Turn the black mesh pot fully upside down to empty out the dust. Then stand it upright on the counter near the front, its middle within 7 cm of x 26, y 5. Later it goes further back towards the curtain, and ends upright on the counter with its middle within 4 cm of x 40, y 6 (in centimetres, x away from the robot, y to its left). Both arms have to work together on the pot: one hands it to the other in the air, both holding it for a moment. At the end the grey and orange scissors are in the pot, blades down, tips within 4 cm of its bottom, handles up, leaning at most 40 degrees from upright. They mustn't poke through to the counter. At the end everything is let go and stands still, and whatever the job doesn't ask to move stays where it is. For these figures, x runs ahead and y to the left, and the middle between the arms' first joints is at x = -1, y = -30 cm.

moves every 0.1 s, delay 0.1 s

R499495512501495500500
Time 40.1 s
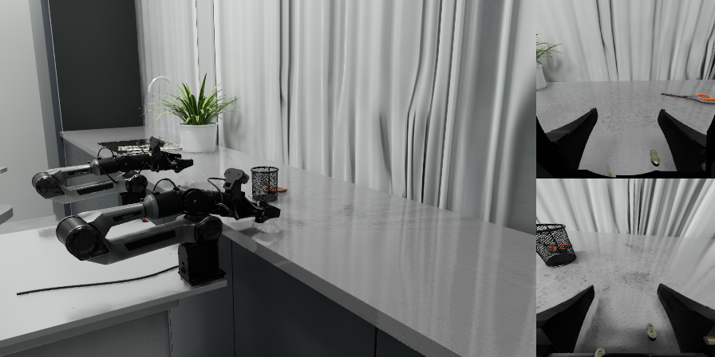C512 R497587539580529552555495417100 L425573661583507555555508417099

R497489524502490500500
R494479545504481499500
R492469561506475498500
R489463572509474496500
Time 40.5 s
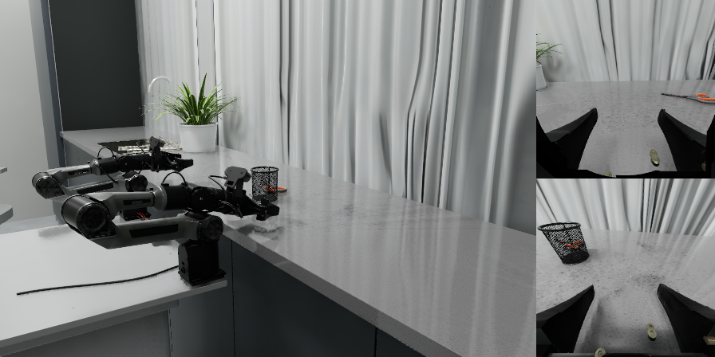C512 R494588547570533563568498426100 L425573661583507555555508417099

R488457577512475494500
R488459571513480494500
R489462564513483494500
R492468548511488495500
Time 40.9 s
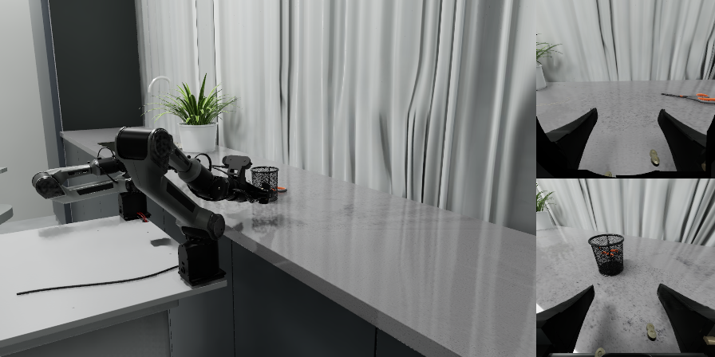C512 R487582568549529582586500449100 L425573661583507555555508417099

R493471537510491496500
R496475524508494496500
R499477515507497497500
R501479510506498497500
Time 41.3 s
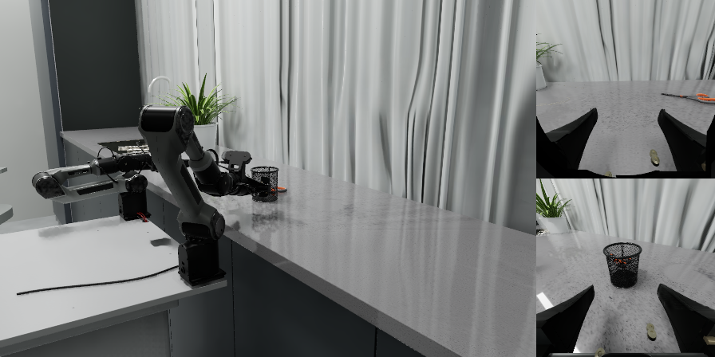C512 R485580577542526587590501456100 L425573661583507555555508417099

R502479508507499497500
R502479507506499497500
R503479507506500497500
R503483505505500497500
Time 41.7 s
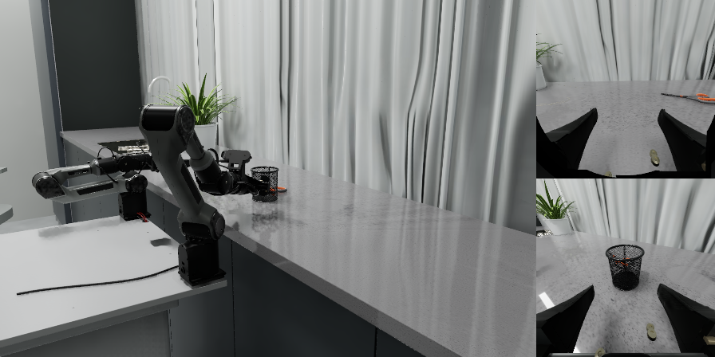C512 R484578579541524588591501458100 L425573661583507555555508417099

R501489503504500498500
R501493501
R500496500
hold
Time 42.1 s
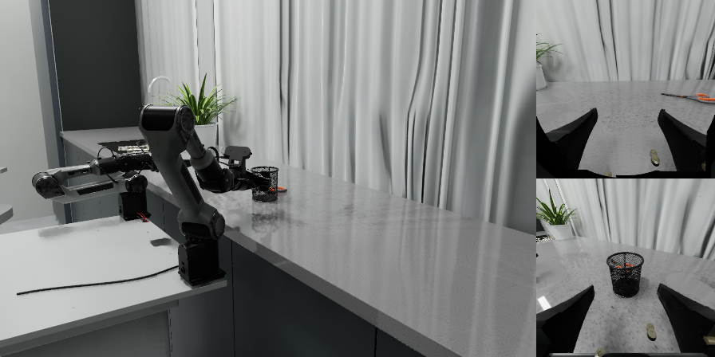C512 R485575580541520589591501458100 L425573661583507555555508417099

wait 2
R504499509
R508499519
R514500532
R517504541
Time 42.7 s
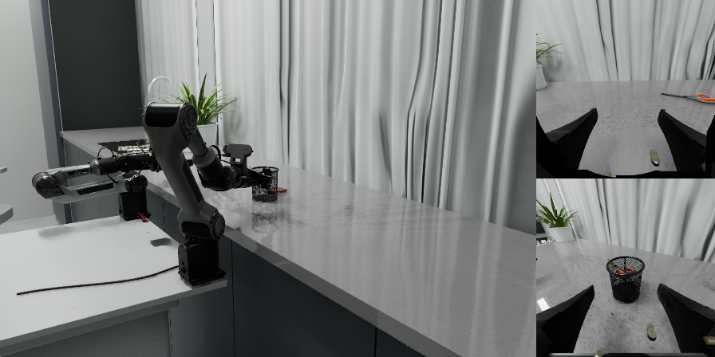C512 R486574584541519589591501458100 L425573661583507555555508417099

R518505542
R517506539
R513505529
R510503521
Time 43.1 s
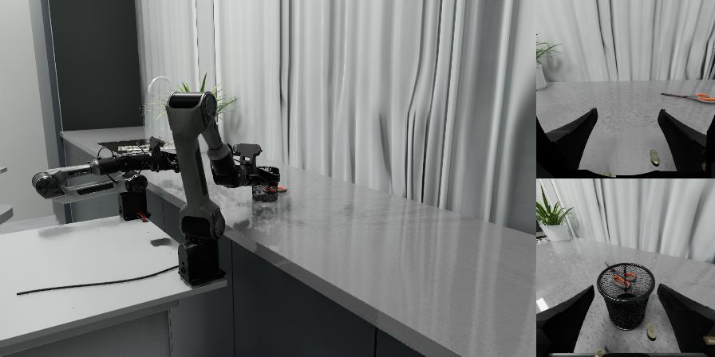C512 R492576596541520589591501458100 L425573661583507555555508417099

R506501511
R503499504
R501498500500501500472
R501497500500501500472
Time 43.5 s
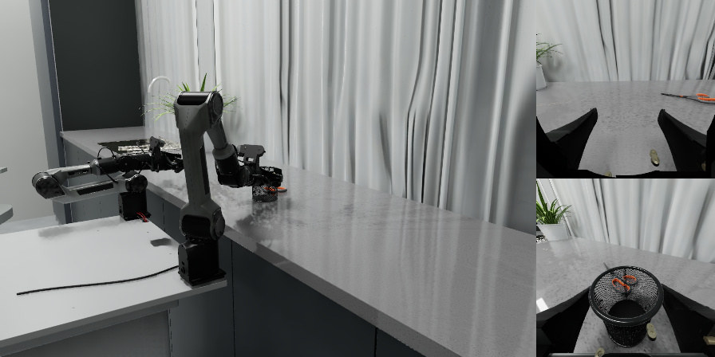C512 R494577602541521589591502458100 L425573661583507555555508417099

R501498499500500499485
R500498500500500499491
R499498500500500499491
R499498500500500499491
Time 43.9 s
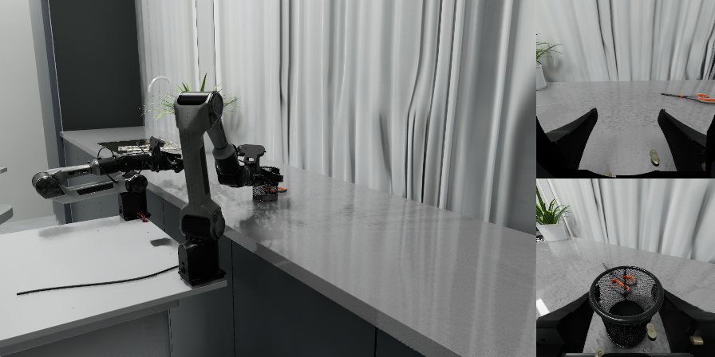C512 R494577602542521588590502457081 L425573661583507555555508417099

R499498500
R499498500
hold
hold
hold
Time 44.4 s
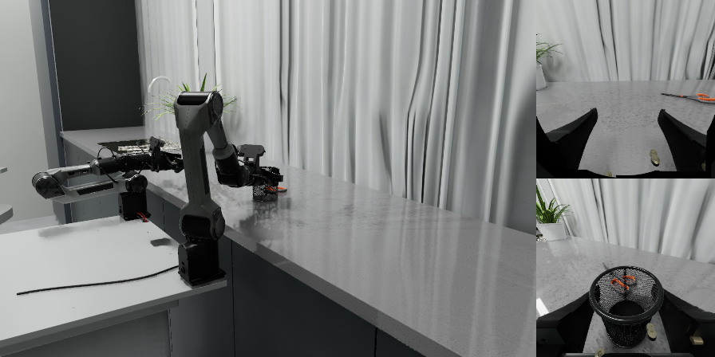C512 R494578602542521588590501457081 L425573661583507555555508417099

R500486500
R500473500
R501458497499497485490
R502450493496495470490
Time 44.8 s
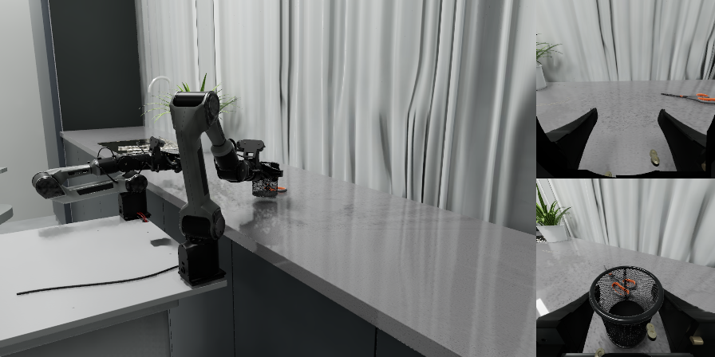C512 R494572602542520589591499458081 L425573661583507555555508417099

R502453489493494454490
R500458488491494444490
R498464489490495439490
R495464490491495437490
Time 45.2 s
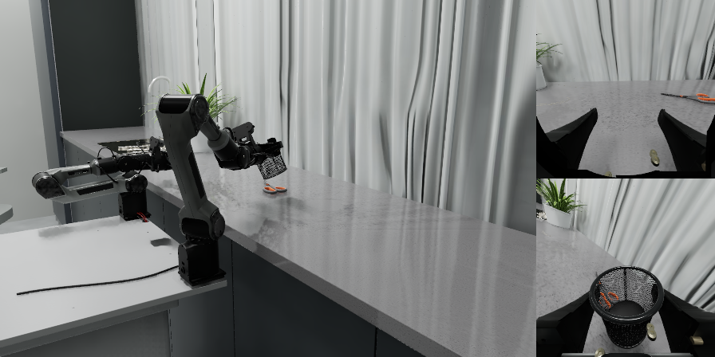C512 R497559598541506591582453467081 L425573661583507555555508417099

R491465490492496437490
R489467490492497438490
R487469491493498438490
R486471492494499438490
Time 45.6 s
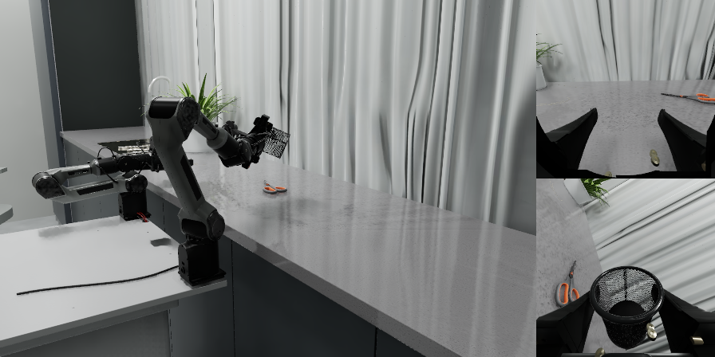C512 R499547594531489594529407480081 L425573661583507555555508417099

R484471494495500439490
R484471494495501439490
R485473494496502439490
R486475494496502440490
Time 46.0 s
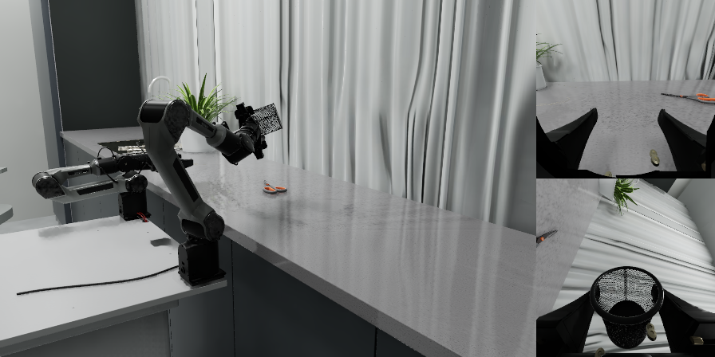C512 R497535592517479596467407486081 L425573661583507555555508417099

R486478495496502441490
R487480495497503443490
R492485496498504450490
R497488497499505458490
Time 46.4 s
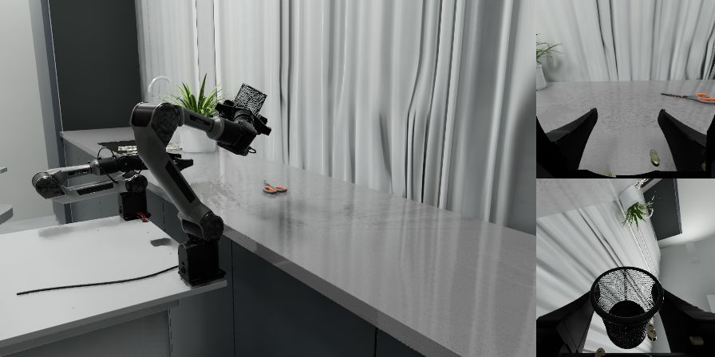C512 R490521590497478597412453487081 L425573661583507555555508417099

R504492499499505471490
R509495500499506481490
R514498501500506493490
R518499502501506501490
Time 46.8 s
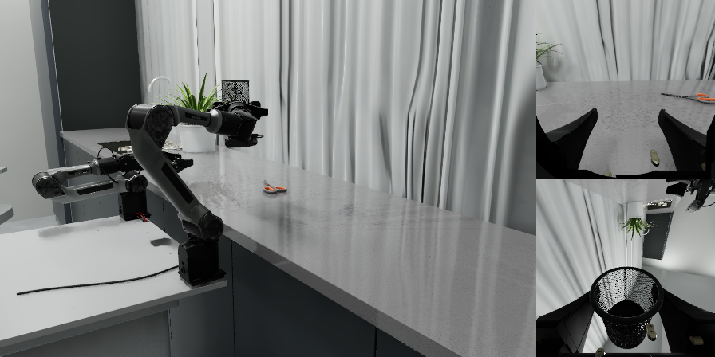C512 R482514589484484597401500484081 L425573661583507555555508417099

R520500503501507505490
R521500504501507506490
R522500504501507507490
R522500504501507507490
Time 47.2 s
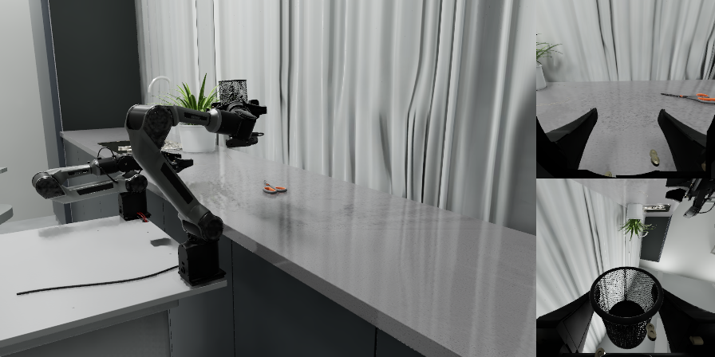C512 R481513588483484597401504483081 L425573661583507555555508417099

R521500504501507507490
R517501504500506506490
R511502503500504504490
R505502502
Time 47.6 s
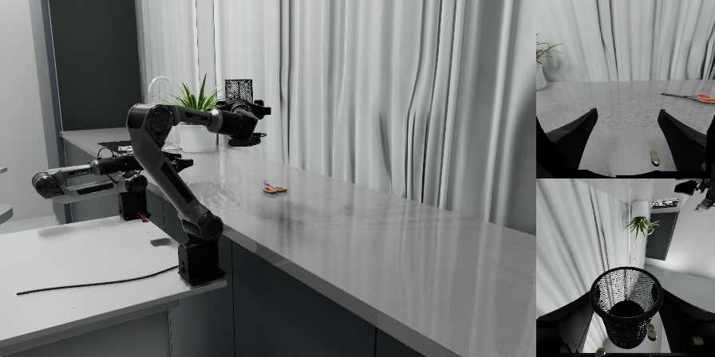C512 R486513589490483598401499489081 L425573661583507555555508417099

hold
R498501500
R498501500
R498501500
R498501500
R498501500
R498501500
R498501500
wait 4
R501503501498498508490 L504499497500503501500
R503506503497498517490 L509498493500505501500
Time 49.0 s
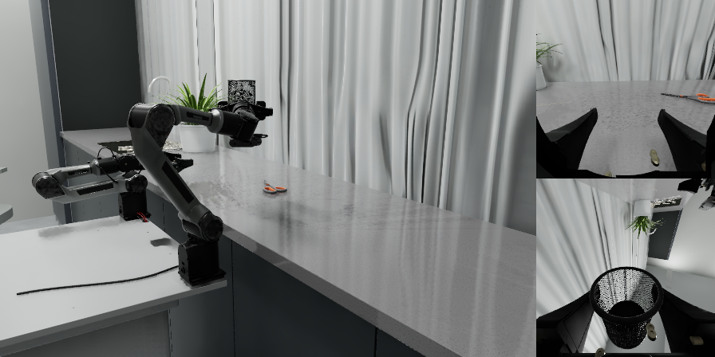C512 R488514589491482598401497490081 L425573661583507555555508417099

R507513506493496533490 L517495487500510502500
R511519508490496545490 L524493483500514503500
R514523511488496554490 L531489477500518504500
R514525512488497558490 L535484472501520503500
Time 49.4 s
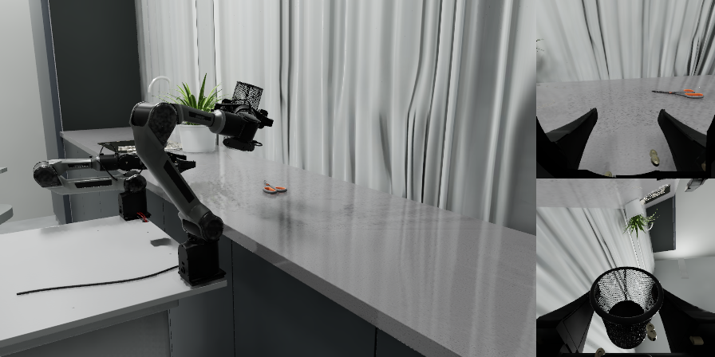C512 R490520591492486599409462487081 L430573657589511544544509410099

R512526512488497559490 L538482469501521503500
R511525512488498559490 L538482468501521503500
R509525512488498559490 L538482467501521503500
R508524513488498559490 L538483464500520502500
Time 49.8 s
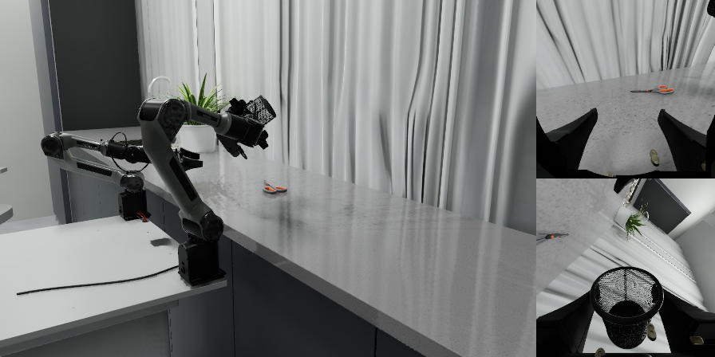C512 R492534595495496600452412494081 L441570647596517522520511403099

R505514509492499540490 L526486477500516501500
R504512509492500540490 L524485479500513500500
R502505505495500526490 L518489485499513501500
R503509507493500535490 L524487479498517502500
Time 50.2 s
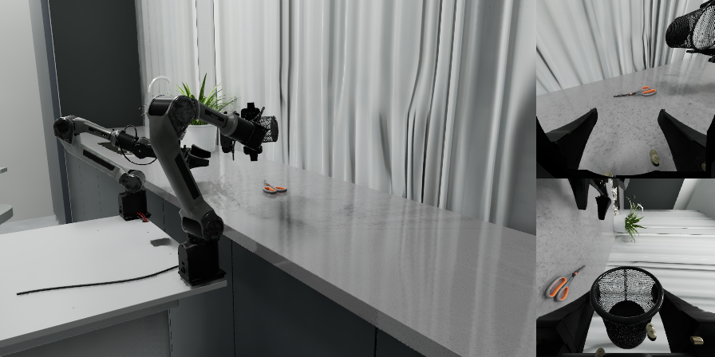C512 R491544598495504600501400505081 L450568639598520506504513401099

R503512510491500543490 L529486470497523504500
R502515512490500553490 L533486462497528507500
R500516513489499557490 L531486464496526508500
R498515513489499558490 L529486471496522508500
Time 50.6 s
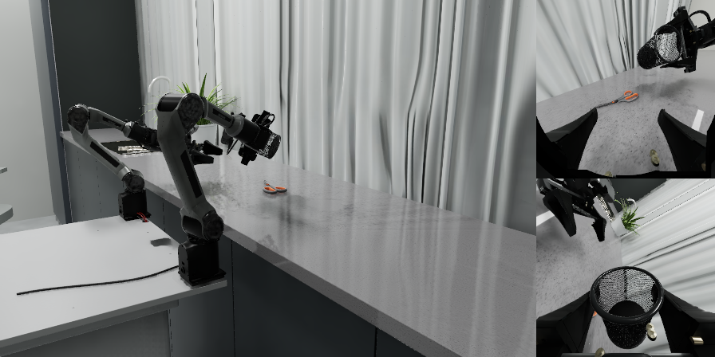C512 R489552600493512599549414515081 L459564628595524479476513404099

R496512513489498557490 L526486481496517507500
R494509512489498555490 L524487487496513507500
R493506510490498548490 L521486492497509505500
R493503508491498542490 L519487496497506504500
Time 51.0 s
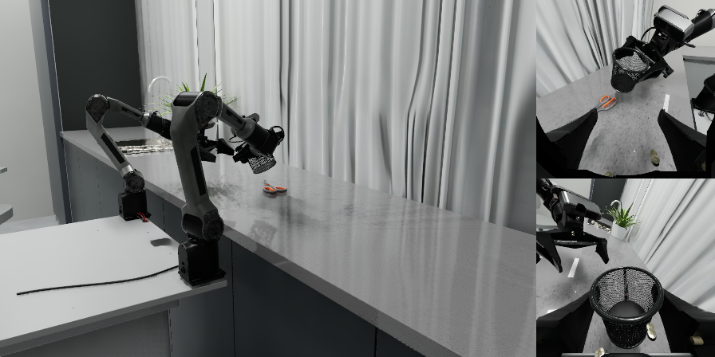C512 R486558604486519597588458521081 L466562618583533456451508413099

R493498505494498530490 L517487500497502502500
R494495503497498521490 L515488503497499501500
R494492500500498511490 L513488506497496499500
R494490499502498505490 L512489508497494498500
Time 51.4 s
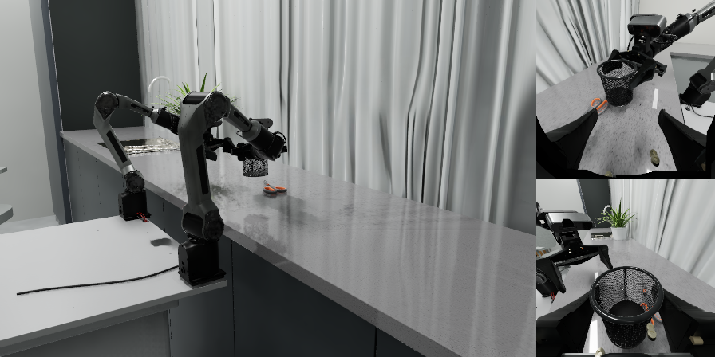C512 R483559606479522595598501521081 L468561614574538445439504421099

R494488498503498501490 L512489509497493498500
R494488498503498500490 L512489510497492497500
R494488498503498499490 L512489511497491497500
R494488498503498499490 L512489511497491497500
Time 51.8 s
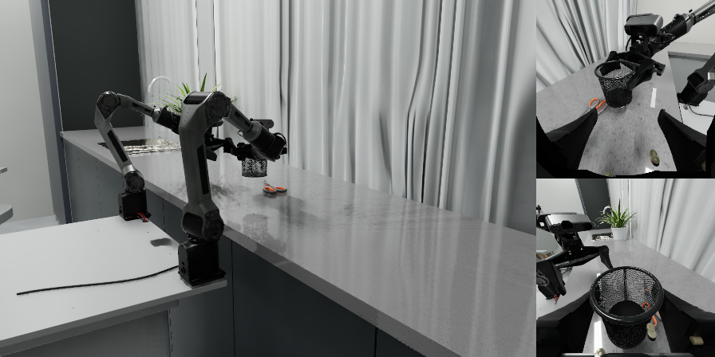C512 R483560606478522595598503522081 L469561614573538444438503422099

R495489499503498499490 L511490510497492497500
R496490499 L508492508498494498500
R498492499 L504495505499496499500
R499496499 L502497502
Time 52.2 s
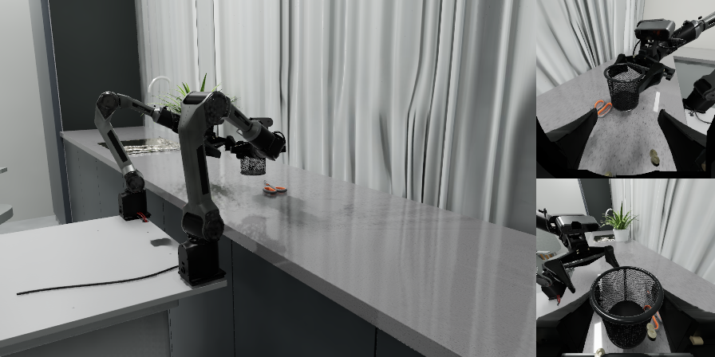C512 R481558606477520595597503523081 L471559616577536447443502418099

hold
L499498500
hold
hold
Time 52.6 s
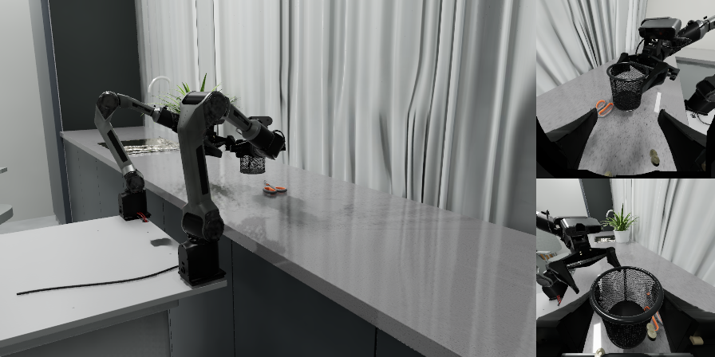C512 R481557606476519595597502524081 L472559616578535448444502417099

hold
hold
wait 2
L508504495
L517508489
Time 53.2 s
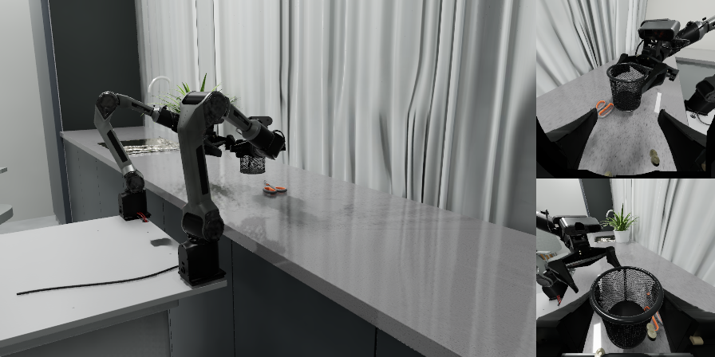C512 R481557606476519595597502524081 L471559616578535449444502417099

L530514482
L539518478
L541517477
L538514478
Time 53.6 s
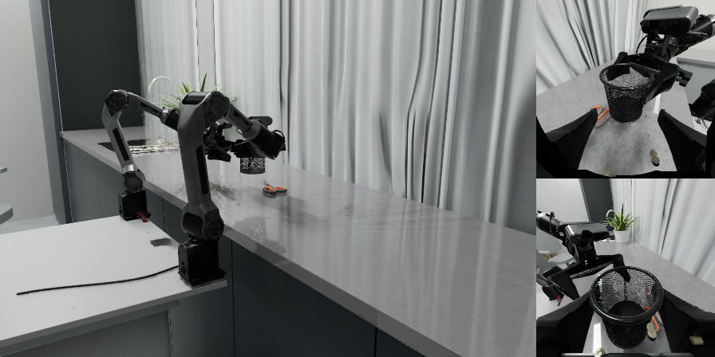C512 R481557606476519595597502524081 L479562611578535448444501417099

L529510482
L520506485
L510502490502502498500
L503498492502503498500
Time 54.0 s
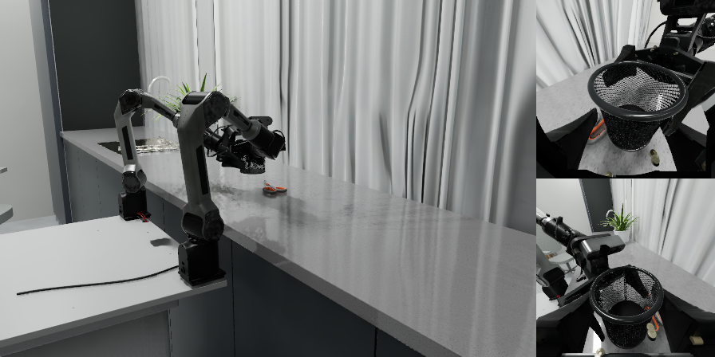C512 R481557606476519595597502524081 L490567606579536450446500416099

L499496494502503497470
L498496494501504497470
L498496496501503498484
L498496498501502498491
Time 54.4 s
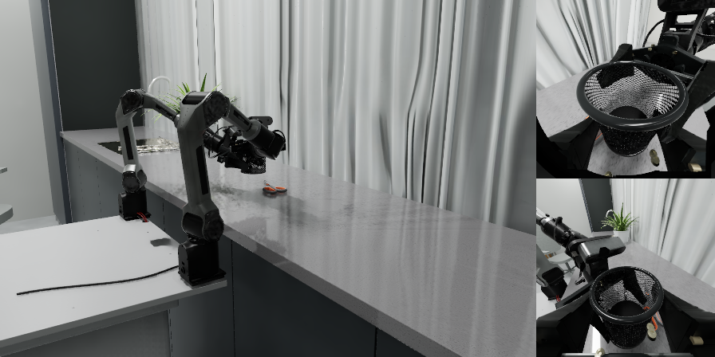C512 R482557606477519595597502523081 L491568604578536450446501416080

L498497498501502498491
L498497498501502498491
L498497498501502498490
L498497498
L498497498
L498497498
L499498498
L499498498
L499498498
L499498498
L499498498
L499499498
L499499498
L499499498
L499499498
L499499498
L499499498
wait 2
R499500500499500501520
R499500499499500501520
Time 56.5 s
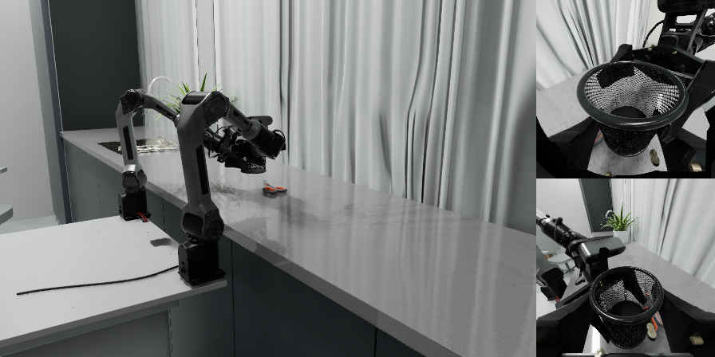C512 R481556606477519595597502523084 L491567604578535449444503417080

R504499488500500500512
R508496478 L503504505495495506490
R517496459502507497500 L494502513495494506490
R523498447502513497500 L484498519496495505490
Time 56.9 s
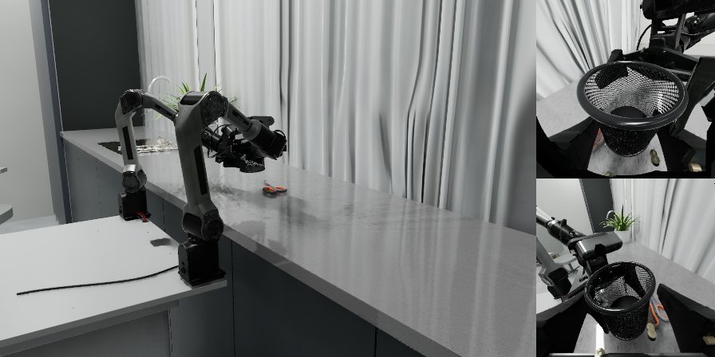C512 R482556601476519595597504523099 L490566602577534446441507420080

R529507453503526497500 L473501538497488503490
R530514465504536496500 L467506553497480502490
R536518468504544496500 L468514567497471501490
R547520464502550497500 L472519576497465500490
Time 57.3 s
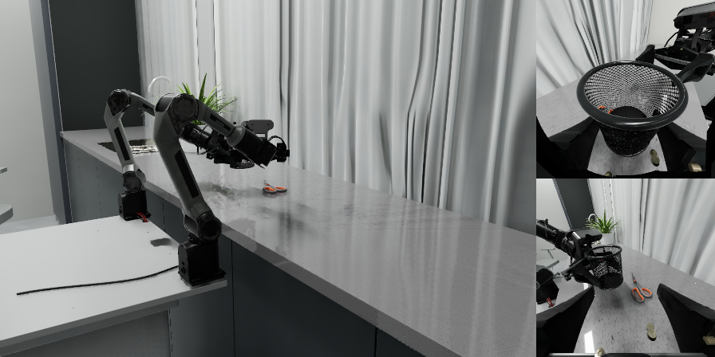C512 R487557589497516599600502503099 L482564611581534453449505414080

R549518453499550500500 L473522580497462501490
R548516444497548502500 L471522581497461502490
R541513444495540503500 L467521579497462502490
R533511449494532504500 L465520576497463502490
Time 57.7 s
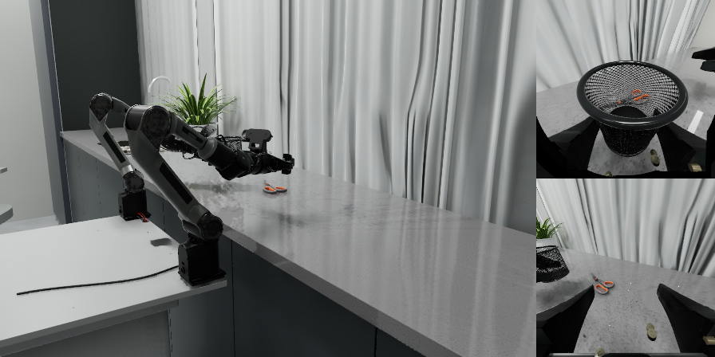C512 R505561575556513582582502443099 L469569639595531494491506401080

R521507464494521503500 L461519573497464502490
R513504476494514501500 L459518572497464502490
R506502490495506498500 L456516569497465502490
R503500499495501496500 L455514567497465502490
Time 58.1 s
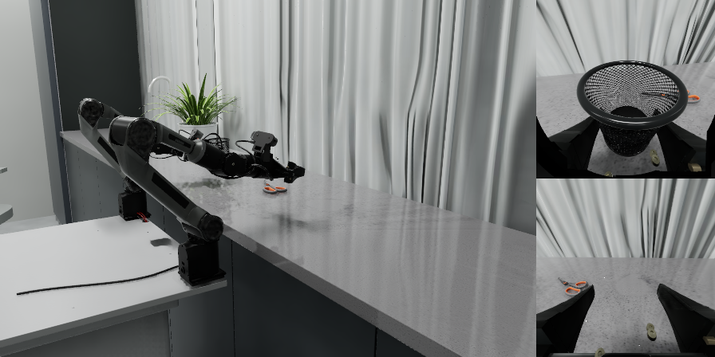C512 R513564563575520563563507423099 L455573664589532533534504406080

R501499503495498495500 L459518557497470502490
R500498505495497495500 L464523550498474502490
R500499505495497495500 L477528533499484502490
R500499505495497495500 L489531521501492501490
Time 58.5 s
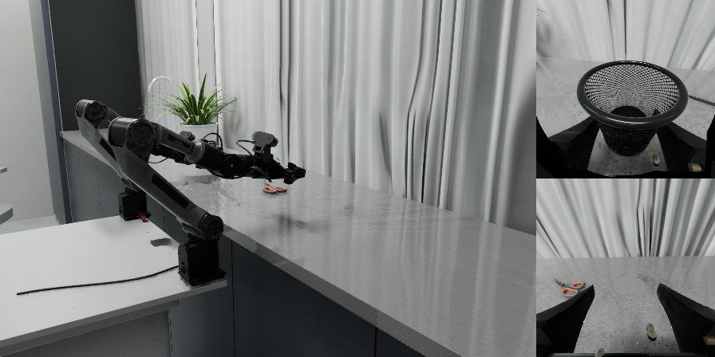C512 R514564562576520562561507421099 L440579681571536561564502423080

R501499505495497495500 L498524510501497500490
R501499504497498496500 L502516504
R502497502 L505511502
R502497501 L505511501
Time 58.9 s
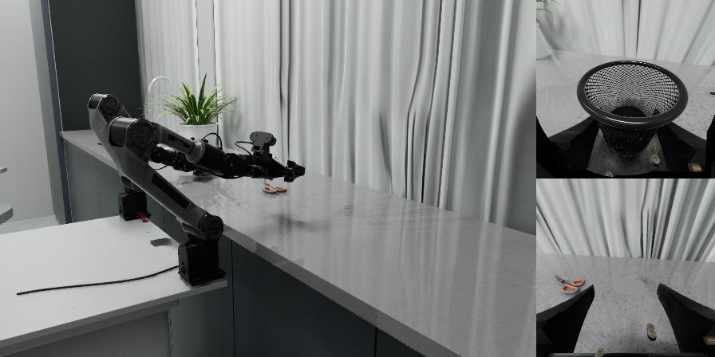C512 R513564562575519563564501423099 L437586685567536565569502428080

R502499500 L505508500
L504505499
L504504499
L504504499
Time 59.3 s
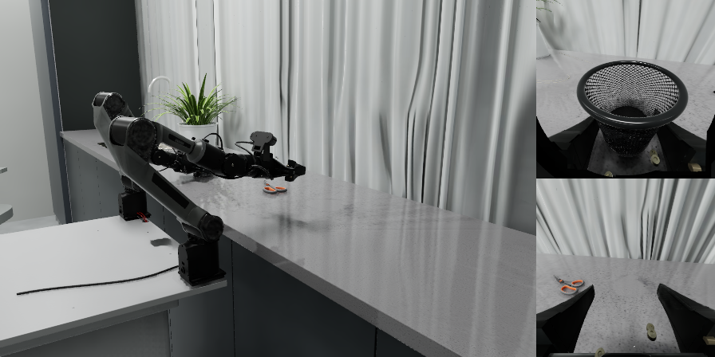C512 R514564562575519563564501423099 L437587685567536565569502428080

L504504499
L504504499
L503502499
L502501499
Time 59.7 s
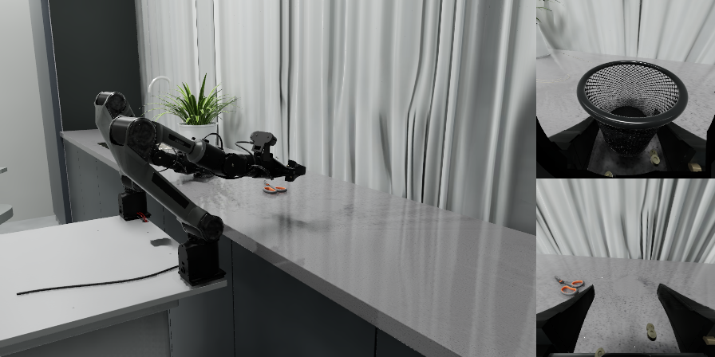C512 R514563562575519563564501423099 L438588686566536566570502428080

L502501499
hold
hold
hold
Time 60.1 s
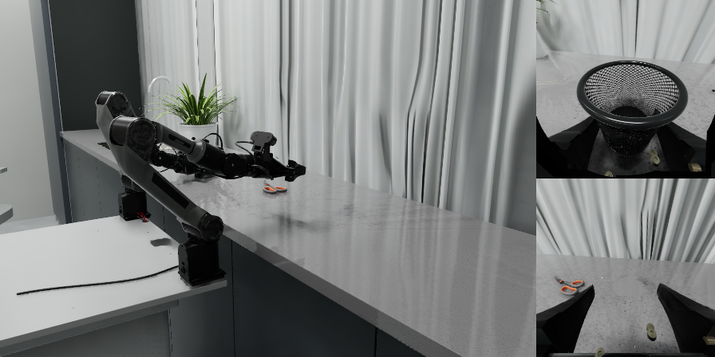C512 R514563562575519563564501423099 L439588685568535565568503427080

hold
L499502500
L499504500
L499506500
L499507500
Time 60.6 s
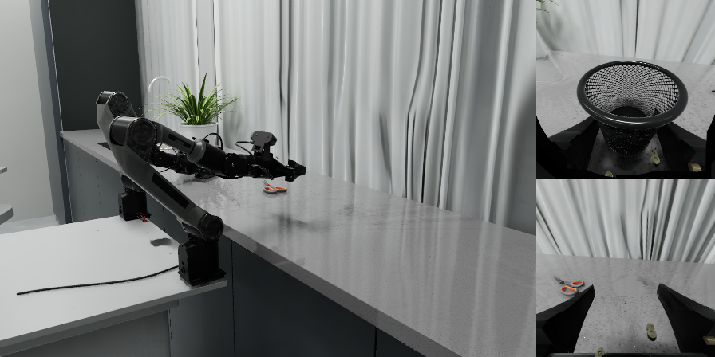C512 R514563562575519563564501423099 L439588686568534565568503427080

L500500500500500500490
L500500500
hold
hold
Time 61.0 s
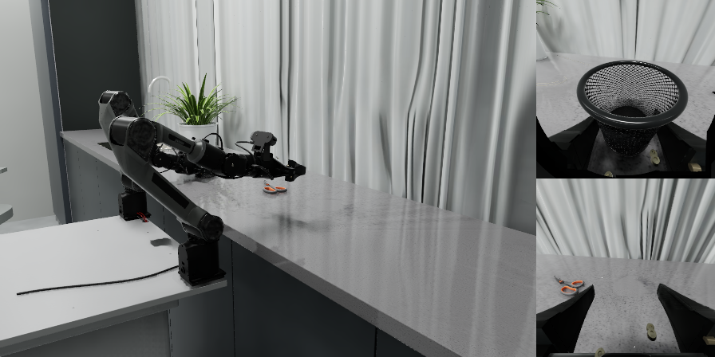C512 R514563562576519563564501423099 L439588686568533565568503427080

L500501500500500500520
L499501499500500500520
L494491495499500502513
L490482490498500503500
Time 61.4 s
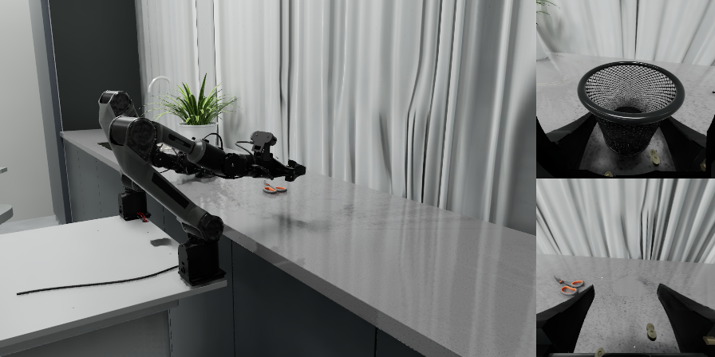C512 R514563562576519563564501423099 L439588686568533565568503427098

L485462486495500506500
L484447484493500508500
L494440482491505513500
L505441480491510517500
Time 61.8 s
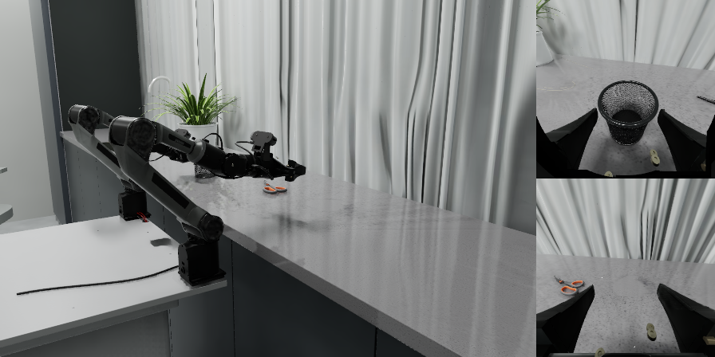C512 R514563562576519563564501423099 L435574682566540563568503427099

L527466469495522521487
L544490458499533523487
L553509452502539524483
L556517450503541524488
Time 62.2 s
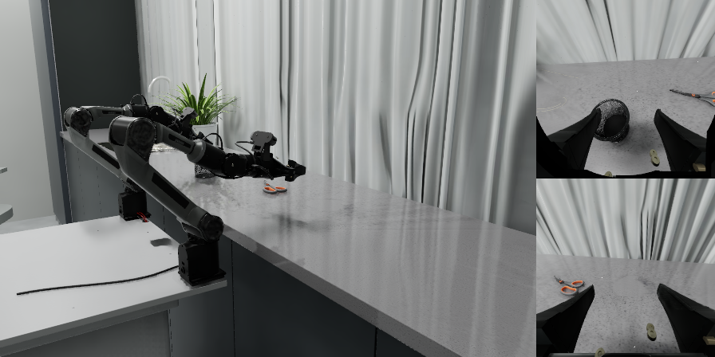C512 R514563562576519563564501423099 L443560672570555545546513412084

L557517448503542522484
L556517446503542522489
L554518443504543520485
L551520442504543520489
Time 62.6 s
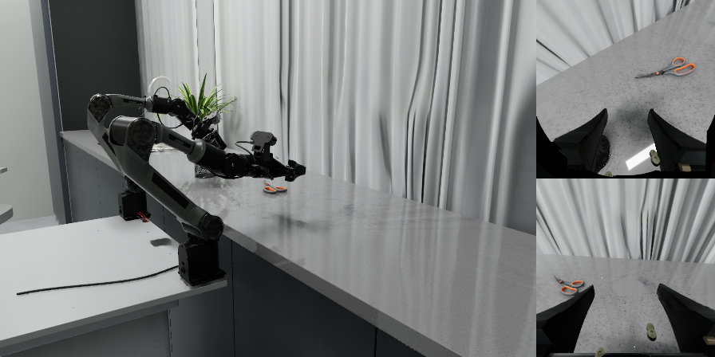C512 R514563562576519563564501423099 L463565657567573515496524403063

L548522440503544519484
L546523439503544519488
L541524438502544517485
L537525438501544516489
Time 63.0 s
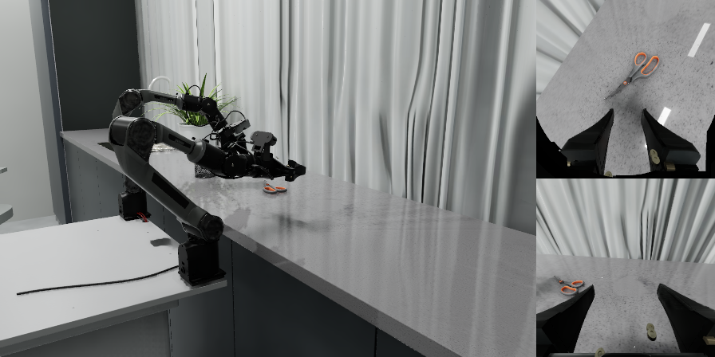C512 R514563562576519563564501423099 L482572641551585491446524419041

L527522444500539514488
L519517449499535513493
L508509460498526510494
L501503467498520508500
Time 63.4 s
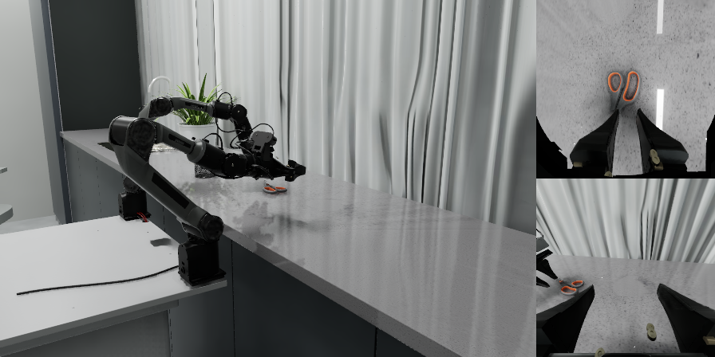C512 R514563562576519563564501423099 L497583627532592478416517449027

L493496476497512505500
L488491482496507504500
L486488486496505503500
L486487487496504503500
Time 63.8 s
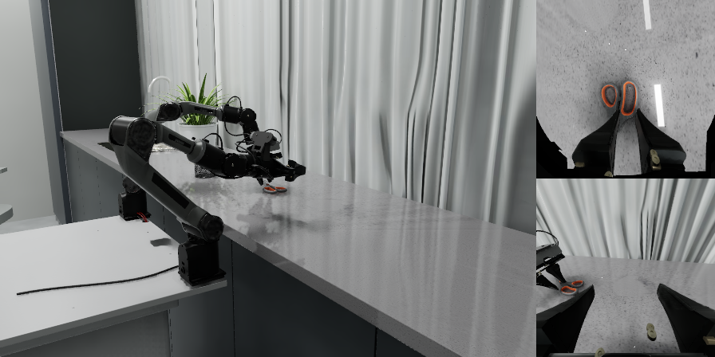C512 R514563562576519563564501423099 L500586623527593476410515458024

L486487487496503503500
L485487487496503503500
L487488489496503502500
L491490492497502501500
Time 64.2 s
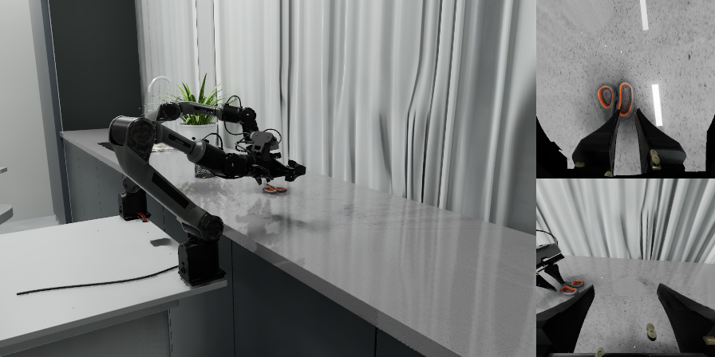C512 R514563562576519563564501423099 L498585622524593474410512459024

L495494496
L497499499
hold
hold
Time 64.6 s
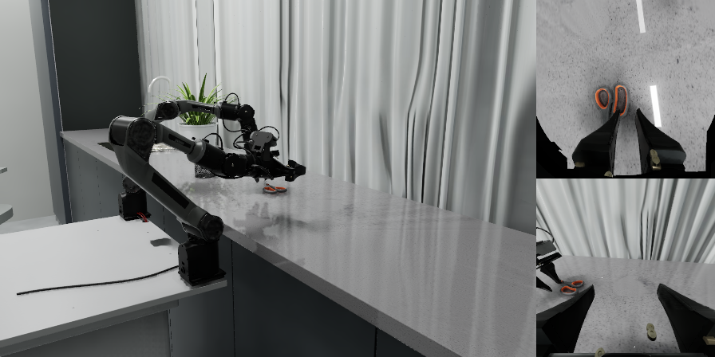C512 R514563562576519563564501423099 L497583620523593472409511460024

hold
L500503499499499501500
L501505497499498503500
L502507496499498503500
L503508495498497504500
L504510495498496504500
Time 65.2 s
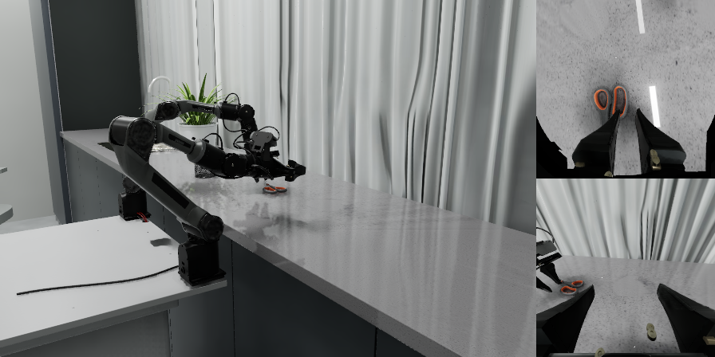C512 R514563562576519563564501423099 L497583619523593471409509460024

L503510495498496504500
L503510495498497504500
L504510495498497505500
L504509495498497504500
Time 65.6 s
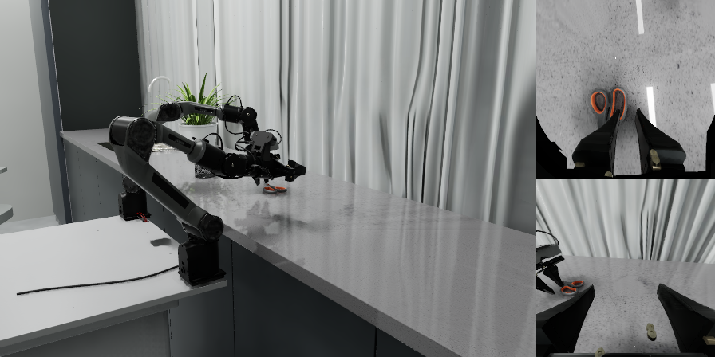C512 R514563562576519563564501423099 L497585618520593470410506457024

L503509495498496505500
L503509494498496505500
L503509495498497504500
L502510495499498503500
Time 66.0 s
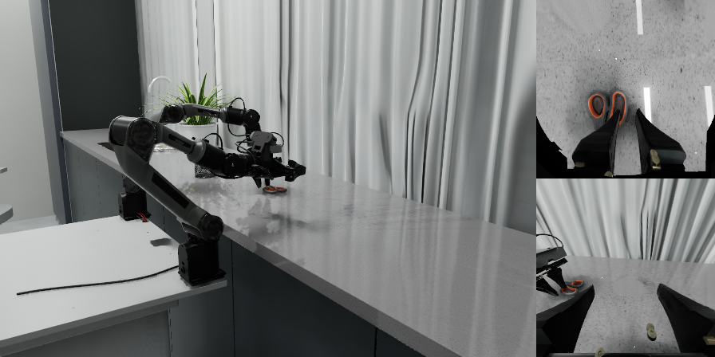C512 R514563562576519563564501423099 L498587617518594469411502454024

L502510496
L503510496
L504511496
L504512496
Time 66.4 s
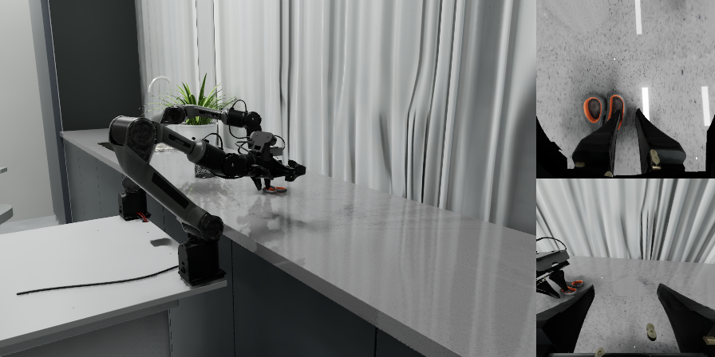C512 R514563562576519563564501423099 L498589615516594469411500454024

L504511497
L503512497
L502513497
L502512497
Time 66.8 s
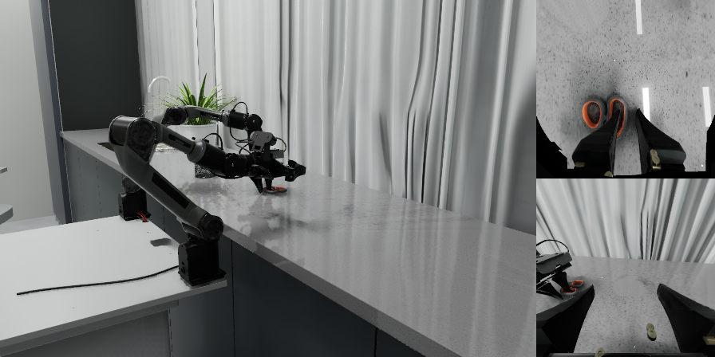C512 R514563562576519563564501423099 L499591614517594469411500454024

L502512497
L502510498
L501510498
L500511498
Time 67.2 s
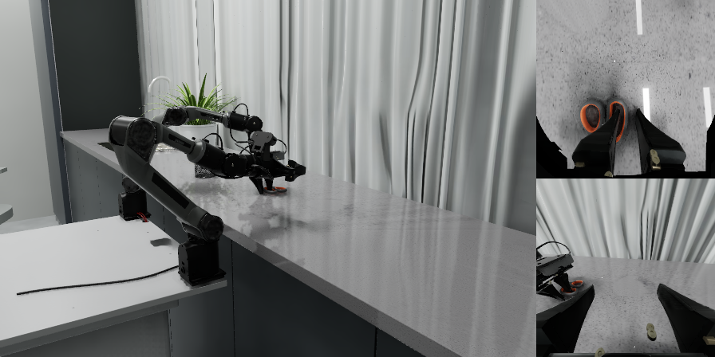C512 R514563562576519563564501423099 L500592614517593469411501453024

L500500500500500500500
L500500500
hold
hold
L500502500500500500487
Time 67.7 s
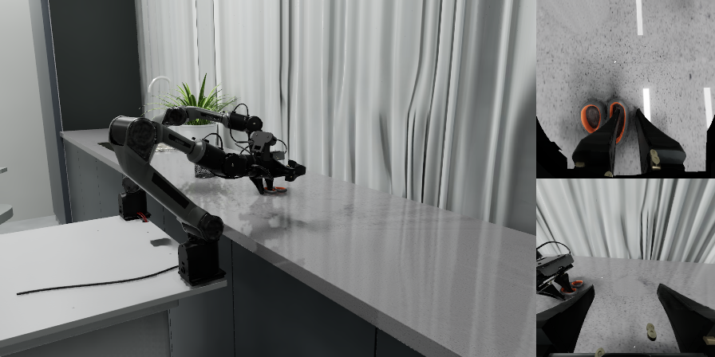C512 R514563562576519563564501423099 L500592613517593469412501453024

L500502500500500500487
L500502500500500500482
L500502500500500500488
L500501500500500500492
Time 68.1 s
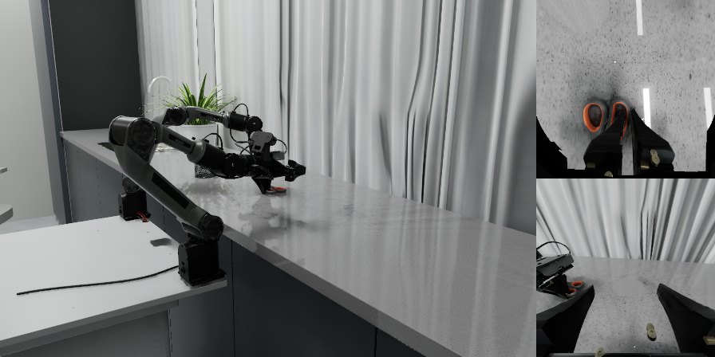C512 R514563562576519563564501423099 L500592613517593469412501453008

L500501500500500500492
L500501500500500500493
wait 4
L497490505500500497493
L495479509499500494493
L490461520497494488493
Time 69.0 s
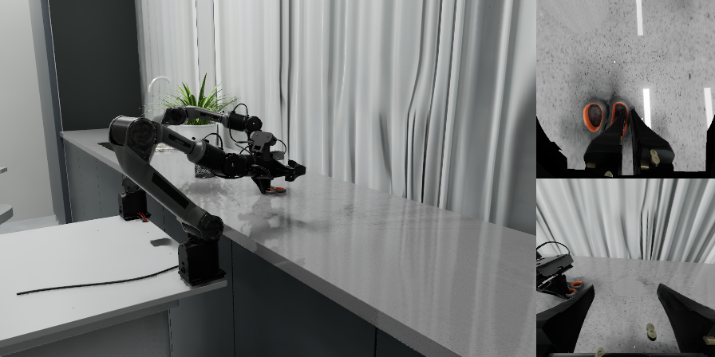C512 R514563562576519563564501423099 L499592613518593468411501454008

L489444531494489482493
L488433542492480478493
L487431547490474476493
L484432549489470475493
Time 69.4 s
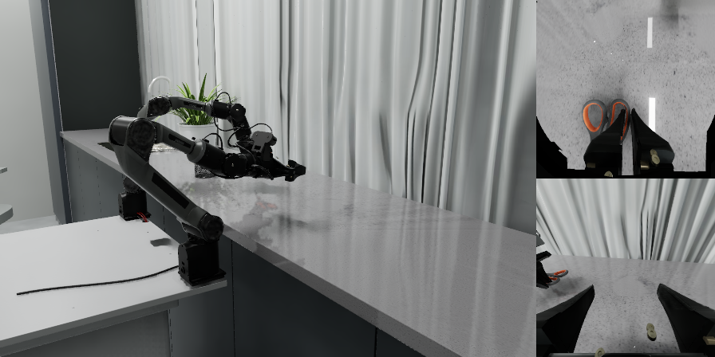C512 R514563562576519563564501423099 L494580621533588466417509445008

L482434549488469475493
L481434550487467474493
L480435551487466473493
L480437551487463473493
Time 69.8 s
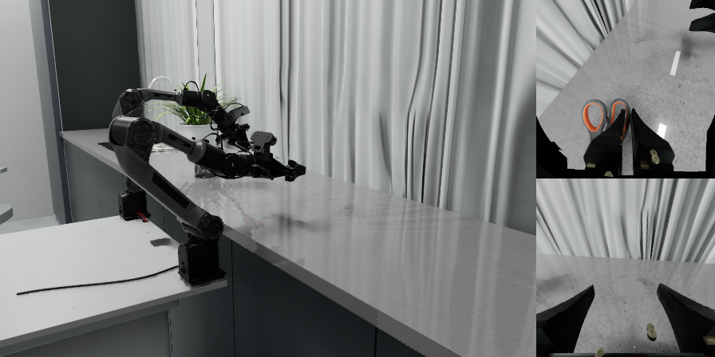C512 R514563562576519563564501423099 L483557638567569474448520417008

L481439552487461474493
L482445553487458475493
L482449555487457475493
L480454561487457474493
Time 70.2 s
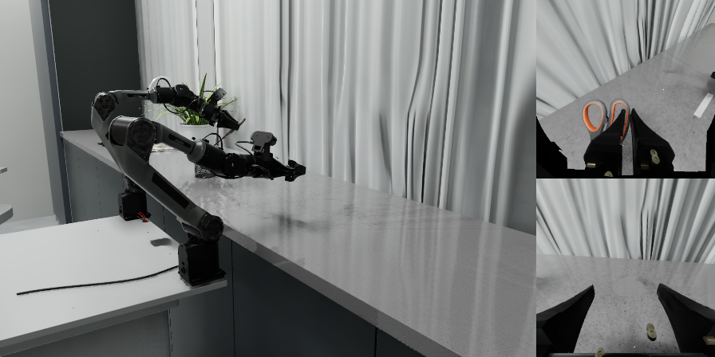C512 R514563562576519563564501423099 L474540651589546499492514401008

L478456566488458472493
L475458571489460470493
L472457574491462467493
L473460569495468469493
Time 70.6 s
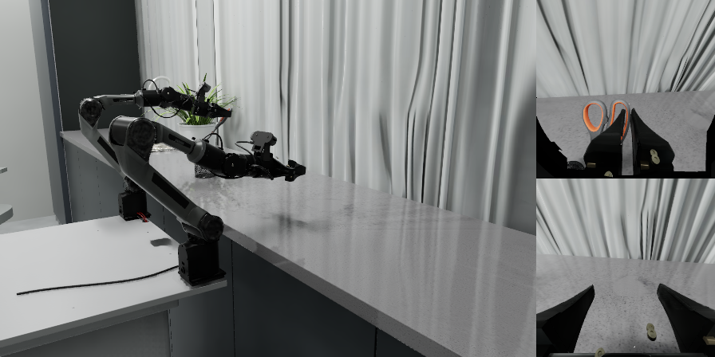C512 R514563562576519563564501423099 L466532665591529530532495406008

L474462561498473472493
L481467548501480479493
L486470538503485483493
L492475526505490489493
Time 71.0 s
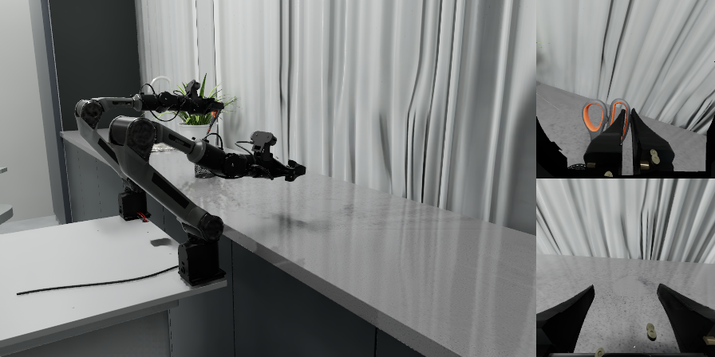C512 R514563562576519563564501423099 L457526682583511555556471422008

L497479519506493493493
L500482514507495495493
L501483513508496496493
L501482513508496497493
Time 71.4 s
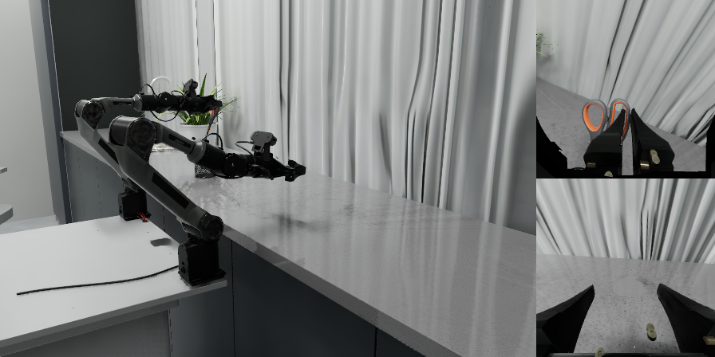C512 R514563562576519563564501423099 L456524685581508558557466425008

L501482513508496497493
L501483511507497497493
L501486508506497497493
L500490505504498498493
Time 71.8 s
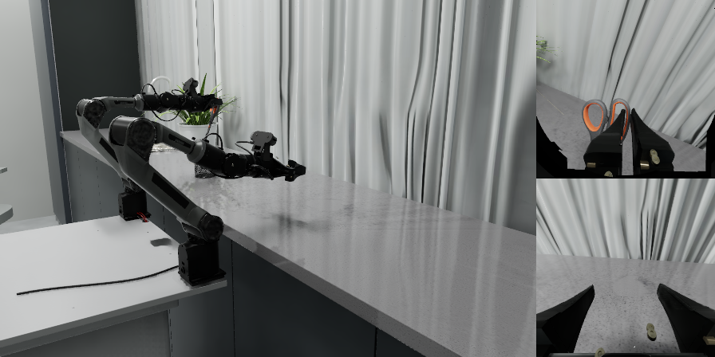C512 R514563562576519563564501423099 L456522687579504561559469425008

L500494502
L500498501
hold
hold
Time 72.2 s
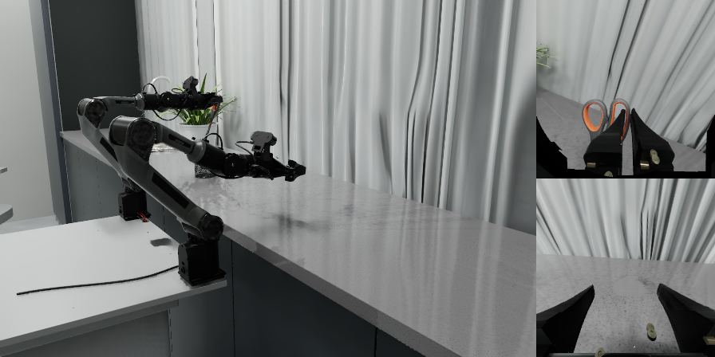C512 R514563562576519563564501423099 L456520688579502562559471425008

hold
hold
L501513500498500502493
L502526501497500504493
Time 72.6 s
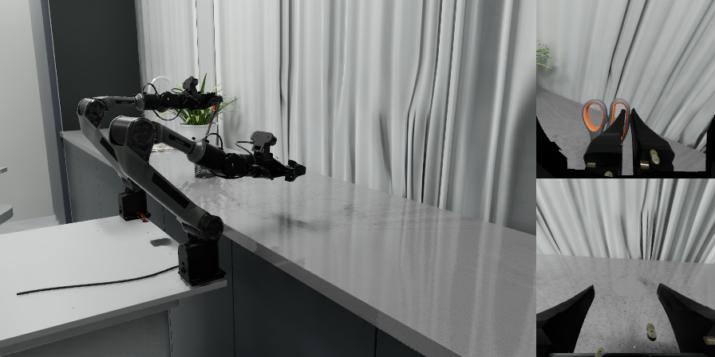C512 R514563562576519563564501423099 L456520688579501562559470425008

L503545501495501507493
L503558502493501510493
L503560501493501511493
L502557500493501510493
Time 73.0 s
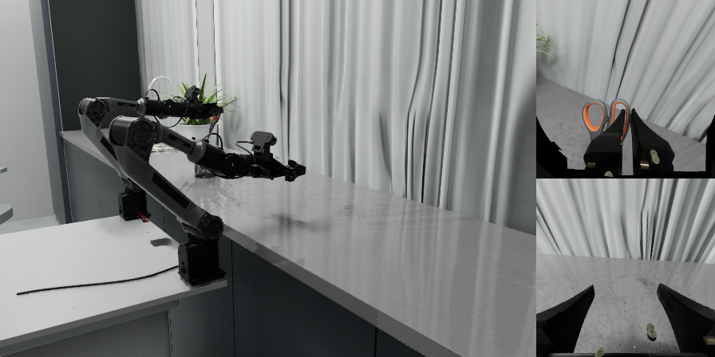C512 R514563562576519563564501423099 L456533689578511562562471427008

L501549499495501509493
L500543499495501508493
L499535498496501507493
L498530498497501505493
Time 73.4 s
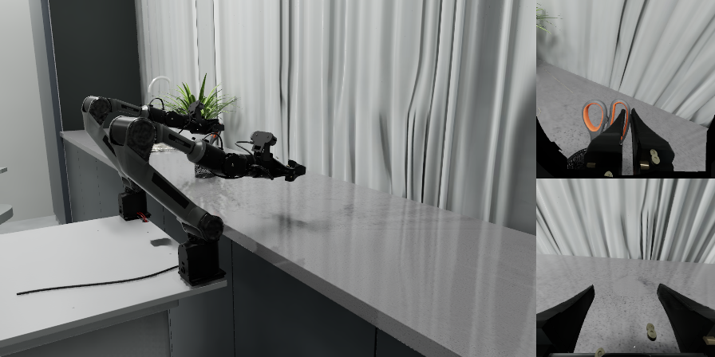C512 R514563562576519563564501423099 L456549689576523560564473429008

L497523498498500504493
L496518498498500503493
L497511498
L497507498
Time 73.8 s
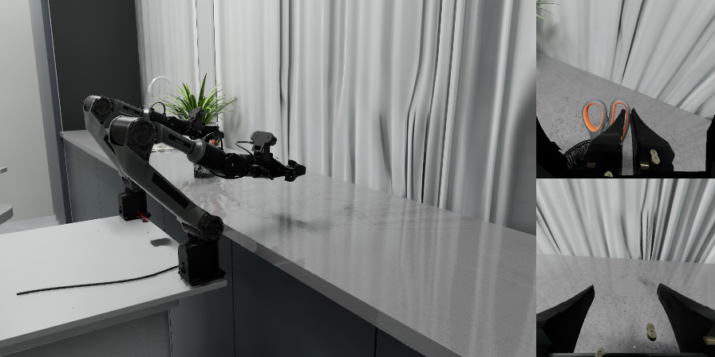C512 R514563562576519563564501423099 L455555688576527559565474429008

L498505499499500500514
L498505499499500500512
L498505499499500500508
L498507498
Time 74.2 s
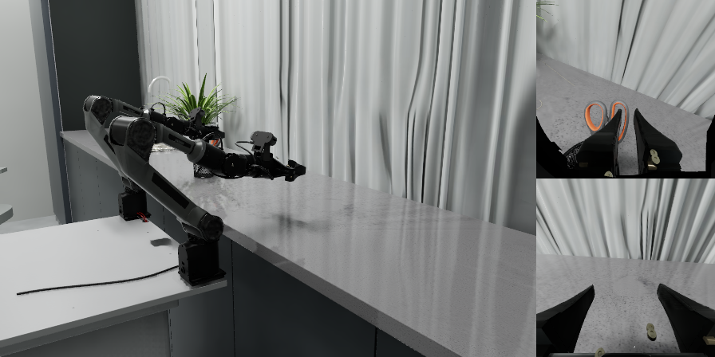C512 R514563562576519563564501423099 L455555688576527560565475429019

L498507498
L498505499
L499502499
hold
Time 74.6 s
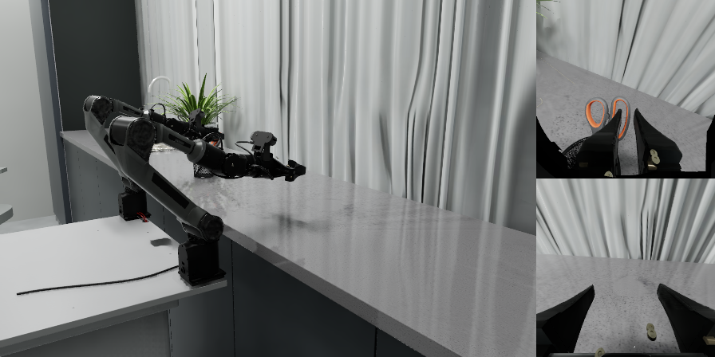C512 R514563562576519563564501423099 L455557688576528559565474429019

hold
hold
L493499494
L487497489
L476499481500500503517
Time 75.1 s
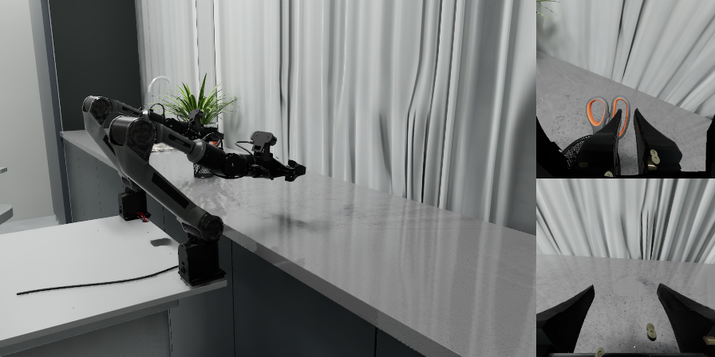C512 R514563562576519563564501423099 L454556687576527559565474429019

L467502476501500505516
L457520475502500514540
L451536476504500522534
L454543480504501525540
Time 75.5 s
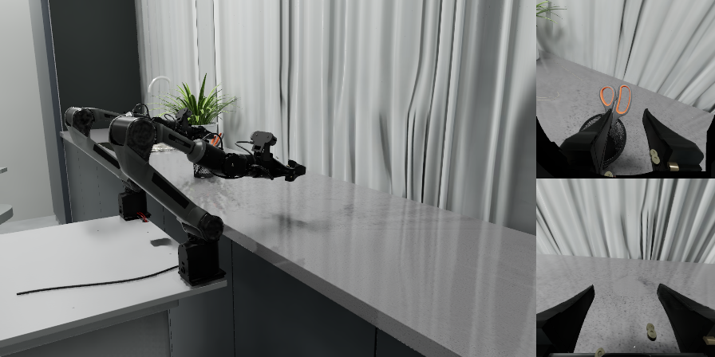C512 R514563562576519563564501423099 L441556679574530560566479428057

L458541483505501525525
L470532488503501520520
L478525492502500515510
L488516497501500510500
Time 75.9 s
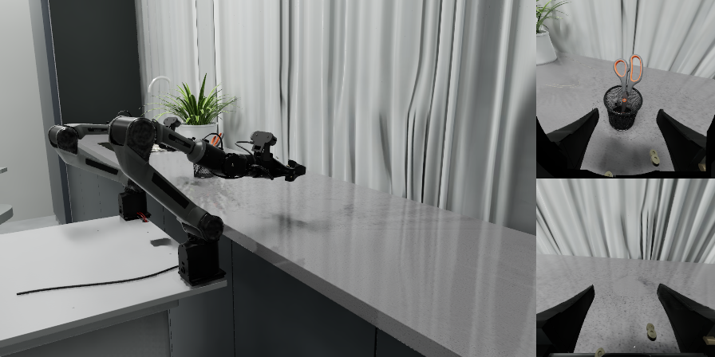C512 R514563562576519563564501423099 L428566673567541562568498427097

L495512499499500507500
L499508500498500504500
L500507501498500503500
L501507500498500503500
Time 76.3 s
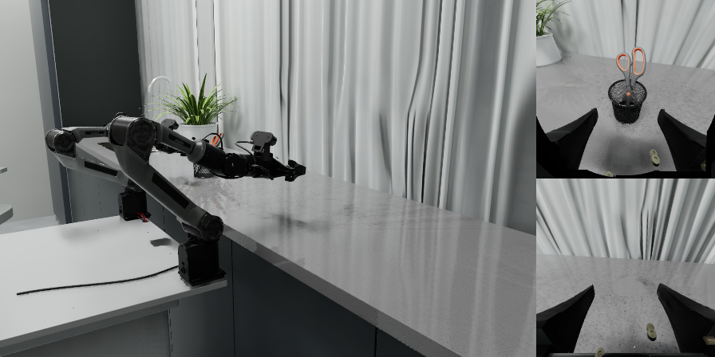C512 R514563562576519563564501423099 L425567673565543563569503427098

L501507500498500503500
L501506500498500503500
L502505500
L501503500
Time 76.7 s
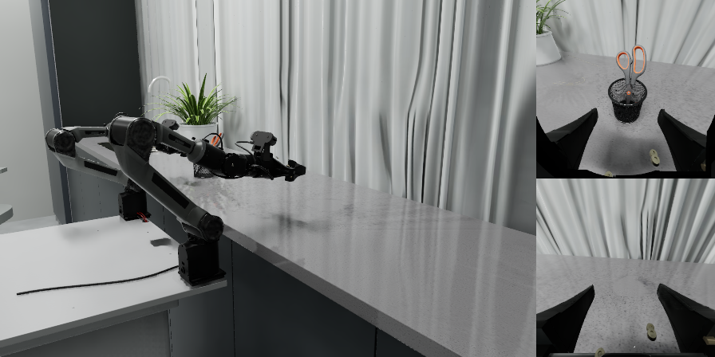C512 R514563562576519563564501423099 L425568673564544563569503427098

L501501500
hold
hold
hold
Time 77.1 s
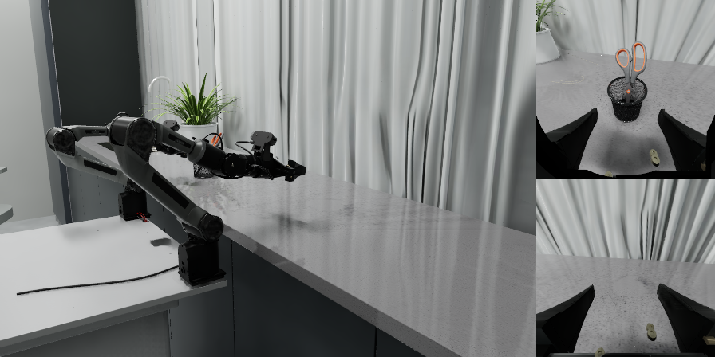C512 R514563562576519563564501423099 L425569673564546562569503427098

hold
hold
hold
hold
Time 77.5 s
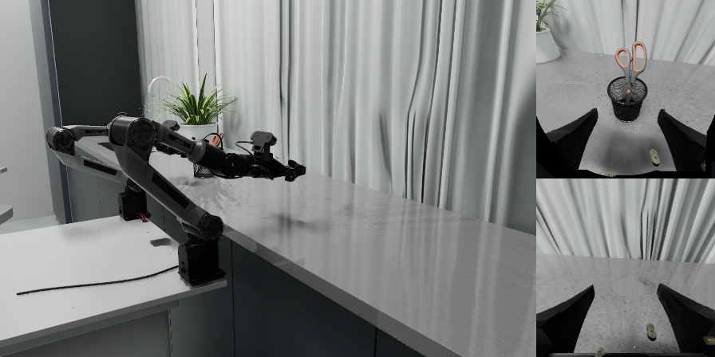C512 R514563562576519563564501423099 L425569673564546562569504427099

hold
hold
L505504506
L511510511
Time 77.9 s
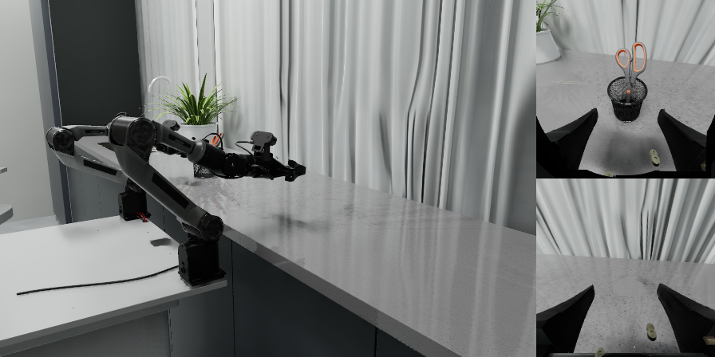C512 R514563562576519563564501423099 L425569673563546562569504427099

L519516518501500498500
L524521523502500497500
L524520524502500496500
L523516523503500496500
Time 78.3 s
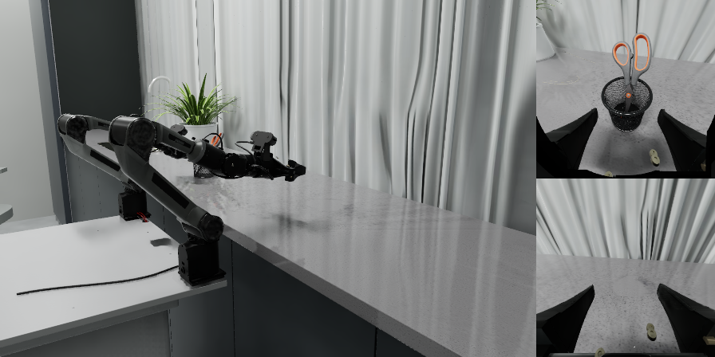C512 R514563562576519563564501423099 L432575679563547562568503427099

L518509518503500497500
L513505514503499497500
L505501508502498497500
L501496505502498496500
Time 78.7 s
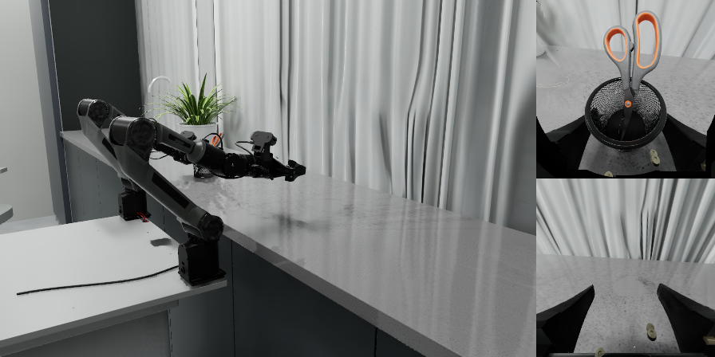C512 R514563562576519563564501423099 L438581684564547561567504426099

L499495501502498497472
L498496500502499497472
L498496500502499498486
L498496500501499497491
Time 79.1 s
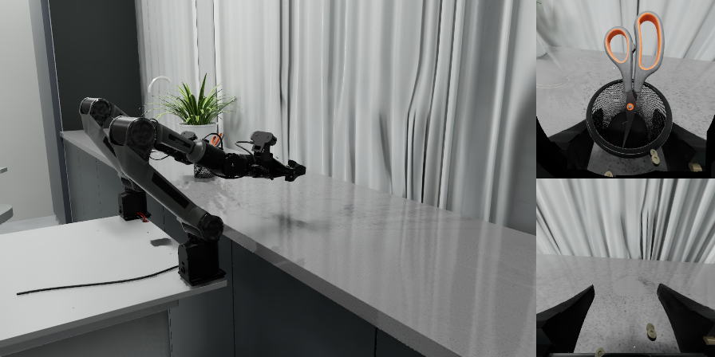C512 R514563562576519563564501423099 L438581685564546562568504427080

L498496500501499498491
L498496500501499498491
L498497500
L499497500
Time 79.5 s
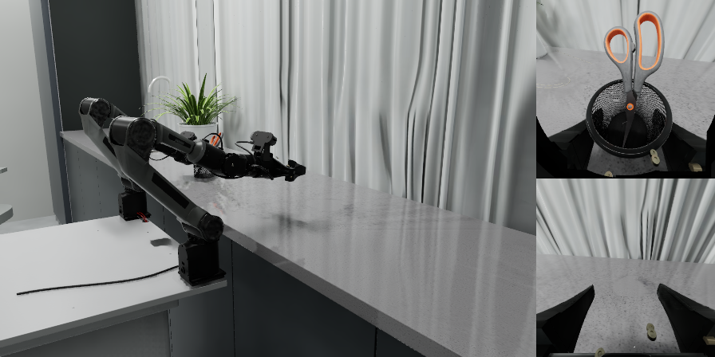C512 R514563562576519563564501423099 L438581685564545562568504427080

L500497501
L501497501
L501497501
L501498501
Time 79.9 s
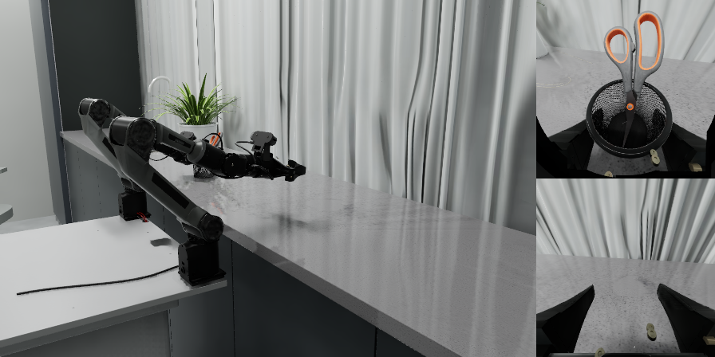C512 R514563562576519563564501423099 L438581685564545562569503427080

L501498500
L501498500
L501498500
L501498500
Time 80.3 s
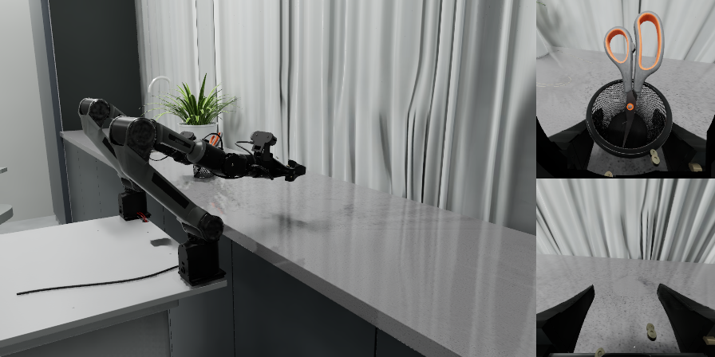C512 R514563562576519563564501423099 L438581685564545563569503427080

L501498500
L501498500
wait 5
L506490505
L511481509
L524483518500501500490
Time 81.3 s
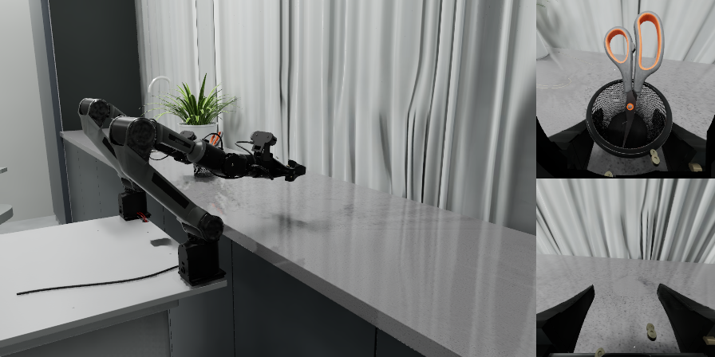C512 R514563562576519563564501423099 L439579686564544563569503427081

L534492525
L540500529499502502490
L542500531
L536502528
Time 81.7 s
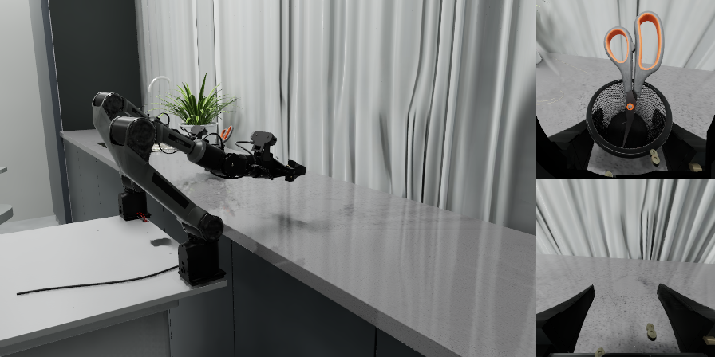C512 R514563562576519563564501423099 L450576694565545562568504426081

L531505523500502499490
L519509514
L511510508
L504506504
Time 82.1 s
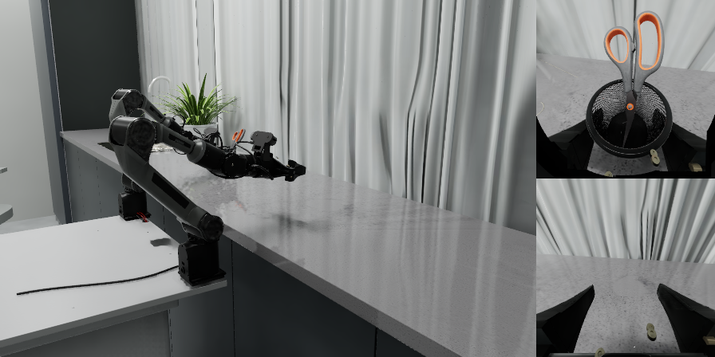C512 R514563562576519563564501423099 L459579700565546560566504425080

L501503502
hold
L498501500
L497502499
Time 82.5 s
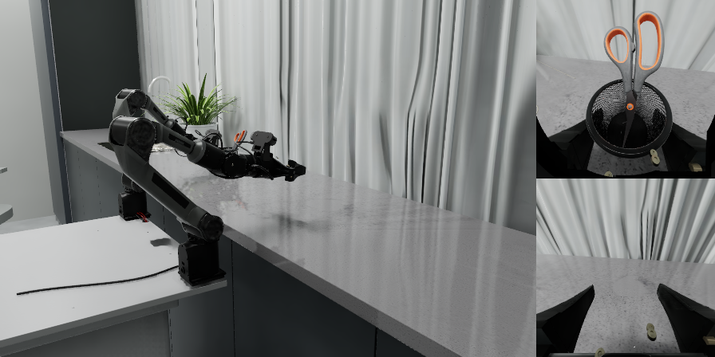C512 R514563562576519563564501423099 L461581702566544560566504425080

L496502499
L496502499
L496502499
L497502499
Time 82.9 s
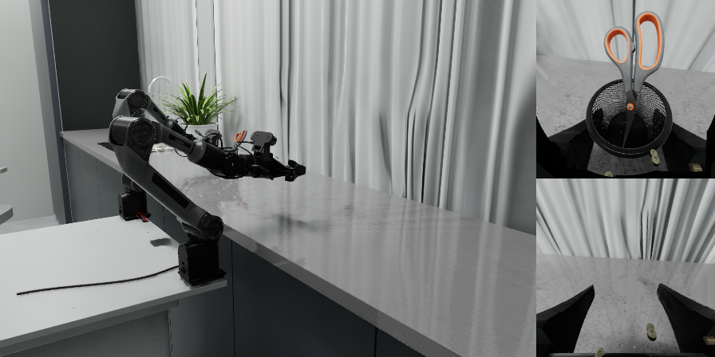C512 R514563562576519563564501423099 L461581702567544560566504425080

L497502499
L497502499
L498502499
L498502499
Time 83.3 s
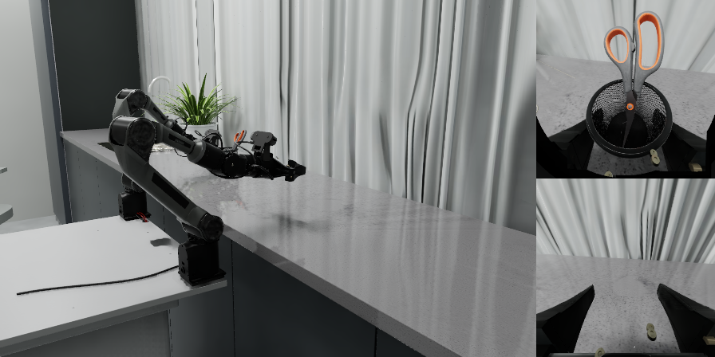C512 R514563562576519563564501423099 L461581702567544560566503425080

L499502500
L499502500
L499502500
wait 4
L499501500500500501520
L499501499500500501520
L492497492501500500512
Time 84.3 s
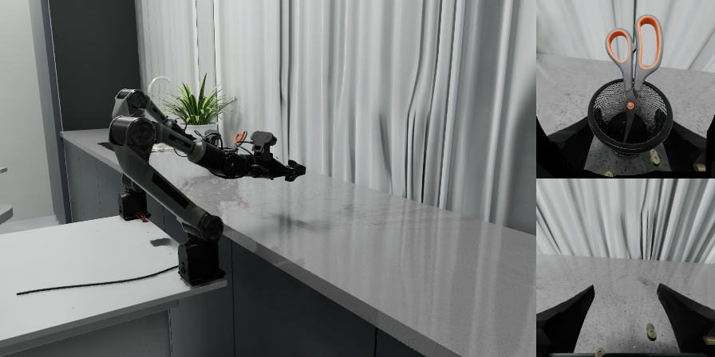C512 R514563562576519563564501423099 L460581701566545560566503425092

L486492486
L475486475502500498500
L468484468502500497500
L466485468502500497500
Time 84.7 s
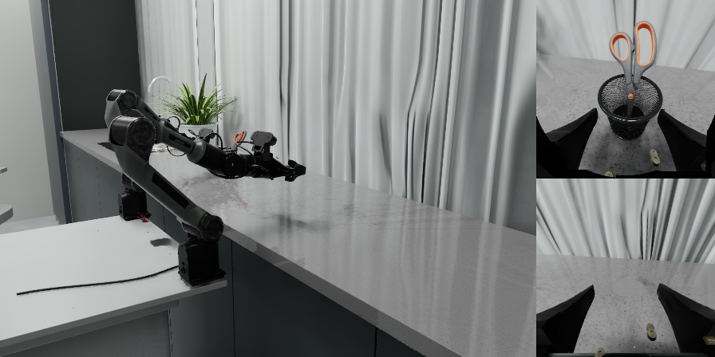C512 R514563562576519563564501423099 L453578696566543561567504425099

L470487469502501498500
L478491476
L485495482501501500500
L494500490
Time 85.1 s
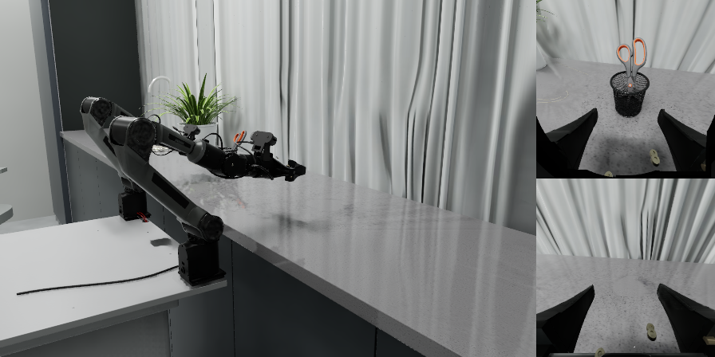C512 R514563562576519563564501423099 L443573688568539563567504426099

L499502495
L502503498
L504503499
L504504499
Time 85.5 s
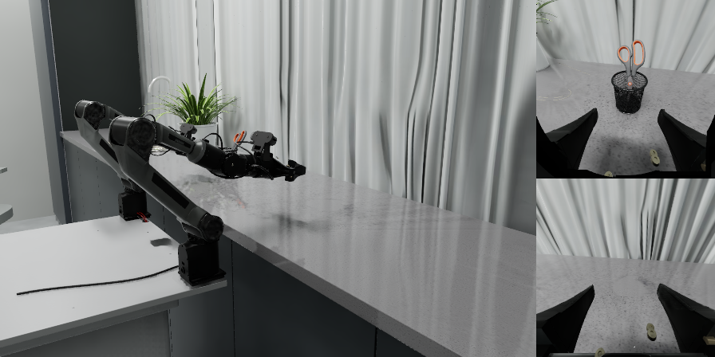C512 R514563562576519563564501423099 L441572685568538563567504426099

L504504500
L503504500
L503503501
L502501501
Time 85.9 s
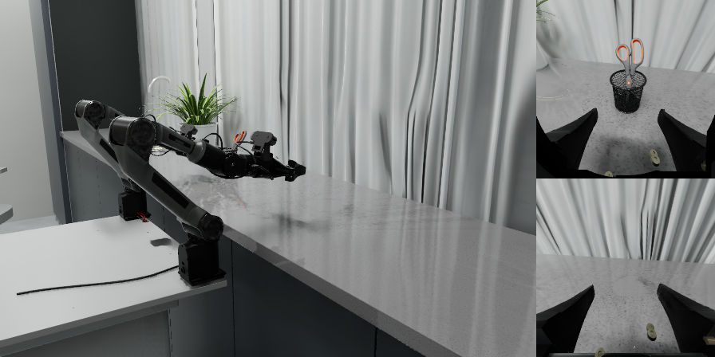C512 R514563562576519563564501423099 L441573685568539562566504425099

hold
L501498501
L501498501
L500498501
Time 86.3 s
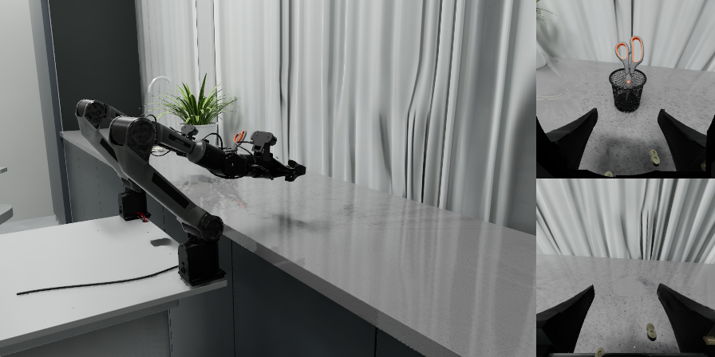C512 R514563562576519563564501423099 L442573685568540562566504425099

hold
hold
hold
hold
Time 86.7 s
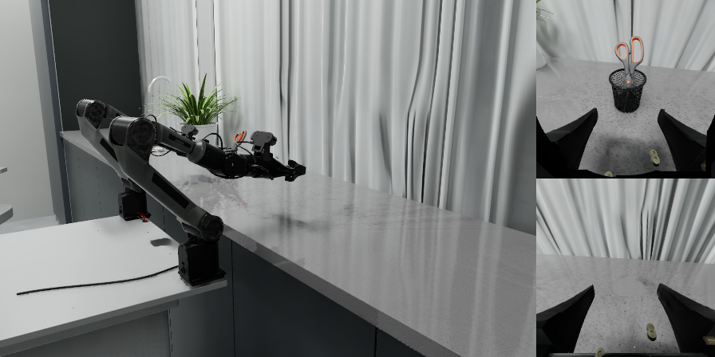C512 R514563562576519563564501423099 L442573685568540562566504425099

hold
hold
hold
hold
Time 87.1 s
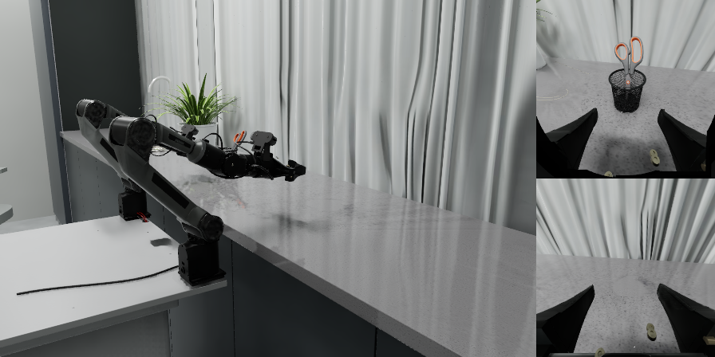C512 R514563562576519563564501423099 L442573685568539562566504425099

hold
hold
hold
hold
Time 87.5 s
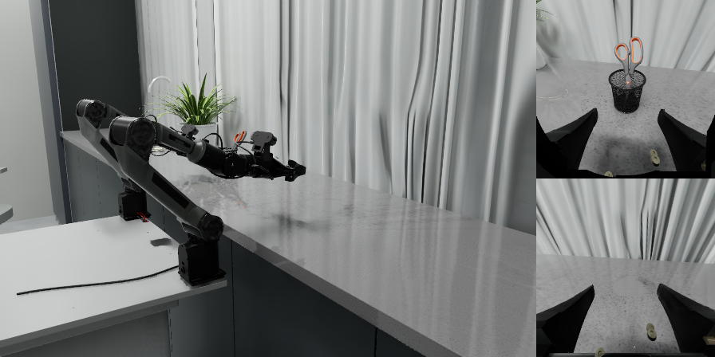C512 R514563562576519563564501423099 L442573685568539562566504425099

done
